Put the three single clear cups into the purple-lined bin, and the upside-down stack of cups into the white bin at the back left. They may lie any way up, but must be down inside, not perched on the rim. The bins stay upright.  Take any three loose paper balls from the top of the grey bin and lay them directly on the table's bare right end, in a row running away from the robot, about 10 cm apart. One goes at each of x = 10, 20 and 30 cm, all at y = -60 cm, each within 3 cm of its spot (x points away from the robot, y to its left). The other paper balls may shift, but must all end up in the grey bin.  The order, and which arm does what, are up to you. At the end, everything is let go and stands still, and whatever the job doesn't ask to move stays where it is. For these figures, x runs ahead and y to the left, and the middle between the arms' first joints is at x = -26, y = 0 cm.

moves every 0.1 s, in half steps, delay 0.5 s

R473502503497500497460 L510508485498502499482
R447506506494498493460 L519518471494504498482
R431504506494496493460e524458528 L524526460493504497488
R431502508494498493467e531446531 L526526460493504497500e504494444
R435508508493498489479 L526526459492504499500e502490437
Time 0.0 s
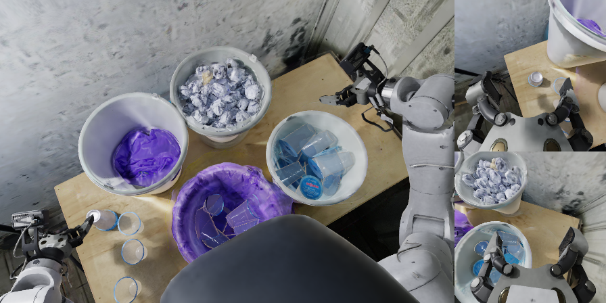C570 R569670361440557556566497575121e619677263 L393700275485559579599502517121e456694176

R431506506495496490491 L527528457491506501500
R430502510495498492500e495462547 L528526459492506499500
R430502510494498493500e490460550 L526524459493504497500
R434504509495498492500 L524524458493504497500e507484447
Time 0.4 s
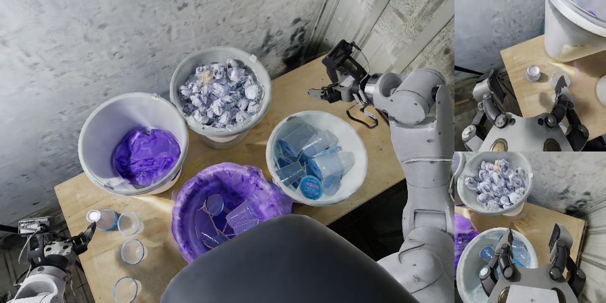C570 R557671362442562553566499575067e620673268 L398704269489562577599500514103e457694171

R432502511495498492500 L524526458493504497500e507482443
R426500509494496493500 L526528459492504499500
R429500507493498495500e460478545 L527526461494504500500
R453498506e485472529 L516516474
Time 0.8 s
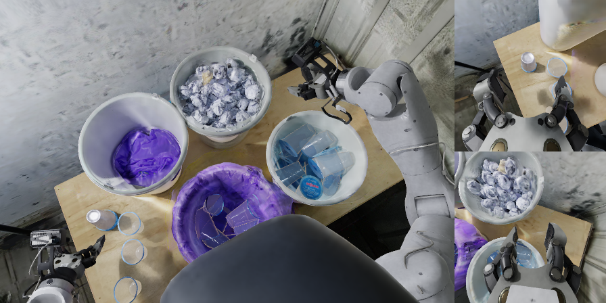C570 R543673363445568549565499576058e618666276 L403708261492566574599501510103e459692161

R467498507497498497500 L514514475494500500500e502484467
R469500508 L517516472494502500500e501482462
R462502505497498497500 L521518472494504500500
R467502503e486478520 L517514477
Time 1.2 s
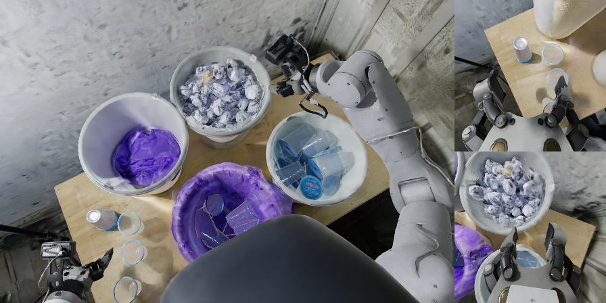C570 R529674365448573544564499576058e611664285 L409713253495570572600500507103e461689152

R473500503496500499500e496472518 L513510482496502499500
R486500503 L508510484e500490483
R488498504 L507508488
R486502503499500497500 L507508488497502501500
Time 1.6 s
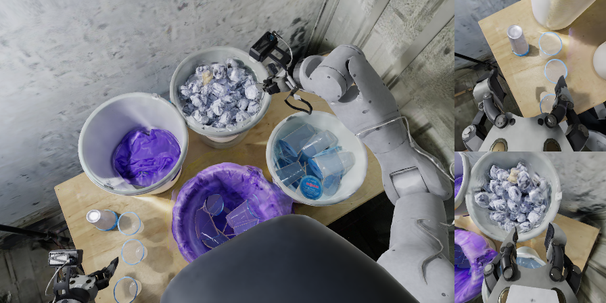C570 R523675366450575543564499577058e607660290 L412716248496572569600500506103e464687147

R486502503e496480511 L509508488
R485500501e500476511 L509506488496500499500
R492500503 L508506490
R499500504 L503502497
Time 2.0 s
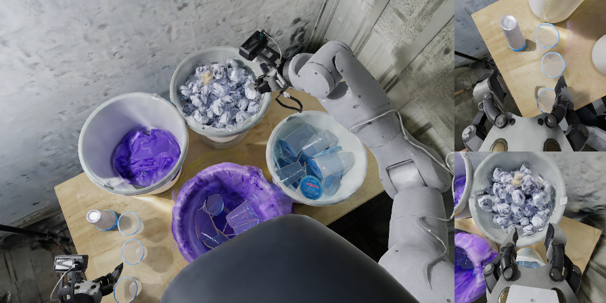C570 R519675366450576542564500577058e604657292 L414718245497573568600499505103e465685144

Le493494491
Le493494491
hold
hold
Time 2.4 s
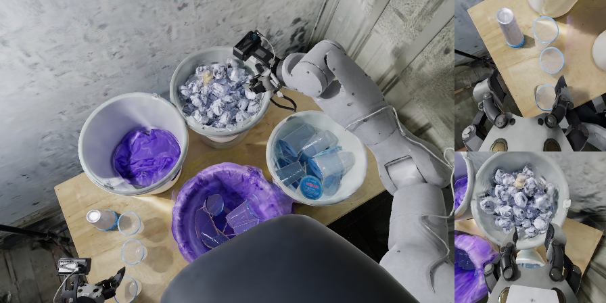C570 R516675367451577541564499577058e603655294 L415719243497575566600499505103e466684142

hold
R480500503495500496500 L511508489498502499500
R466502504494500493500 L517514478496502500500
R458498503495498496500 L517516477
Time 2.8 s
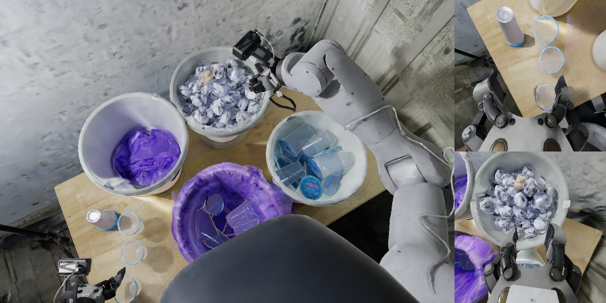C570 R516675367451577541564499577058e602655295 L415719243497575566600499505103e466683141

R467500503497498497500e477476517 L515512482496500499500
R475500503497500497500e485472516 L512510485
R485498505 L511508489496500500500
R486498503499500497500 L508506490e499490487
R483500500 L508506490e497488486
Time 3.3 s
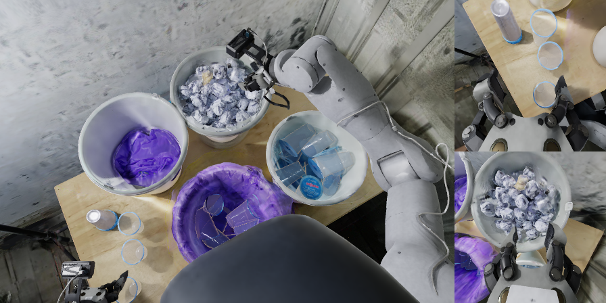C570 R512676368454580539564500577058e598653297 L417721240498576565600500504103e467682139

R485500501497500497500e489478511 L509508488498502499500
R485500501e491474512 L508508490
R492496503 L505504493
R497498503 L503502497
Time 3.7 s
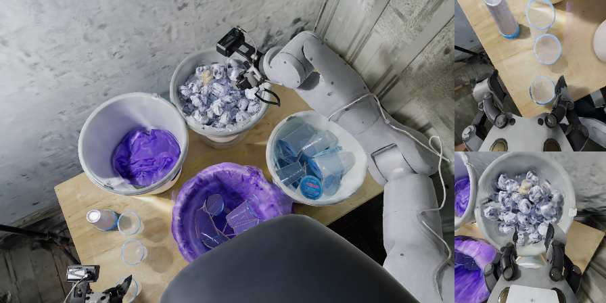C570 R508676368455581537564500577058e595650299 L419723238498577563600499504103e469681137

hold
hold
hold
hold
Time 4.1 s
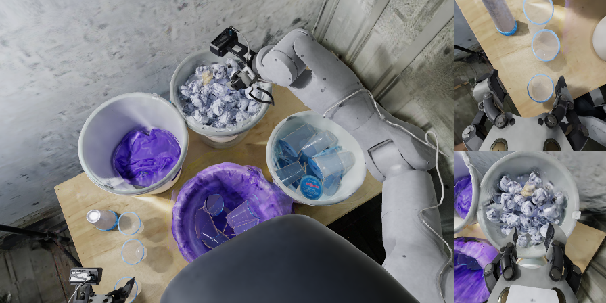C570 R505676368456582536564500577058e593648301 L421724236499578563600499504103e470679135

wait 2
R488500521497494497500 L509508488496500500500
R475502544496490494500 L517518477491500501500
R466504556496490494500 L521526472492500499500
R464508555496490494500 L523530472492500499500
R466524549495492496500 L521534478494500500500
R467536541497494497500 L519538484496500500500
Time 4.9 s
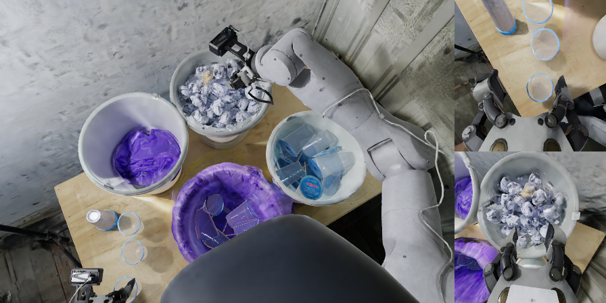C570 R503677371456583534561500579058e587645302 L422725235498579561600500504103e471678134

R476550525e449486500 L512538490
R482554513 L510534495496498499500e498496495
R493548506 L504528500e491498496
R497542503 L503524499
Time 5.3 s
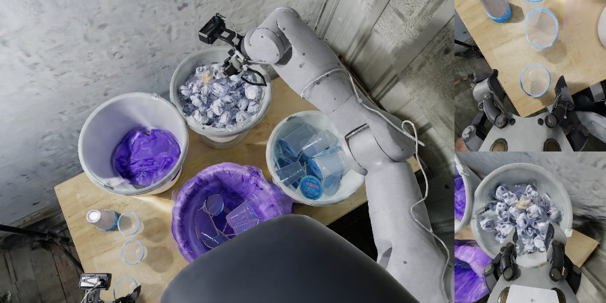C570 R498679381457585529556500583058e576642304 L425730230498582558600500503103e474676132

R498524499499500497460 L500514500500502500460
R501510498499500497460 L499504502500500500460
R498502499500500500460 L497500501500500500460
R500500500500500500472 L498500499500500500460
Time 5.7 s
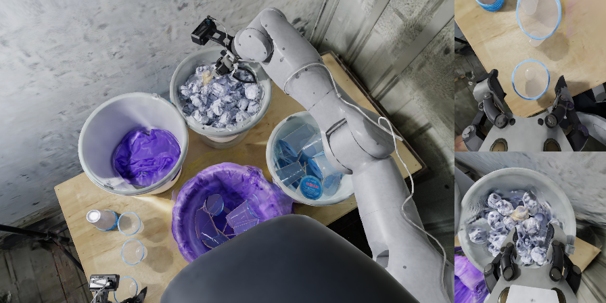C570 R494688385457586528555500583058e567640304 L427737229497583556600500504103e476675132

R502500501500500500472 L498500499500500500460
R503502499500500500472 L498500499500500500460
R503482499 L502462501499510497490
R500460500 L506424502498518493490
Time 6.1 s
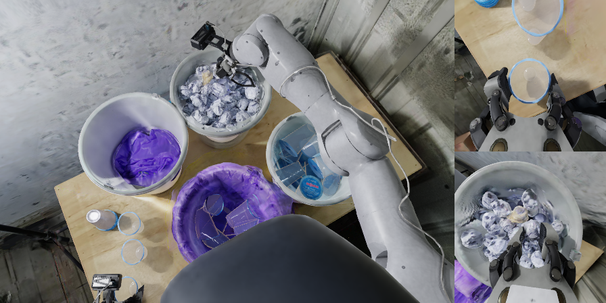C570 R494691385458586528555500583029e566641304 L427738229498583556600500504073e476675132

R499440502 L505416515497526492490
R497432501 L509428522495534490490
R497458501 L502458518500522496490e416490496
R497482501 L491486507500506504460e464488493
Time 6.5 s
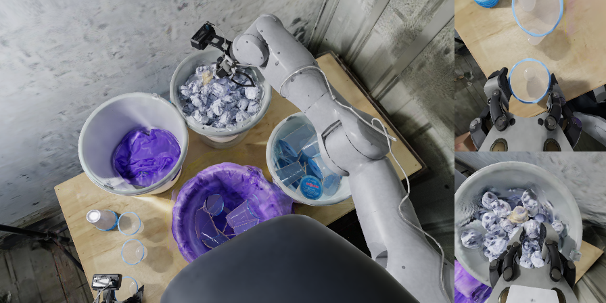C570 R494691385458587528555500583029e566640304 L429736229501583555600497501073e472675132

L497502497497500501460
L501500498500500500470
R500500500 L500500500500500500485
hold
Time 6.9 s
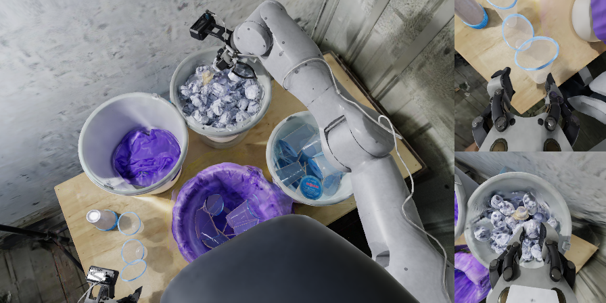C570 R494680385458586528555500583029e566637304 L431722233517583553598491483044e460675131

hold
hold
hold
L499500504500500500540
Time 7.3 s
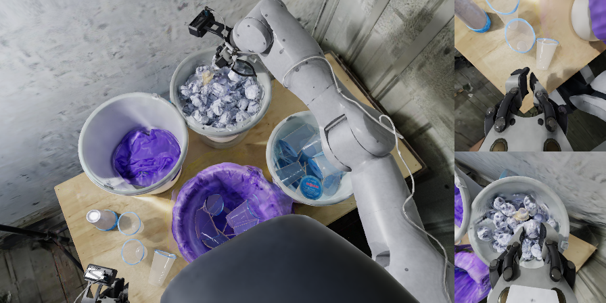C570 R494680385458586528555500583029e566636305 L431722232516584552598492483000e457674130

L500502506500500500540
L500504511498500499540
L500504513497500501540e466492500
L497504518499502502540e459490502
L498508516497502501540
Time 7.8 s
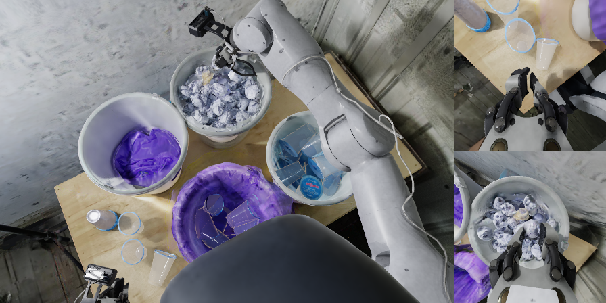C570 R494680385458586528555500583029e566636304 L430722232516584552598491484010e456674130

L498508523496500499530
L498510529496500499516
L497516542496502500506e451510533
L497522552e441512542
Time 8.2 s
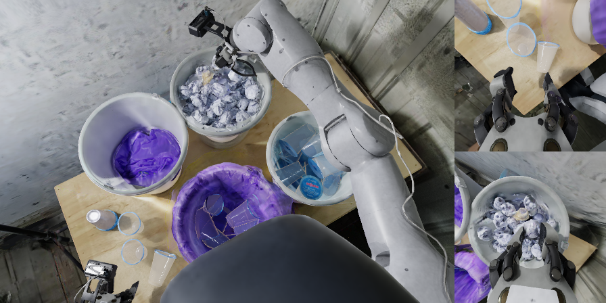C570 R494680385458586528555500583029e566636304 L430723235516584552598492484072e452675132

L498528557496502500500
L498534555494500500500
L499538547
L502542541498500499500e477510538
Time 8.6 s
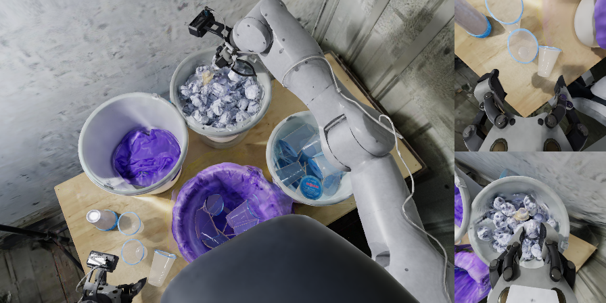C570 R494680385458586528555500583029e566636304 L430725241516586549598490485102e446677137

L505540527e480504525
L501534513
L500518504497502501460
L502506501498500499460
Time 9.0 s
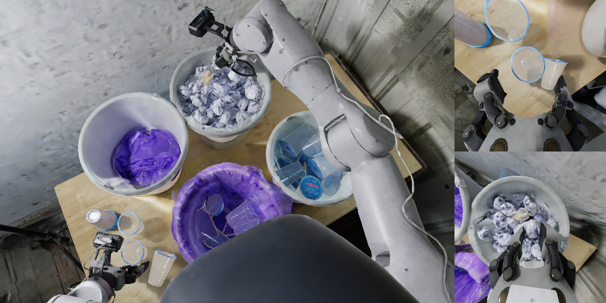C570 R494680385458586528555500583029e566636304 L429732251516587546598490485102e438680146

L499500502500500500460
L500500500500500500460
L500500500500500500460
L500502500500500500460
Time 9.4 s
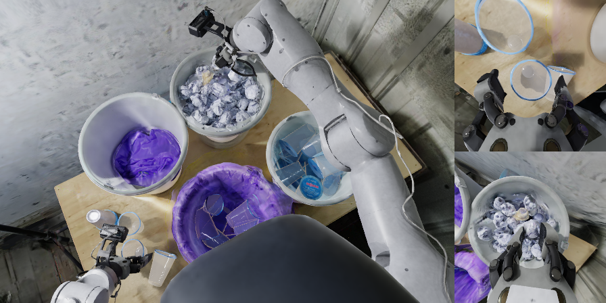C570 R494680385458586528555500583029e566636304 L430738255516588545598490485090e436681150

L503460497
L505420491497504501490
L510392497497508503490
L516386502497510503490e430462514
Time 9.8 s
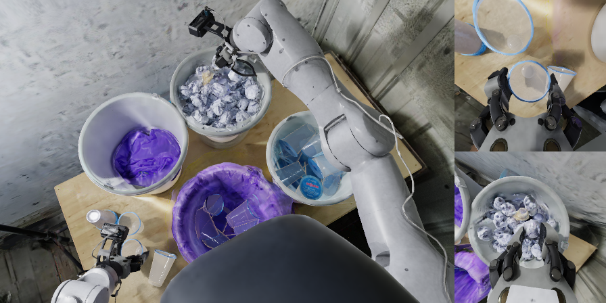C570 R494680385458586528555500583029e566636304 L430738255516588545598490485073e436681150

L511428506500508504490e443466509
L497478501500504506490
hold
hold
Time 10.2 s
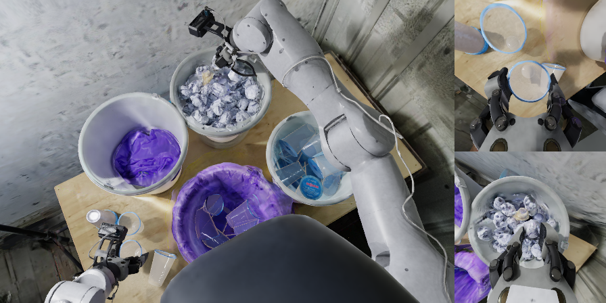C570 R494680385458586528555500583029e566636304 L432726253518589542598488483073e432679150

hold
R524498505500504500490 L512476502498506499490
R550496510500508500490 L526452505496510499490
R562498513500512500490 L529438513500512500490e447468527
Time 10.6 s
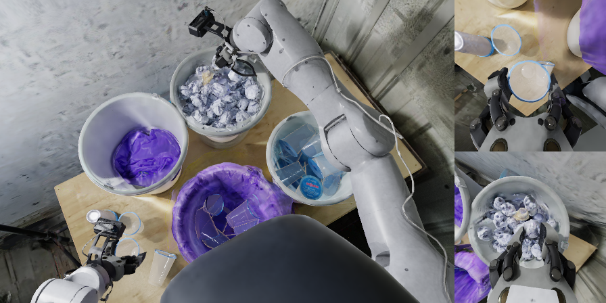C570 R494680385458586528555500583029e566636305 L433717254518589541597490480073e425675152

R558500511500512500490 L529438513500512500490e440458529
R552500509500508500490 L527438508497512501490
R552500509500508500490 L531438509498512499490
R554502510500510500490 L532438512498512499490e440440539
R555502508500510500490 L528440511497512501490e440432541
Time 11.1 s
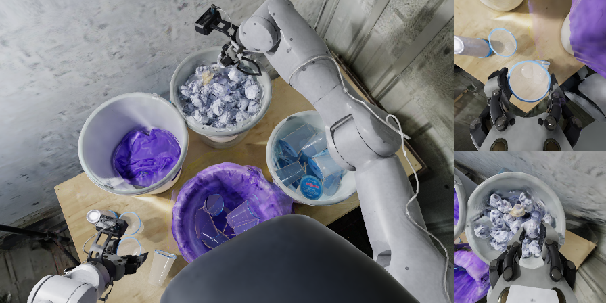C570 R501679387459586530559500581029e571637305 L438709255521590538596488475073e421673156

R555504508500510500490 L528440511499512504490
R552504509500510500490 L532440512499512502490
R552506509500510500490e543494495 L538442512500512500490
R553508507500510500490e543494493 L536444512502510501490
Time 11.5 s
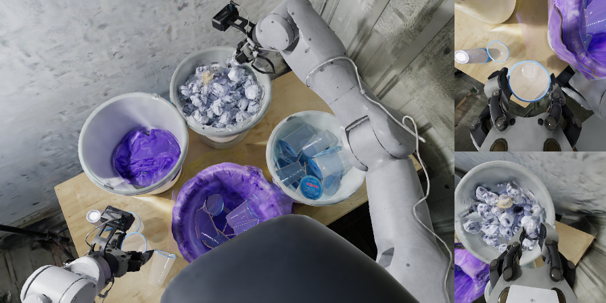C570 R511679389461586533564500577029e579638305 L445697256526590534594485468073e410665163

R564510511501512498490 L543450512502512501490e475448548
R565514509500512500490 L545454511500512500490e480452552
R566522508500512500490 L544464512502510501490
R566528508500514500490 L548470514502510501490
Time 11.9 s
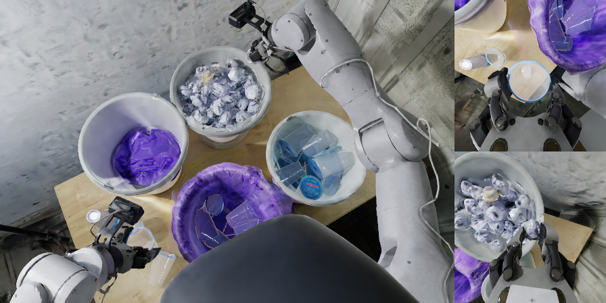C570 R520679390463586535569501572029e586639304 L452685258529591530591485461073e402654173

R566534508500514500490 L555480512503510499490e500484551
R564538507500514500490 L553486512503510499490
R561540504500514500490 L556496510503510499490
R559542503500512500490 L559502509503510497490
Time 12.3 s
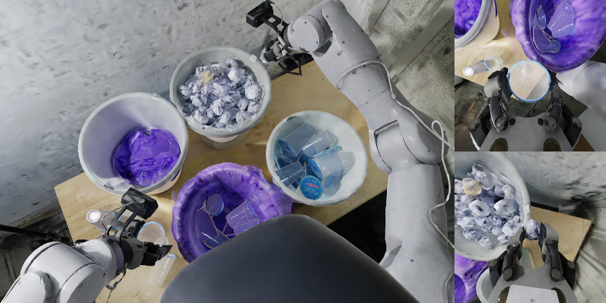C570 R533682392466586538575500567029e594640302 L461676260531591528588485455073e398646183

R557544502500512500490 L557510509501510496490e505486538
R559546503500514500490 L557514509503510497490e504478536
R558548500500512500490 L550520508503508499490
R556548500498512499490 L551524506501508498490
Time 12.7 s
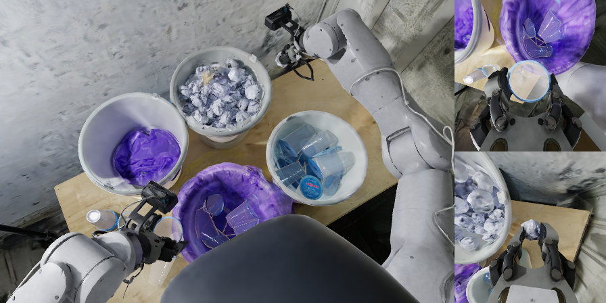C570 R545689394470586541581500559029e601642299 L471674262533590528585485449073e399644193

R555550502498512499490 L551528506501508498490
R554550503500514500490 L550530508501508496490e509488533
R559552501500514500490 L549532506501508496490e508484531
R558550500498512499490 L543534505502508501490
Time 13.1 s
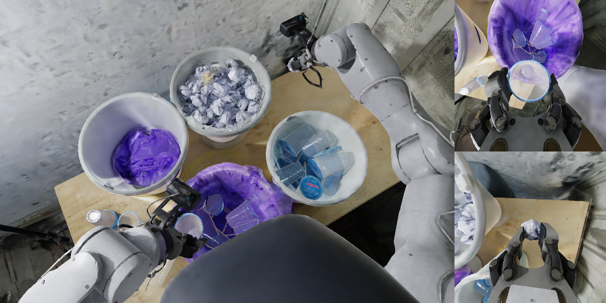C570 R556697395473586544586500552029e607645296 L482676264536589527581484444073e400644201

R558550500498514499490 L545536504501508498490
R555550502500514500490 L547536505501508496490
R555552502501512498490 L545538504501506498490e517508528
R555554502499512497490 L544540504501508498490e519506529
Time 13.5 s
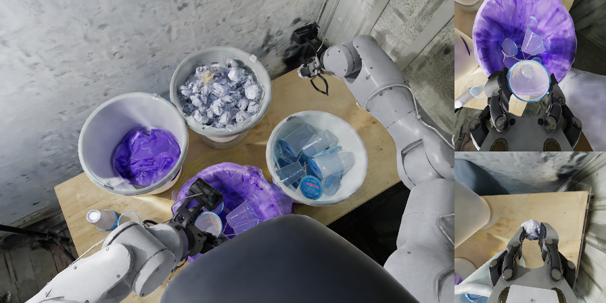C570 R566707395477586546590500544029e610647294 L492682266540588527578483440073e403645208

R553554501498512499490 L541540505501508498490
R549554499498512499490 L541540505501506498490
R548556499498512499490 L540544502501506498490
R545558500500510500490 L538546501499506497490
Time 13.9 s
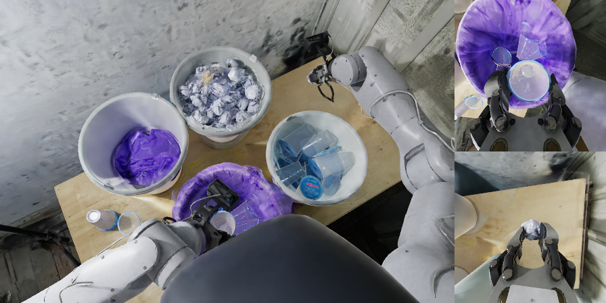C570 R577716396481586548593500536029e612649292 L501689267542587526575483436073e407647213

R540562500500510500490 L532550501
R537564499498510499490 L525552501501504498490
R524566498498506499490 L518550498
R516564497 L514546497
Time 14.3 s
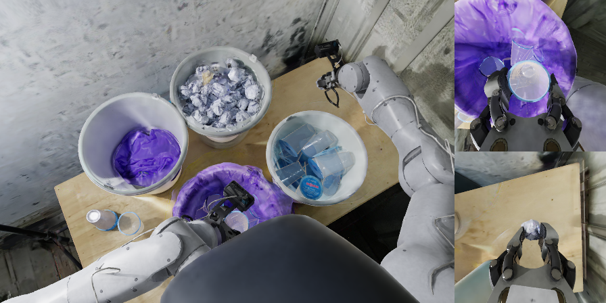C570 R587726397486586549596500528029e611652291 L509697269544586525571484432073e411650218

R508554497 L509538499
R505544498498502499490 L505532498
R501524498500502500529 L503518499498502499519e505516493
R497508501500502500529 L503506499498502499519e504512495
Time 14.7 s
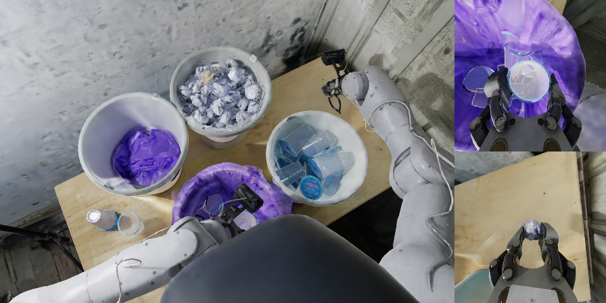C570 R594738397488586550597500523029e606656292 L514707269545586525570483430073e414654219

R499500502500500500524 L504498501501500498516
R500500500500500500507 L504498501
hold
hold
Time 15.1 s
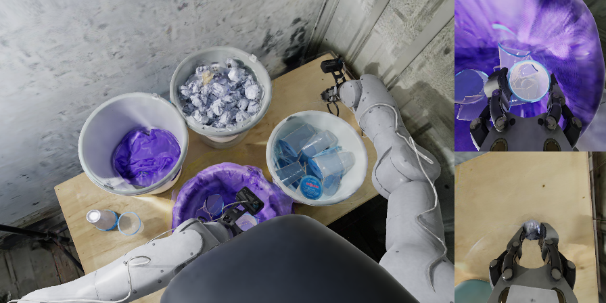C570 R595746397489586550598500522032e600659294 L514714269545586523569483430074e415657219

hold
R503460499 L502456501
R502420501 L502416501
R504388506 L502388507
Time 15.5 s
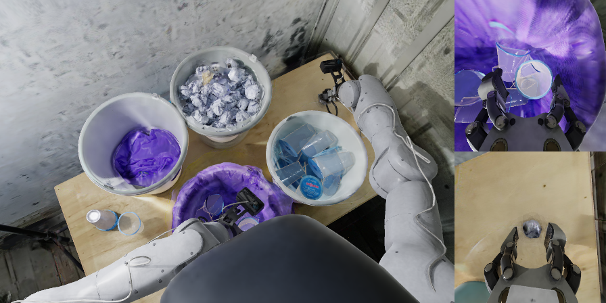C570 R595746397489586550598500522056e600659294 L515714269546586523569483430091e415658218

R505382504e557470479 L502382505
R500424504e531488486 L502424505
R499472504 L502472505
R501504496
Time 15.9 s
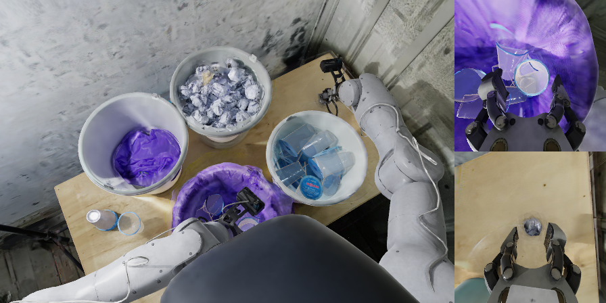C570 R595740396489587549598500522056e604657292 L515706268546586523569482430091e415656219

hold
hold
hold
R482486497500496500500 L475496493499498502510
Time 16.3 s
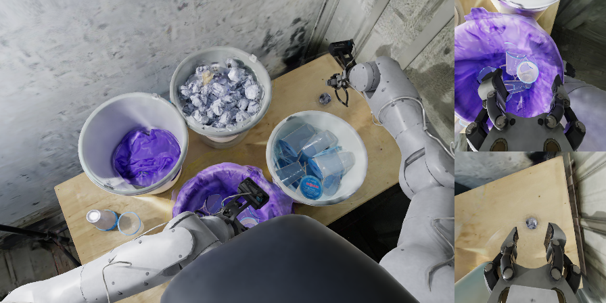C570 R595725397489586550598500522056e613653290 L515691269546585524569483430091e414650223

R463470495498492499500 L449492487497496503510
R450458496497488501500 L440490488497494503506
R448452497499488502500 L446490490499494504500
R446452495500488500500 L449492489499496504500
R445452494500488500500 L449492489499496504500e467468462
R444452496499488502500 L446494490499496504500e468466460
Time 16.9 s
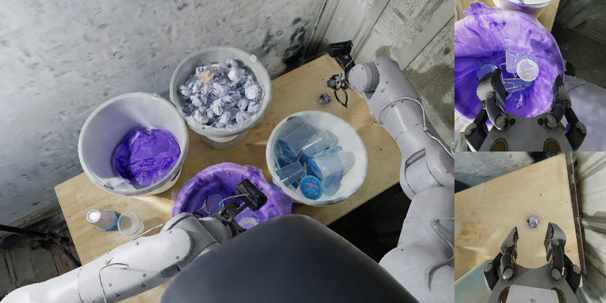C570 R592723396488587548597500524056e613652290 L510691267545586523570482430099e412649220

R444454496497488501500 L446496490499496504500
R440454494498488499500 L447498488497496503500
R438454494500488500500 L449496489497496503500
R438454494500488500500 L447498488499494502500
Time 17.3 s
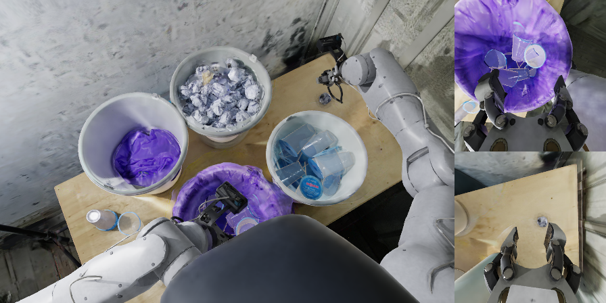C570 R581714394484587546595501532056e613650291 L500689265542588523572482433100e406646212

R440456494500488500500 L443500487499496502500
R440458494499488502500 L437504485497496503500e480474441
R445462494497488501500 L434506483497494503500e483472438
R449466494498490499500 L432512483497494503500
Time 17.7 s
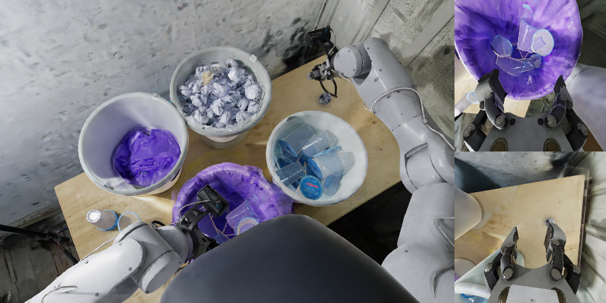C570 R571705393480588543592501540056e611648293 L489688262540589521574483435100e400641203

R448468495500490500500 L434518482497494501500
R449470494500490500500 L437526480499492502500
R445470492500490500500 L438530479499492502500
R445472492500490500500 L443538474499492502500
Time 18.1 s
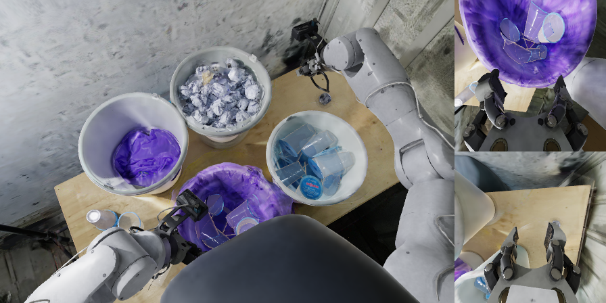C570 R560697391477589540588502547056e607646295 L477688259538590521576483437100e397637192

R443472493500490500500 L447544476499490502500
R443474493498490499500 L454552474499490504500
R443476491499490497500 L460556476499490504500
R445480492501490498500 L468562477500488504500
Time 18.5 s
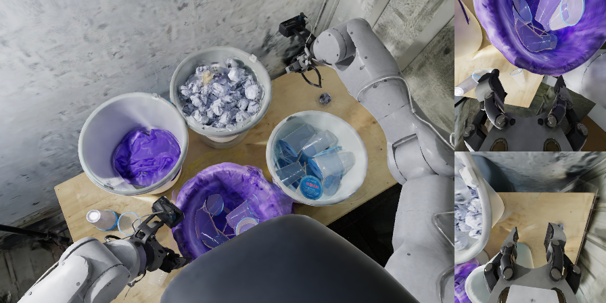C570 R549691390475589537585502553056e602645298 L463694255536591523579484440100e395633178

R443482491500490500500 L472566479500486504500
R443484491498492499500e470478512 L479566475500488504500
R443484491499492497500e470474512 L483568477500486504500
R445484494501492498500 L488570476502486505500
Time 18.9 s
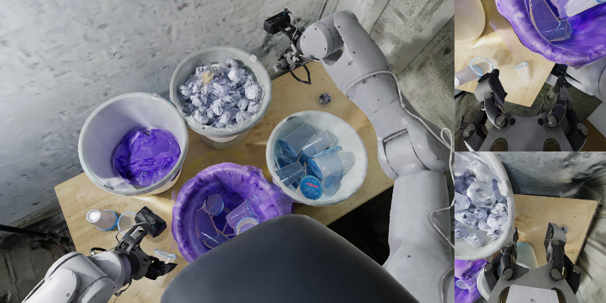C570 R540687388474590535582502558056e597643300 L456702252532591525582486445100e396632169

R445486492501492498500 L491568478502488505500
R464494493 L497544480499492502500
R465494495500494500500 L499536485499494502500
R467494496500494500500 L497536490501494503500
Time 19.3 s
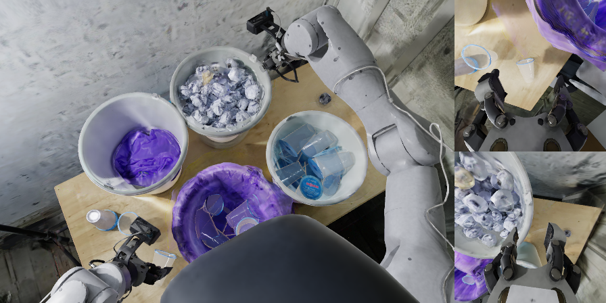C570 R529684386472590532578501563056e591641303 L451715249526592531588491453100e397632165

R462494494e479480505 L500538487499494502500
R470496495501496498500e483478504 L499530491501496503500
R479494499 L501524492501496503500
R481494499501496498500 L498522493
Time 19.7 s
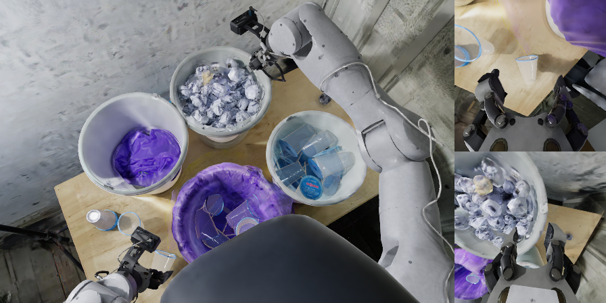C570 R521682385471591531575501566056e585638304 L449724247521592535591495459100e397634164

R482496497 L500518494
R485496499 L500516496500498500500e505514493
R485498499 L500516494e505514493
R486498497500498500500 L500516494500496500500
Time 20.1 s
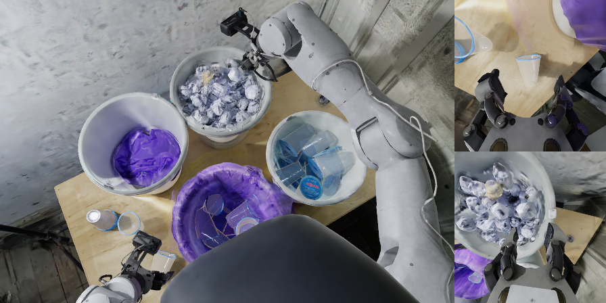C570 R515682384471591531573500568056e582636305 L448730245517592536593497463100e397636164

R490498498e497482501 L499512497
R496498500e499482502 L501506498
R504496506
R503498503
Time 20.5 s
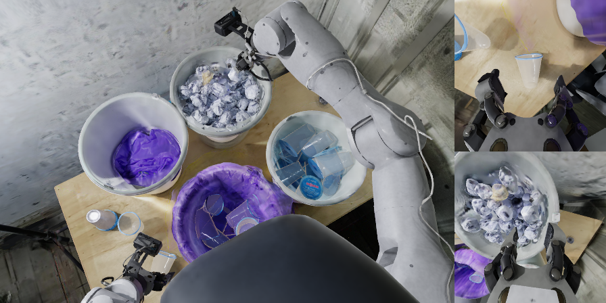C570 R511681383471591530572500569056e580635305 L448734244517592536593497464100e398638164

hold
hold
hold
hold
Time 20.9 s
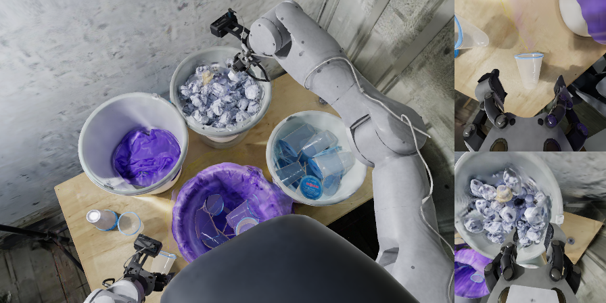C570 R510681383471591530571500570056e579633305 L448735244516592537594497465100e398639164

hold
R498524506 L499524497501498503500
R494550511 L499548497502494505500
R496566509 L504558495
R495566507 L506554496500496500500
R494552504 L502542501
R496544500 L504534500
R498524499498500499460 L503518503500500500460
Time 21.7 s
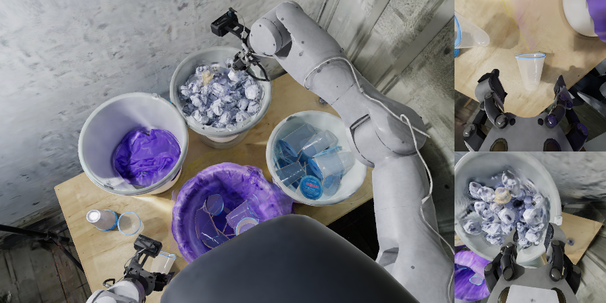C570 R509685384470590531571500570056e578634305 L447739244513591538594500467100e398641165

R500510500498500499460 L502506501500500500460
R500502500500500500460 L502500501500500500460
R500500500500500500466 L502500501500500500460
R500500500500500500466 L502500501500500500460
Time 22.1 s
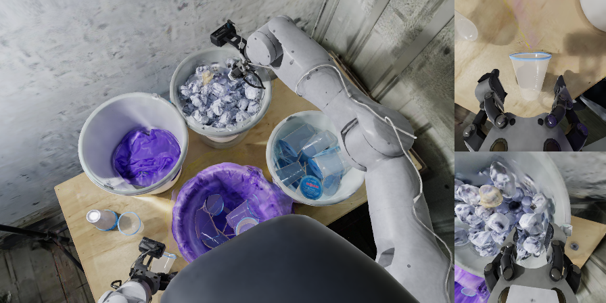C570 R508695386471591530572500570056e575638305 L448748244512591539595500469100e399646167

R500500500500500500466 L502500501500500500460
L502500501500500500460
L501500498500500500460
R500470500 L499460502500502500490
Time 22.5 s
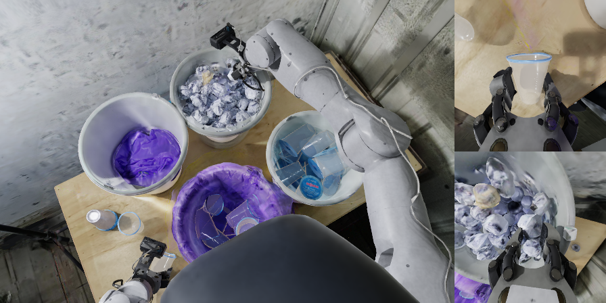C570 R508696386471591530572500570035e575639305 L448749244512591539595500469056e400647167

R500440500 L497420503498504499490
R497414503 L491390524497506501490
R497408501 L487386536496506500490
R497440501 L490426533
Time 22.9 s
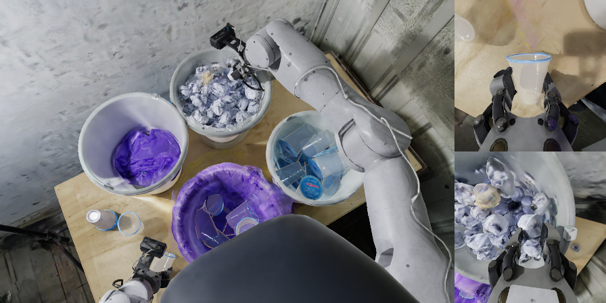C570 R508696386471591530572500570035e575638305 L448749244512591539595501469056e399646167

R495476502 L491472518
hold
hold
hold
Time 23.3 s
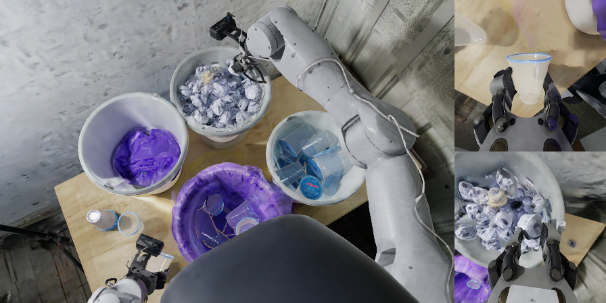C570 R509683385471591529572500570035e575634305 L448732245515593533594498465056e398640165

hold
hold
hold
R529500498 L498472510499502502490
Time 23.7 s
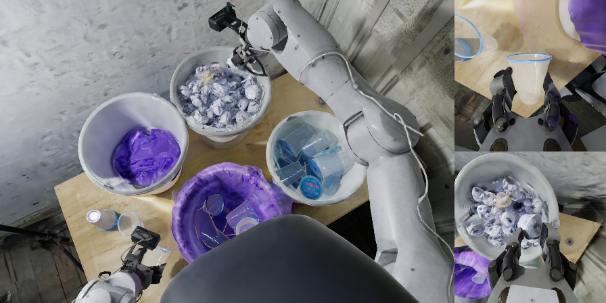C570 R508680386471591530572500570035e576632305 L447728247514593534594499465056e397638166

R554498499 L497446518497504501490
R568498502 L495430530497506501490
R562500500500504500490 L495430530
R558502498 L501428532499504502490
R558504498 L504430529497506501490
R560506499500502500490 L507428533499506502490
R558508498e549492489 L508430531501504503490
R558512498500504500490e547492488 L516432532501504503490
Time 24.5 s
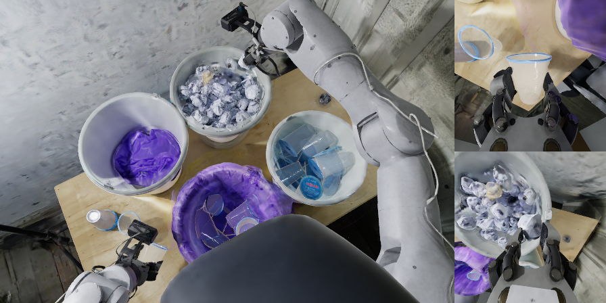C570 R519680385471591530572500569035e584632305 L446716251514594530593498463056e397636168

R559512501 L521432529500504504490
R558516498 L531436531502506505490
R557522496500502500490 L537442531502506505490
R562530495 L544454530500506504490
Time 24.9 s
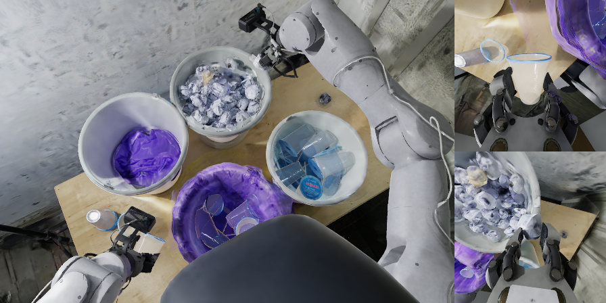C570 R530681385471591529573501569035e593633303 L447703255514595527591498459056e396635173

R564534494500504500490 L547462528500506504490
R567540493 L550474525500506504490
R564544494 L553482524500504504490e512472575
R562546494501504498490 L554492520498506506490e515464574
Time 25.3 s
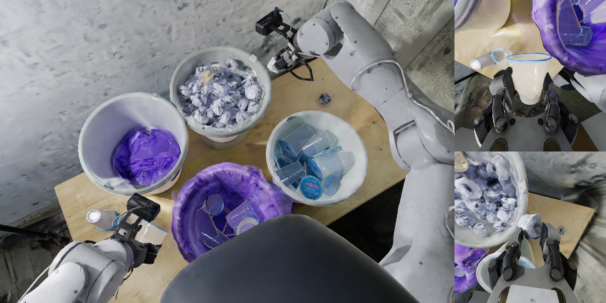C570 R541684384472591531574500567035e602633300 L453690260511596526590501457056e396635184

R561546491 L550496521499506508490
R559546490 L553504518498506506490
R561548491498504499490 L556508517498508506490
R560548493 L554514516498506506490e531468565
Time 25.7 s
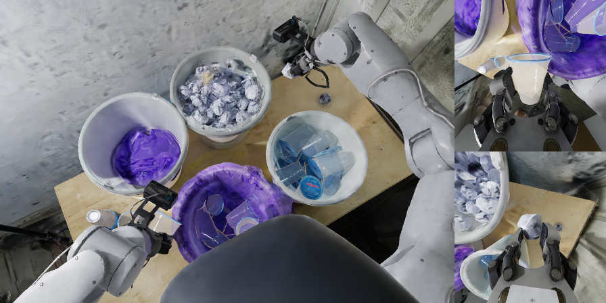C570 R553691384472591531575500566035e610635296 L463685265510596525589503454056e398635199

R560550493 L552518515498506506490e534462562
R560550493500504500490 L544524514499508508490
R561550491 L547530511498508506490
R561550491498504499490 L544538508498508506490
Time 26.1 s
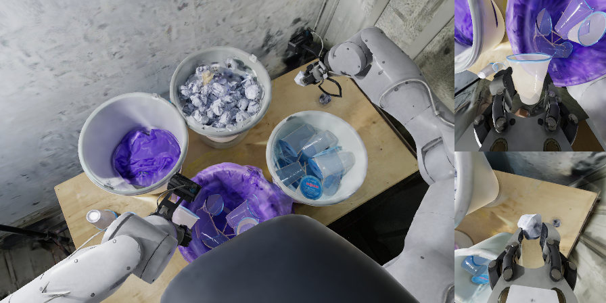C570 R564700382473591532576500565035e616637292 L473685269506597524587507451056e402630213

R563550492 L538544506500510504490e532482540
R560550493501504498490 L533550497500510504490e525478531
R560550493 L521552495500510504490
R559550490498504499490 L518554492501510503490
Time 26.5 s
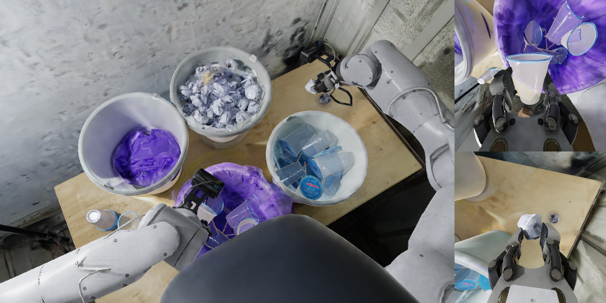C570 R575710381473591532577500564035e620639289 L483689271503597523584509447056e409627224

R560552493 L517556489499508502490e516506515
R556554493501504498490 L514558486499508502490e516504515
R555556491 L509558488501508503490
R548560491498502499490 L506558489501508503490
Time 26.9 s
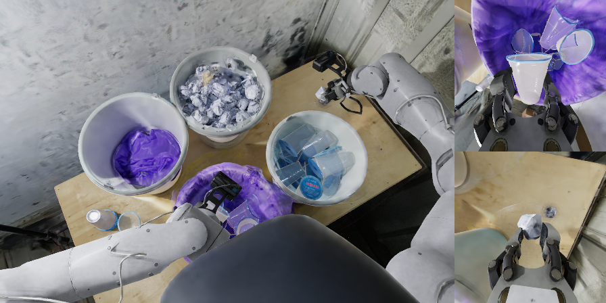C570 R586719380474591533578500563035e622640286 L490698272503597523580512441056e414626230

R545562494 L507558488499506502490
R530564494 L504554491
R521566495499502497490 L503550493498502499490
R512556496 L502542494
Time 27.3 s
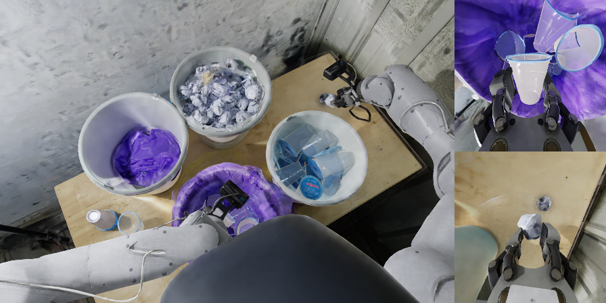C570 R597729379474591534579500561035e623643285 L492709270503597524576513437056e417628233

R503546497e477534504 L501534496
R501526498500500500523e487522500 L501520498500502500530
R499510497499502502523 L501508498500502500530
R500500500500500500519 L503502499500500500525
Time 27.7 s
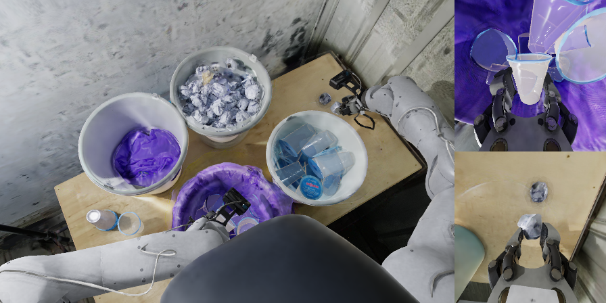C570 R604742378475591533580500560035e620647286 L493719269503597524574514435056e419633234

R502500501500500500505 L503502499500500500507
hold
hold
hold
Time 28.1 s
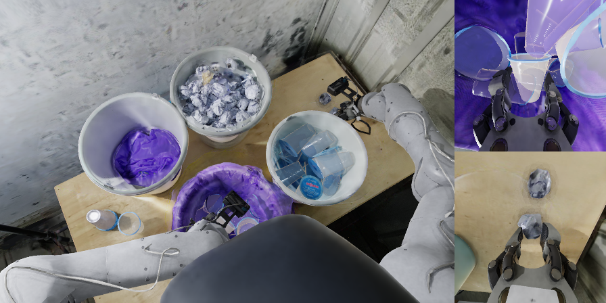C570 R604747377475591533580500560052e616651287 L493723269504597524574513434078e419635233

R499458502 L503460499
R499418502 L500420500
R500386506 L501388509
R502380505 L499382508
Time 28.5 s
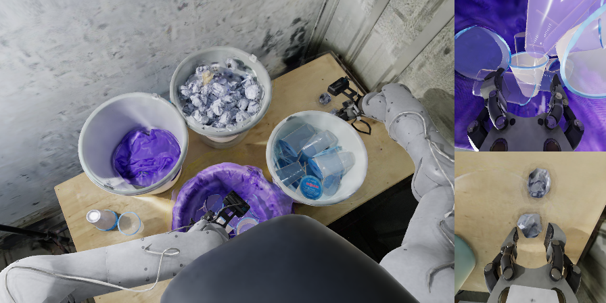C570 R605747377476591533580500560056e617651287 L493723269504597524574513434084e419634233

R500424504 L502424507
R500470506 L502474507
hold
hold
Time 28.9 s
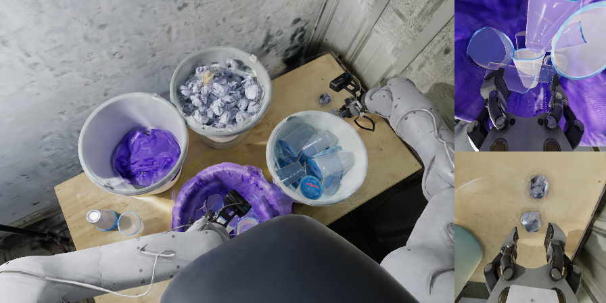C570 R604735377476592532580500560056e622646285 L493711267503597522574513434084e418630233

hold
R474478496 L478482500
R446458495500496500500 L457464501503500497500
R431448495500492500500 L454462504506498496500
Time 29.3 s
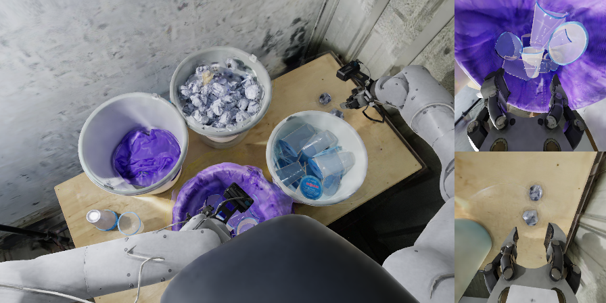C570 R604726378475591533580500560056e626641283 L494701268504597524574513434084e415624231

R437450498 L463472503e470470461
R451460499502496501500 L474480501e482470474
R452462497502494501500 L471482502503500499500
R449460494 L468482501501500496500
R440454494500496500500 L456482503502498494500
R436454493500494500500 L451480505504498495500
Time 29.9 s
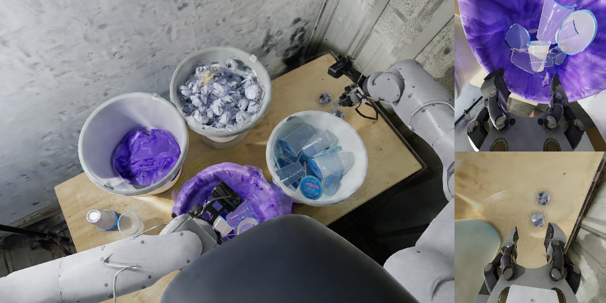C570 R593718376476592531579500561056e627639282 L486695268506597525574513434084e410621225

R434456492502494501500 L444484502504498495500e467488434
R435456491502494501500 L441486503505498493500
R437458491502494501500 L435494501503496493500
R435458491503494499500 L437500502503496493500
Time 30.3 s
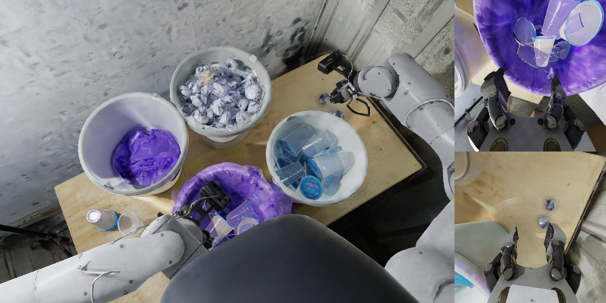C570 R584710375476592530577499563056e626638283 L479692268508596526574512434084e405617217

R434460488 L437506504502498494500
R432462487502494501500 L437510504502498494500
R434464488502494501500e479508516 L437516504503496493500
R435464486503494499500e477508517 L437520502503496493500
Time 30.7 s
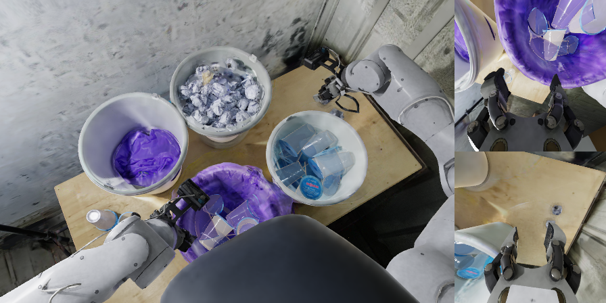C570 R572702373475592530575499566056e624638285 L468689269512595528575510434084e399617204

R429468484 L439524503502496494500
R430472482503496499500 L441526503504496495500
R431472485504494500500 L441528503504496495500e497522458
R429474484503494499500 L441530503502496494500e499522463
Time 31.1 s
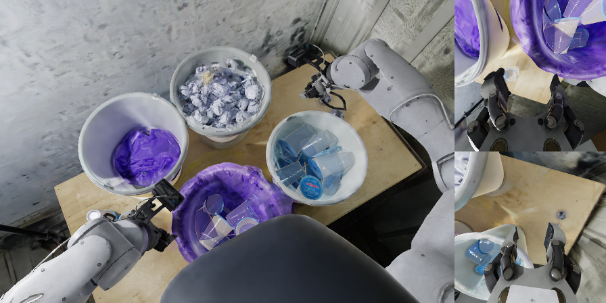C570 R560695370475592530573498568056e621637288 L456691270517594530575508435084e395618192

R429476484 L444530507503496493500
R425478483504496500500 L444530507503496493500
R427482483504496500500 L442532506504496495500
R425486483503494499500 L442534506503496497500
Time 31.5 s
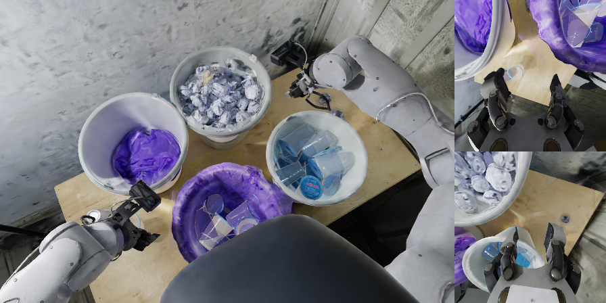C570 R546689367475592530572496570056e616638292 L444696270520592533576507436084e394621182

R427488483503496499500e459482523 L445534505502498494500
R427490483504496500500e457480522 L446534507502498494500
R430490487505496498500 L444536507501496496500
R427490485505498498500 L446538507502498494500
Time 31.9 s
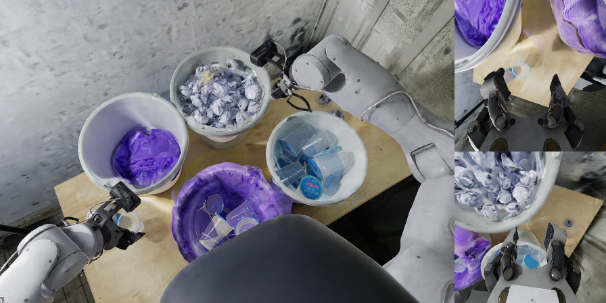C570 R533685364476592532571494570056e609638296 L433701272524590536577505437084e394624177

R425494484503498497500 L450538509
R431496485503496499500 L452536508501498496500
R456498492e470478510 L472524506
R466498494503500499500e476474508 L473524505501498498500
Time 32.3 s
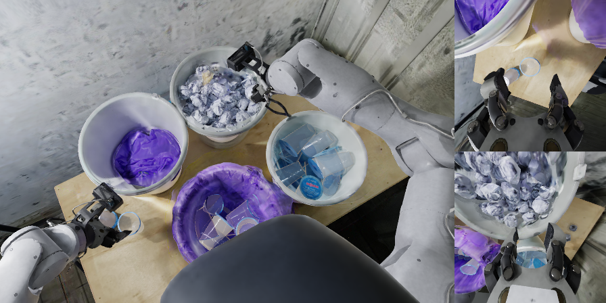C570 R519683360476591533569492572056e601636300 L422707274527588539578504438084e394625176

R468494499 L476524508501500496500
R463494495504498500500 L473526505
R472498496 L480522503501500498500
R477500498 L484518503e501516503
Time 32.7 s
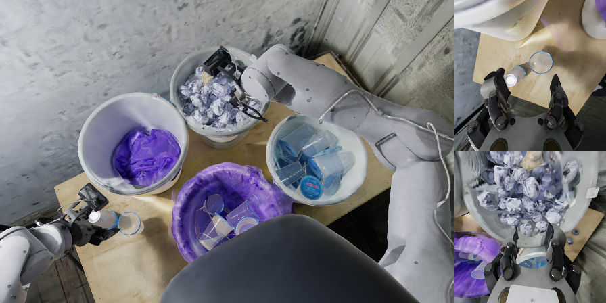C570 R506683357476591534567491573056e592635303 L413714276529587540579502439084e394627178

R481500499e484478503 L487516501
R484498498e489474502 L490510505503500499500
R489496502 L490508505
R487496501503500499500 L490510503
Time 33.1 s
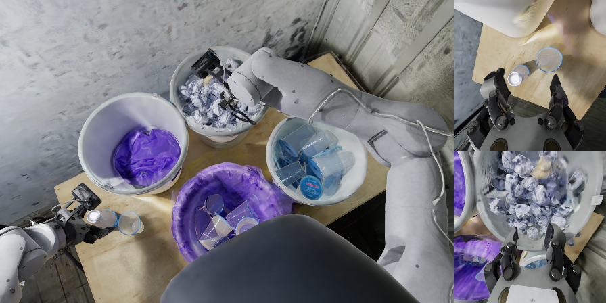C570 R500682356477590536568488573056e587631304 L409717277531586542579502438084e394629180

R487500500 L492510503501500498500
R489498500 L495508502
R496500500e496484500 L496504500
Re500486500
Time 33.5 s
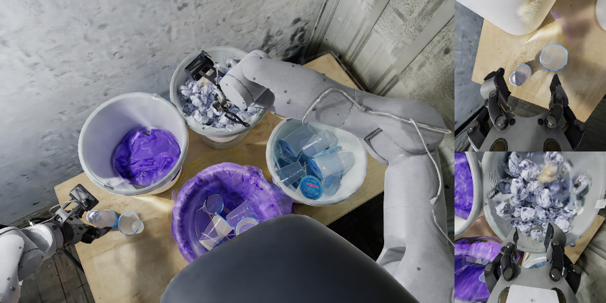C570 R497682355477590536567488573056e584629305 L406720277531585542579502438084e395631181

R502498505
R500498504
hold
hold
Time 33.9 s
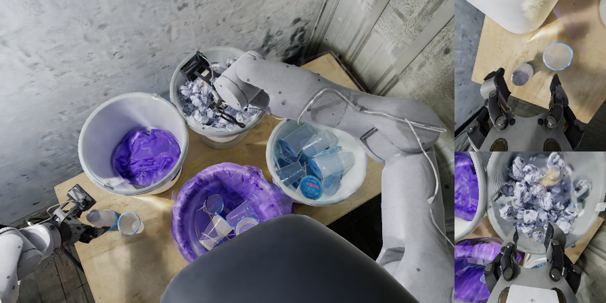C570 R494682355477590536567488573056e583628305 L405721278532585543579501439084e395632182

R498514506502492501500 L488518504501500498500
R497530507502486501500 L475534510501498496500
R499548508498488499500 L473546509
R501556509498490499500 L480552507501498498500
R499552508 L489550507
R500548504 L492548503
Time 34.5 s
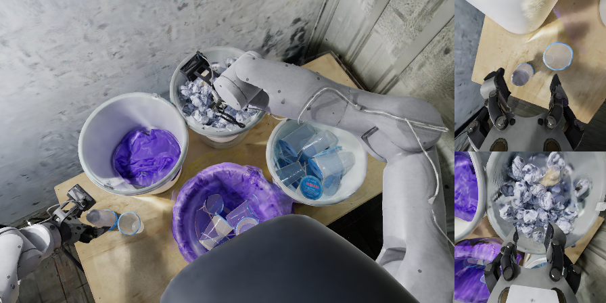C570 R494682355476590537565487575056e583628305 L404722279533584543578501438084e395633183

R499538504 L499536504
R497532503 L501530503
R499516502501498498460 L502516501501500498460
R500508500501498498460 L500508500501500498460
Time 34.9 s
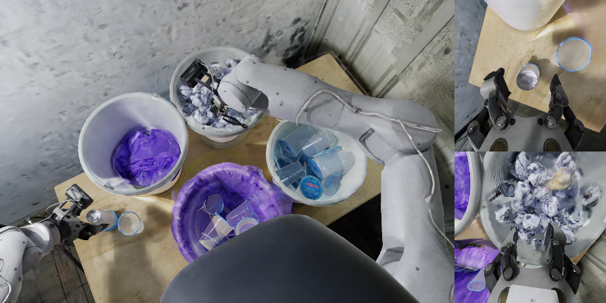C570 R493692357473590534560487579056e583631305 L400731281533583545579501439084e396636188

R500502500500500500460 L498502499500500500460
R500500500500500500471 L498502499499500502460
R500500500500500500471 L501502498499500502460
R500502500500500500471 L501502498500500500460
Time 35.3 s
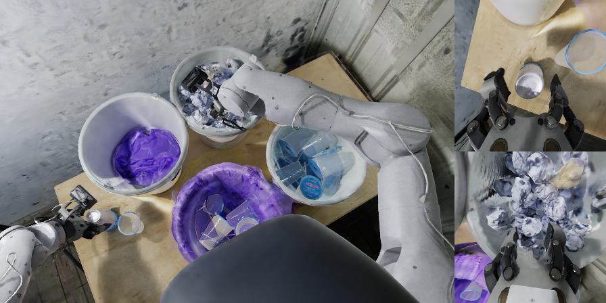C570 R493697358474590534559487579045e582633305 L400737282534583545579500439072e397639191

R500468500 L498460495497500501490
R500436500 L495418492
R495408502 L494386504499496504490
R497402501 L498378510498494506490
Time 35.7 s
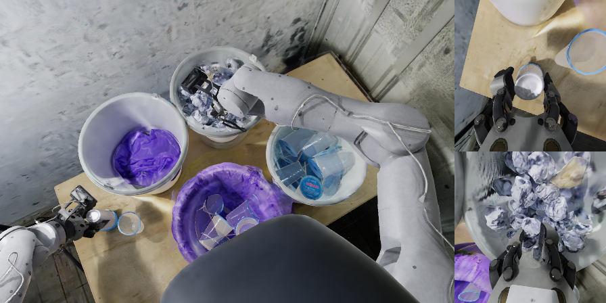C570 R493698358474590534559487580030e582633305 L400737282534583545579500439054e397639191

R497438501 L503422510
R497476501 L499470508
hold
hold
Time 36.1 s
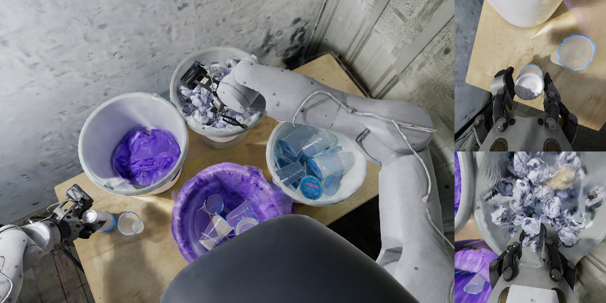C570 R494688357475591534559487580030e582630305 L399725280532585542580499440054e395635187

hold
hold
hold
hold
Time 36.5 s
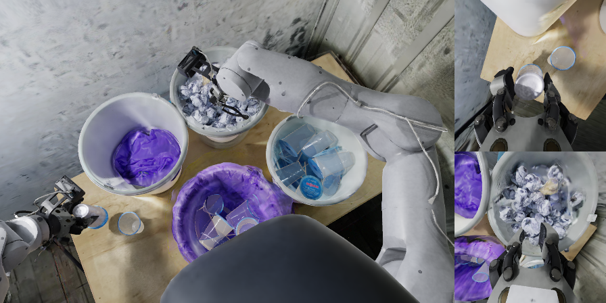C570 R493680358474590535559487580030e584626305 L400715282531585543581501441054e395629183

hold
R528500504499502502490 L500474500498498499490
R557498507497504501490 L501450503497496501490
R574496513 L505430510499496502490
R572496512497504501490 L507424511499498504490
R572494512 L506422513499498504490
R572496512499506502490 L508422514499496504490
R570496512499506504490 L508424514
R570498512 L510422514499498502490
R572500512499504502490 L511424517499496504490
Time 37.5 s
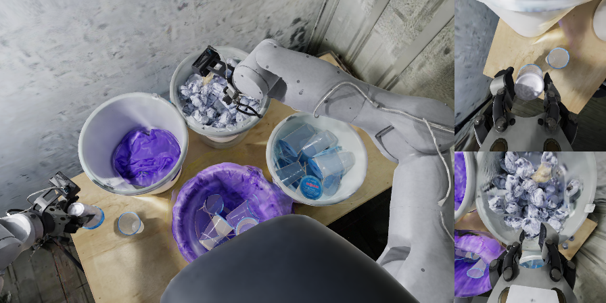C570 R505680359474591533560489579030e592627303 L400704281528587540583499444054e394626182

R572502512497506501490 L513424522499496504490
R570506512497506503490 L521426525499498502490e501494520
R570508512497506503490 L521428529499496502490e502496524
R573510510 L525438535
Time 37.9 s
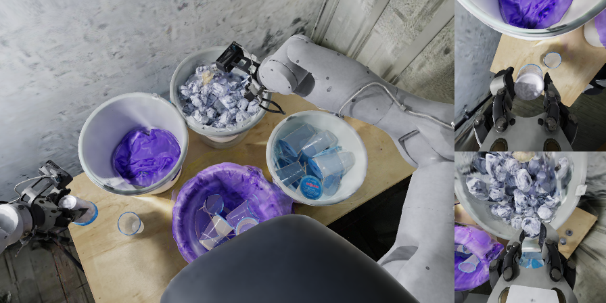C570 R521680361474591532562490578030e604627299 L401688283525589539585500447054e394622182

R573512510499504502490 L527444536502496501490
R573516510497506501490 L526456538
R573520510497506501490 L527466536503498499490
R570522512 L529478537503498499490
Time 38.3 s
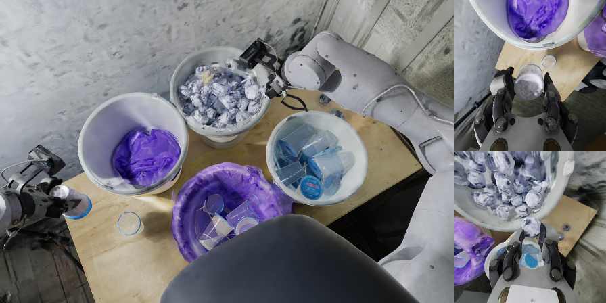C570 R533681362473591531564493576030e612628295 L404676287522590538587500450054e395619185

R574524513497506501490 L528482538504498500490
R573526510495506502490 L530490539504498500490
R573528510497506503490 L529492541505496498490
R573530510497506501490 L530498539
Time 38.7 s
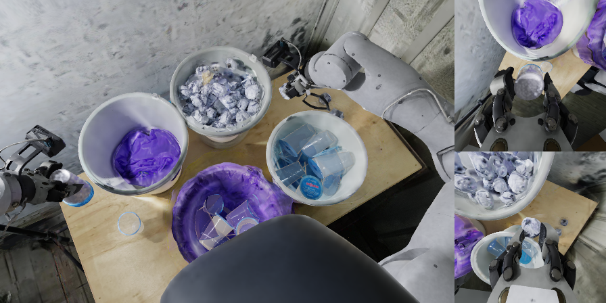C570 R547684364473591530566494575030e620629290 L409667294521590539588500452054e395617191

R572532508497506501490 L528504538503498499490
R570534507497506501490 L528510538505498498490
R571534505497506501490 L529514537505498498490
R569536505497506501490 L526522533
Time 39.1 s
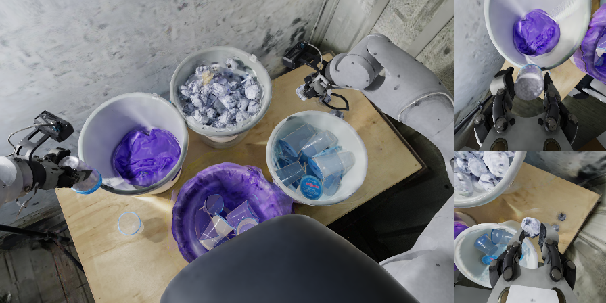C570 R560689366472592529567497574030e625630285 L414665301521588542589500455054e397617197

R570538503497506501490 L528524534503498499490
R568540500498506499490 L525530531503496497490
R567542498498508499490 L524534528
R562546494500508500490 L519538524503498499490
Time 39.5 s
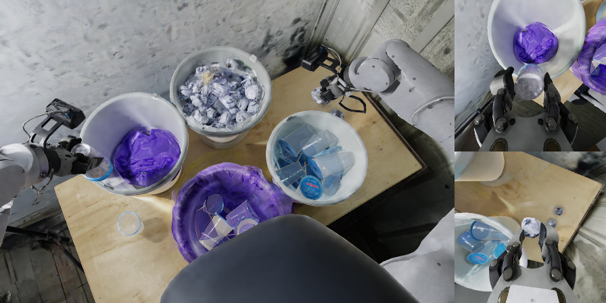C570 R573695367472592528569499572030e629631281 L419666309521587545590500457054e398617203

R564548490500506500490 L519538522
R561550485498506499490 L519542518503498499490
R559550484500508500490 L518542520503496499490
R554552482500508500490 L515544516
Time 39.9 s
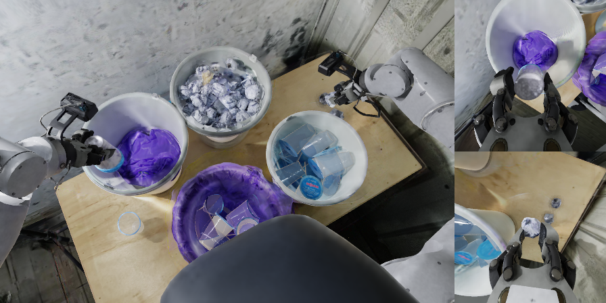C570 R586703367472592528571500570030e632632277 L423672315521586547591500459054e400619207

R555556478500508500490 L516544515501500498490
R552556477500508500490 L512544513501498498490
R552558475501508498490 L510546512
R548558475501506498490 L513548511503498499490e507532509
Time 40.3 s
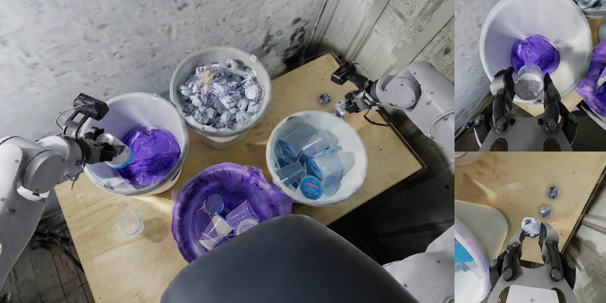C570 R596712364472592529574501568030e635632273 L426679320520584550593500462054e401623211

R546560475501506498490 L512548509e506534507
R541564477501506498490 L511546506
R536566479501506498490 L510542508
R528566483 L507538505
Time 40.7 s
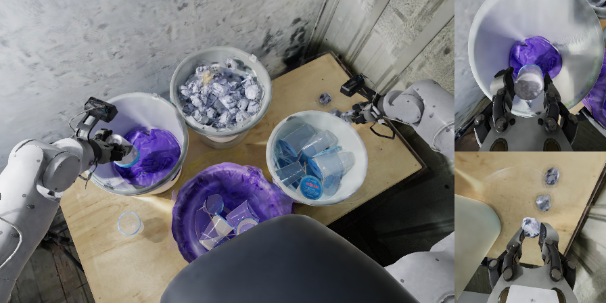C570 R605723360473591531577501564030e637633270 L428688323520584551593500463054e402626213

R519566488498504499490 L506536500
R513556494 L504530500
R506546496 L504526500
R503524499501500498528 L504514501500500500529
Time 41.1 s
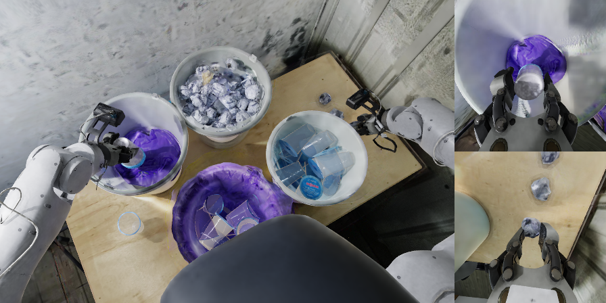C570 R613735356474591533579500561030e637634270 L429696325520583552594500465054e403631215

R503508499501500498528 L506506502500500500529
R501500503502500501524 L506500502501500498524
R501500503500500500507 L504500501501500498507
hold
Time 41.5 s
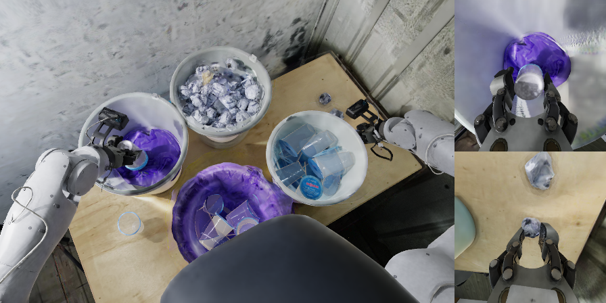C570 R615746354475591533581500559030e635636273 L429703324520583552594500465054e404633215

hold
hold
hold
R499458502504500501500 L502458501
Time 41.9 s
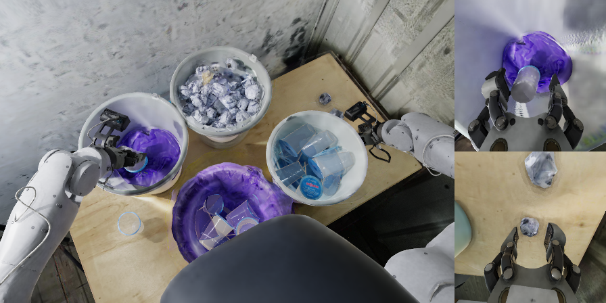C570 R615748354475591533580500560057e634637274 L430703325520583552594500465081e404634216

R499418502 L502416501
R502388507514500509500 L498382506
R499380508520500514500 L499378504e494474493
R505426504514502509500 L499426504e497492497
R504472501506502502500e507484488 L500472504
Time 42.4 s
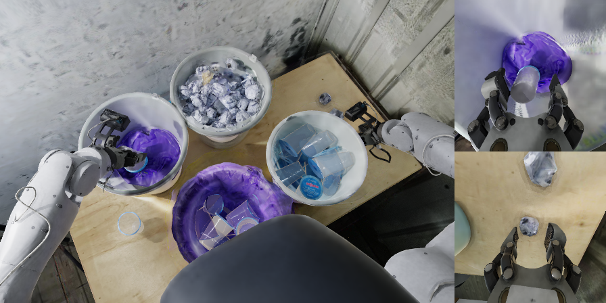C570 R615746353475591532580500560057e635635271 L430702324520584551594499465082e404633215

Re499488504
R500504496
R501506496
hold
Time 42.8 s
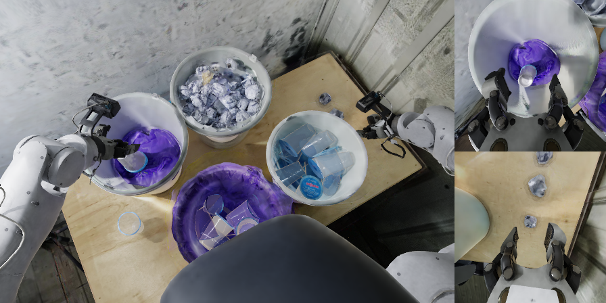C570 R616726354470586541580500559057e641630263 L430681325521583553594499465082e403628215

hold
hold
hold
L495500473502500501521
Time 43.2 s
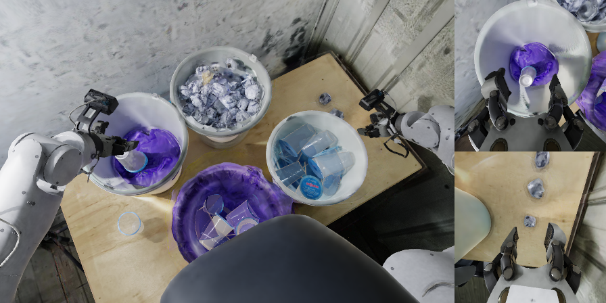C570 R616726354470586541580500560057e641629262 L430681325520583552594499465082e403628215

L488500446504498501521
L482502433504496501513
L485502432
L485504432504498500500
L485506432504496500500
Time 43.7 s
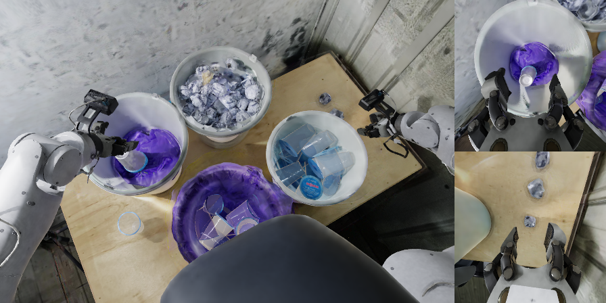C570 R615726354470586541580499560057e641629262 L430681323520583552594500465089e402628211

L485514432504496501500
L487516433
L489526434503498499500e496510426
L490534436504498500500e499512429
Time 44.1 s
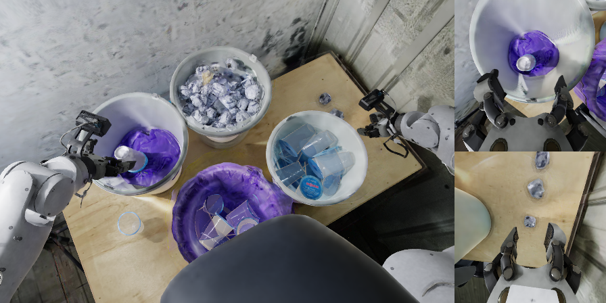C570 R615726354470586541580499560057e641629262 L426682309518581555594501467102e397628198

L492544441
L493548446503500499500
L496556454503500497500
L499564457
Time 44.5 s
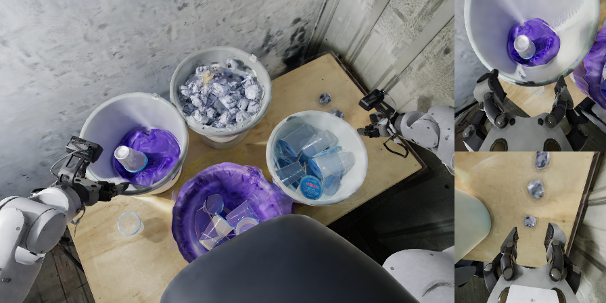C570 R615726354470586541580499560057e641629262 L423685296517580558595503469102e395628183

L501568462501502498500
L504570467
L504572472499504497500
L504568478
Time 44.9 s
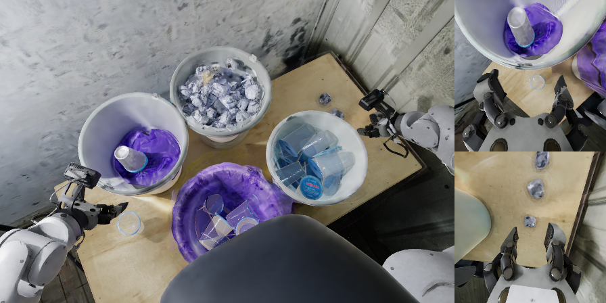C570 R615726354470586541580499560057e641629262 L422694286517578561595503470102e395629172

L500544487
L507536492499502497500
L506536496
L505540491
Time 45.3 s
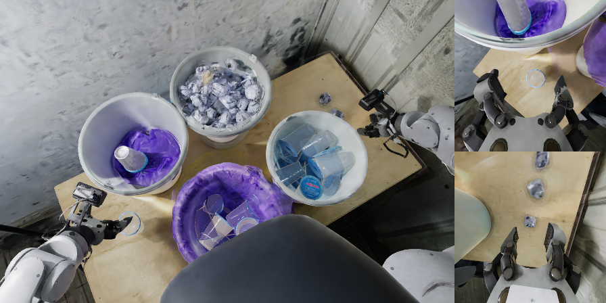C570 R615726354470586541580499560057e641629262 L422707279519577561594503467102e396631168

L504532495501502498500
L503524497
L503520497
L505516498
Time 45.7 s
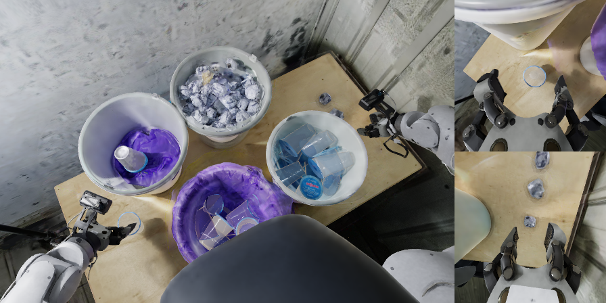C570 R615726354470586541580499560057e641629262 L423715277520577561594502466102e396633168

L503516499500502500500
L503516499
L503516499
L503512499
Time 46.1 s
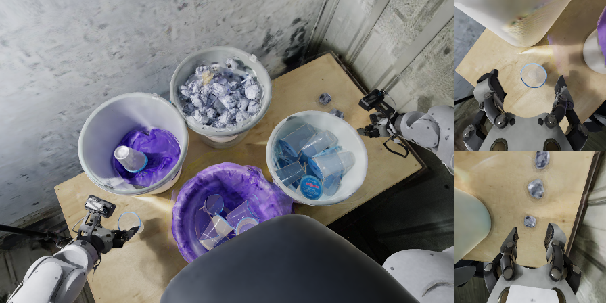C570 R615726354470586541580499560057e641629262 L423720276521576561594501466102e396634169

L503506499
hold
hold
hold
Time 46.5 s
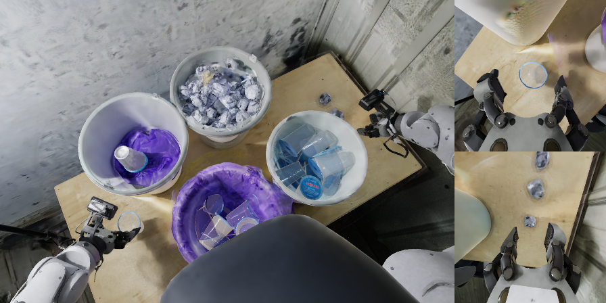C570 R615726354470586541580499560057e641629262 L423723276522577561594501465102e396635170

hold
L506524500499502497500
L509546499
L507558498498502499500
L506556500
L503544503
L503536503
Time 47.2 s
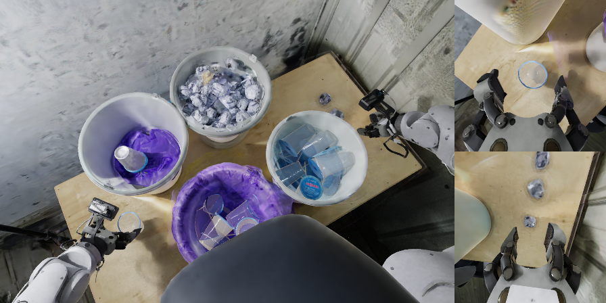C570 R615726354470586541580499560057e641629262 L424725276522576561593501465102e396637171

L500518504500502500460
L500506500500502500460
L497500501500500500460
L497500501500500500460
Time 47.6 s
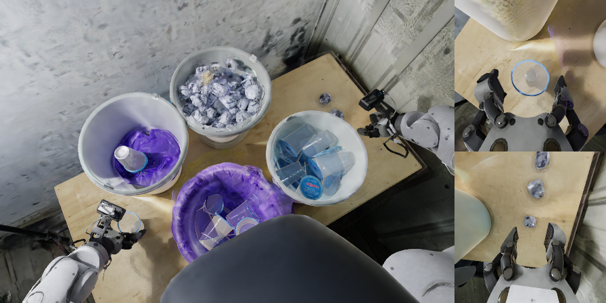C570 R615726354470586541580499560057e641629262 L425736276523577560593500463102e396640175

L497500501500500500460
L499500502500500500460
L504460495
L508420490501498498490
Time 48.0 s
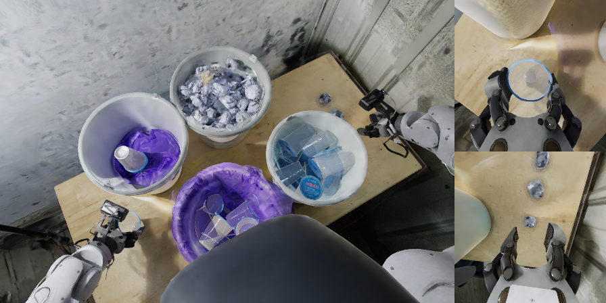C570 R615726354470586541580499560057e641629262 L425738276524577560593500463073e397642176

L519392496
L528388500504496500490
L522428504
L505474504
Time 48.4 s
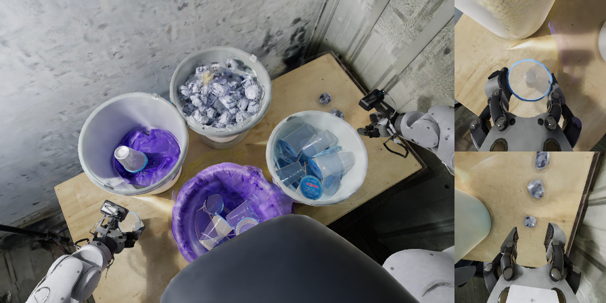C570 R615726354470586541580499560057e641629262 L426736275524577559593500462073e397640174

L496498500
L496498500
L496498500
L496498500
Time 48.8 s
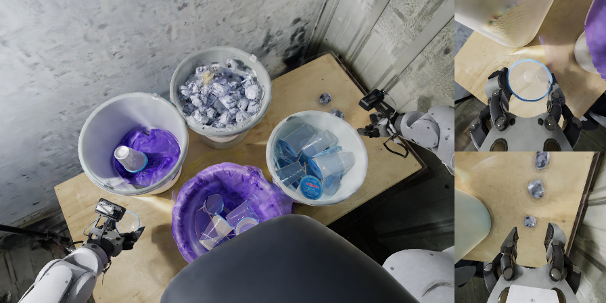C570 R615726354470586541580499560057e641629262 L431717275524575561593499464073e396634169

hold
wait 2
L516464502
L533428502
L551402511502500501490
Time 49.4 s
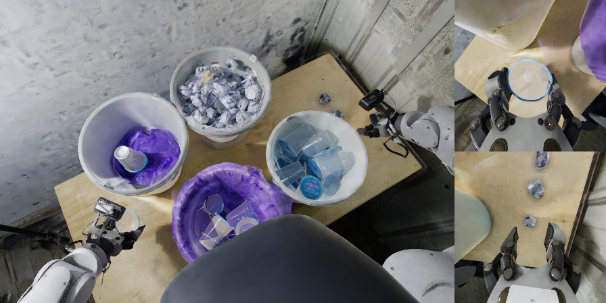C570 R615726354470586541580499560057e641629262 L431717275524576561593499464073e396633168

L555398514
L562396517500502500490
L561400519498502499490
L571404522
L574408526500502500490
L575428522e498516568
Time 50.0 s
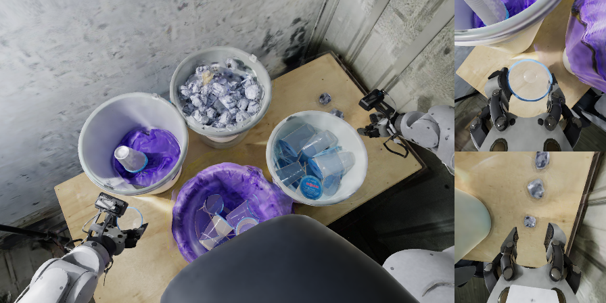C570 R615726354470586541580499560057e641629262 L439701275522577560594499466073e396630168

L571444521501502498490e500520568
L571464516
L570472513
L572484512
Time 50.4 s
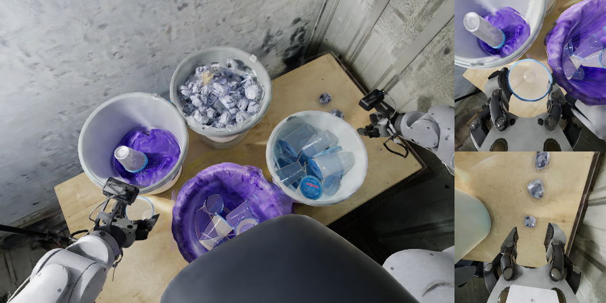C570 R615726354470586541580499560057e641629262 L451683279522579558594498467073e395630175

L572492512501502498490
L574506509
L571512510
L569522509499500497490
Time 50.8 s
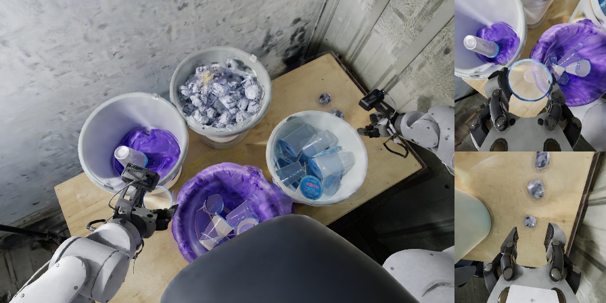C570 R615726354470586541580499560057e641629262 L464674282522579558595497468073e395632189

L567526508e532536561
L566534506e535542556
L566538506
L560546506499500497490
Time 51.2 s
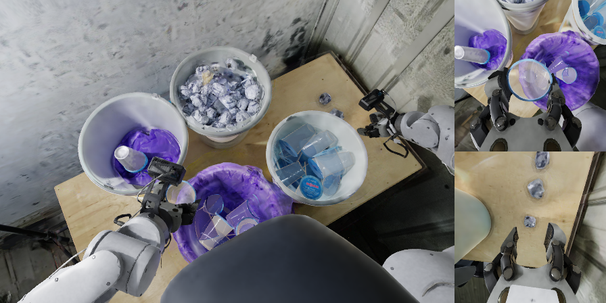C570 R615726354470586541580499560057e641629262 L478674285523578558595496468073e399635203

L556548504
L553554501498500499490
L549556499e541550528
L546560498497500501490e540558517
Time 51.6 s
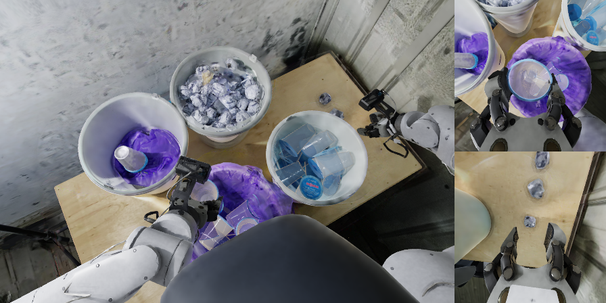C570 R615726354470586541580499560057e641629262 L490680287523578558595495469073e405640214

L543564495496498500490
L539566493
L532568495496500499490
L524568494e528558483
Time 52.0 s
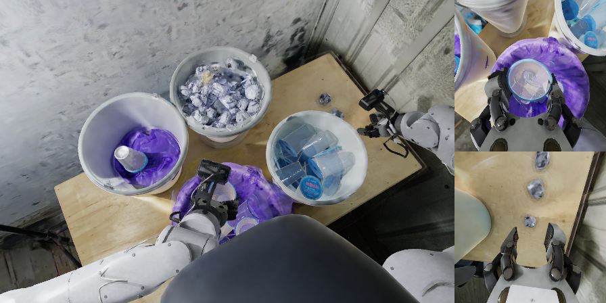C570 R615726354470586541580499560057e641629262 L500689289523577560595495470073e412647221

L517564496e526562476
L512554492
L508542497
L505522498500500500520
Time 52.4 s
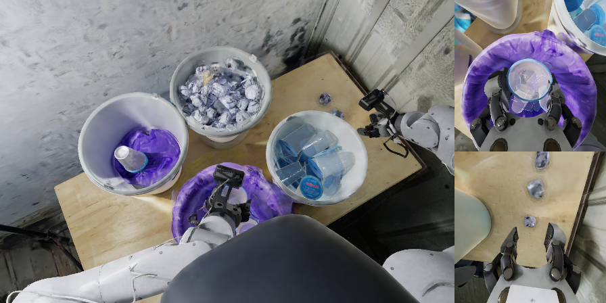C570 R615726354470586541580499560057e641629262 L507702288522578558596494471073e419657223

L503510497497500501520e509516493
L505500498500500500517e508514495
L505500498
L504500500
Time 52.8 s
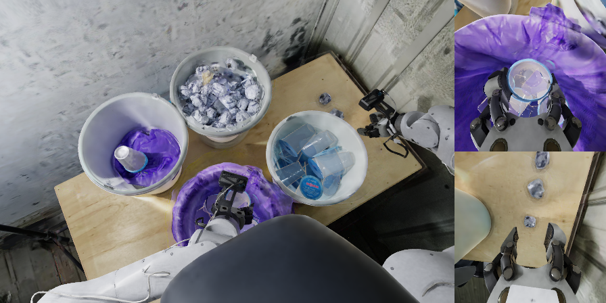C570 R615726354470586541580499560057e641629262 L508712288522578558596494471072e422665220

hold
hold
L503458499
L503418499
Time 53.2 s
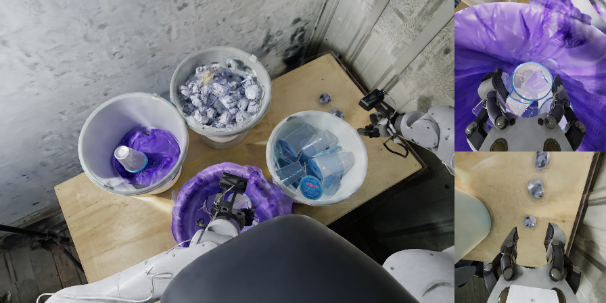C570 R615726354470586541580499560057e641629262 L509713288522579557596494472091e423667219

L506384507
L504378506e503462537
L504422506e506484519
L506472502
L503500497
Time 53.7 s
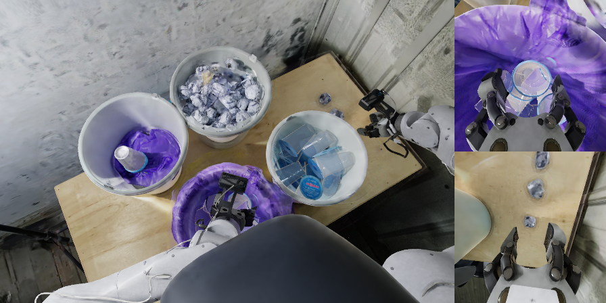C570 R615726354470586541580499560057e641629262 L508706287521580557596494472091e423664221

hold
hold
hold
hold
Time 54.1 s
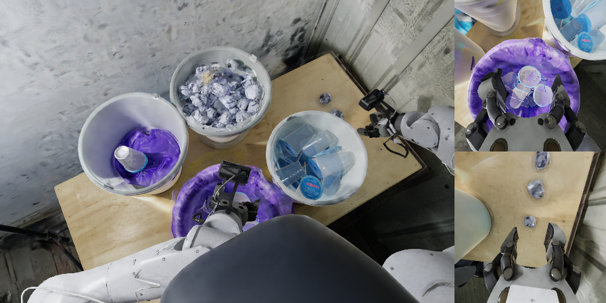C570 R615726354470586541580499560057e641629262 L509691288522579558596494472091e422659225

hold
hold
hold
hold
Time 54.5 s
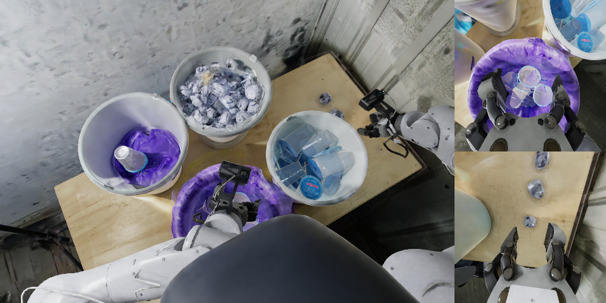C570 R615726354470586541580499560057e641629262 L509691288522579558596494472091e422659225

hold
hold
hold
hold
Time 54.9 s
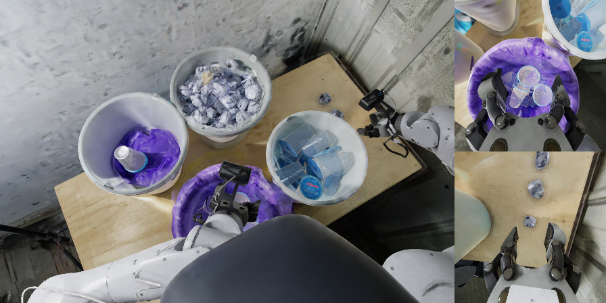C570 R615726354470586541580499560057e641629262 L509691288522579558596494472091e422659226

done
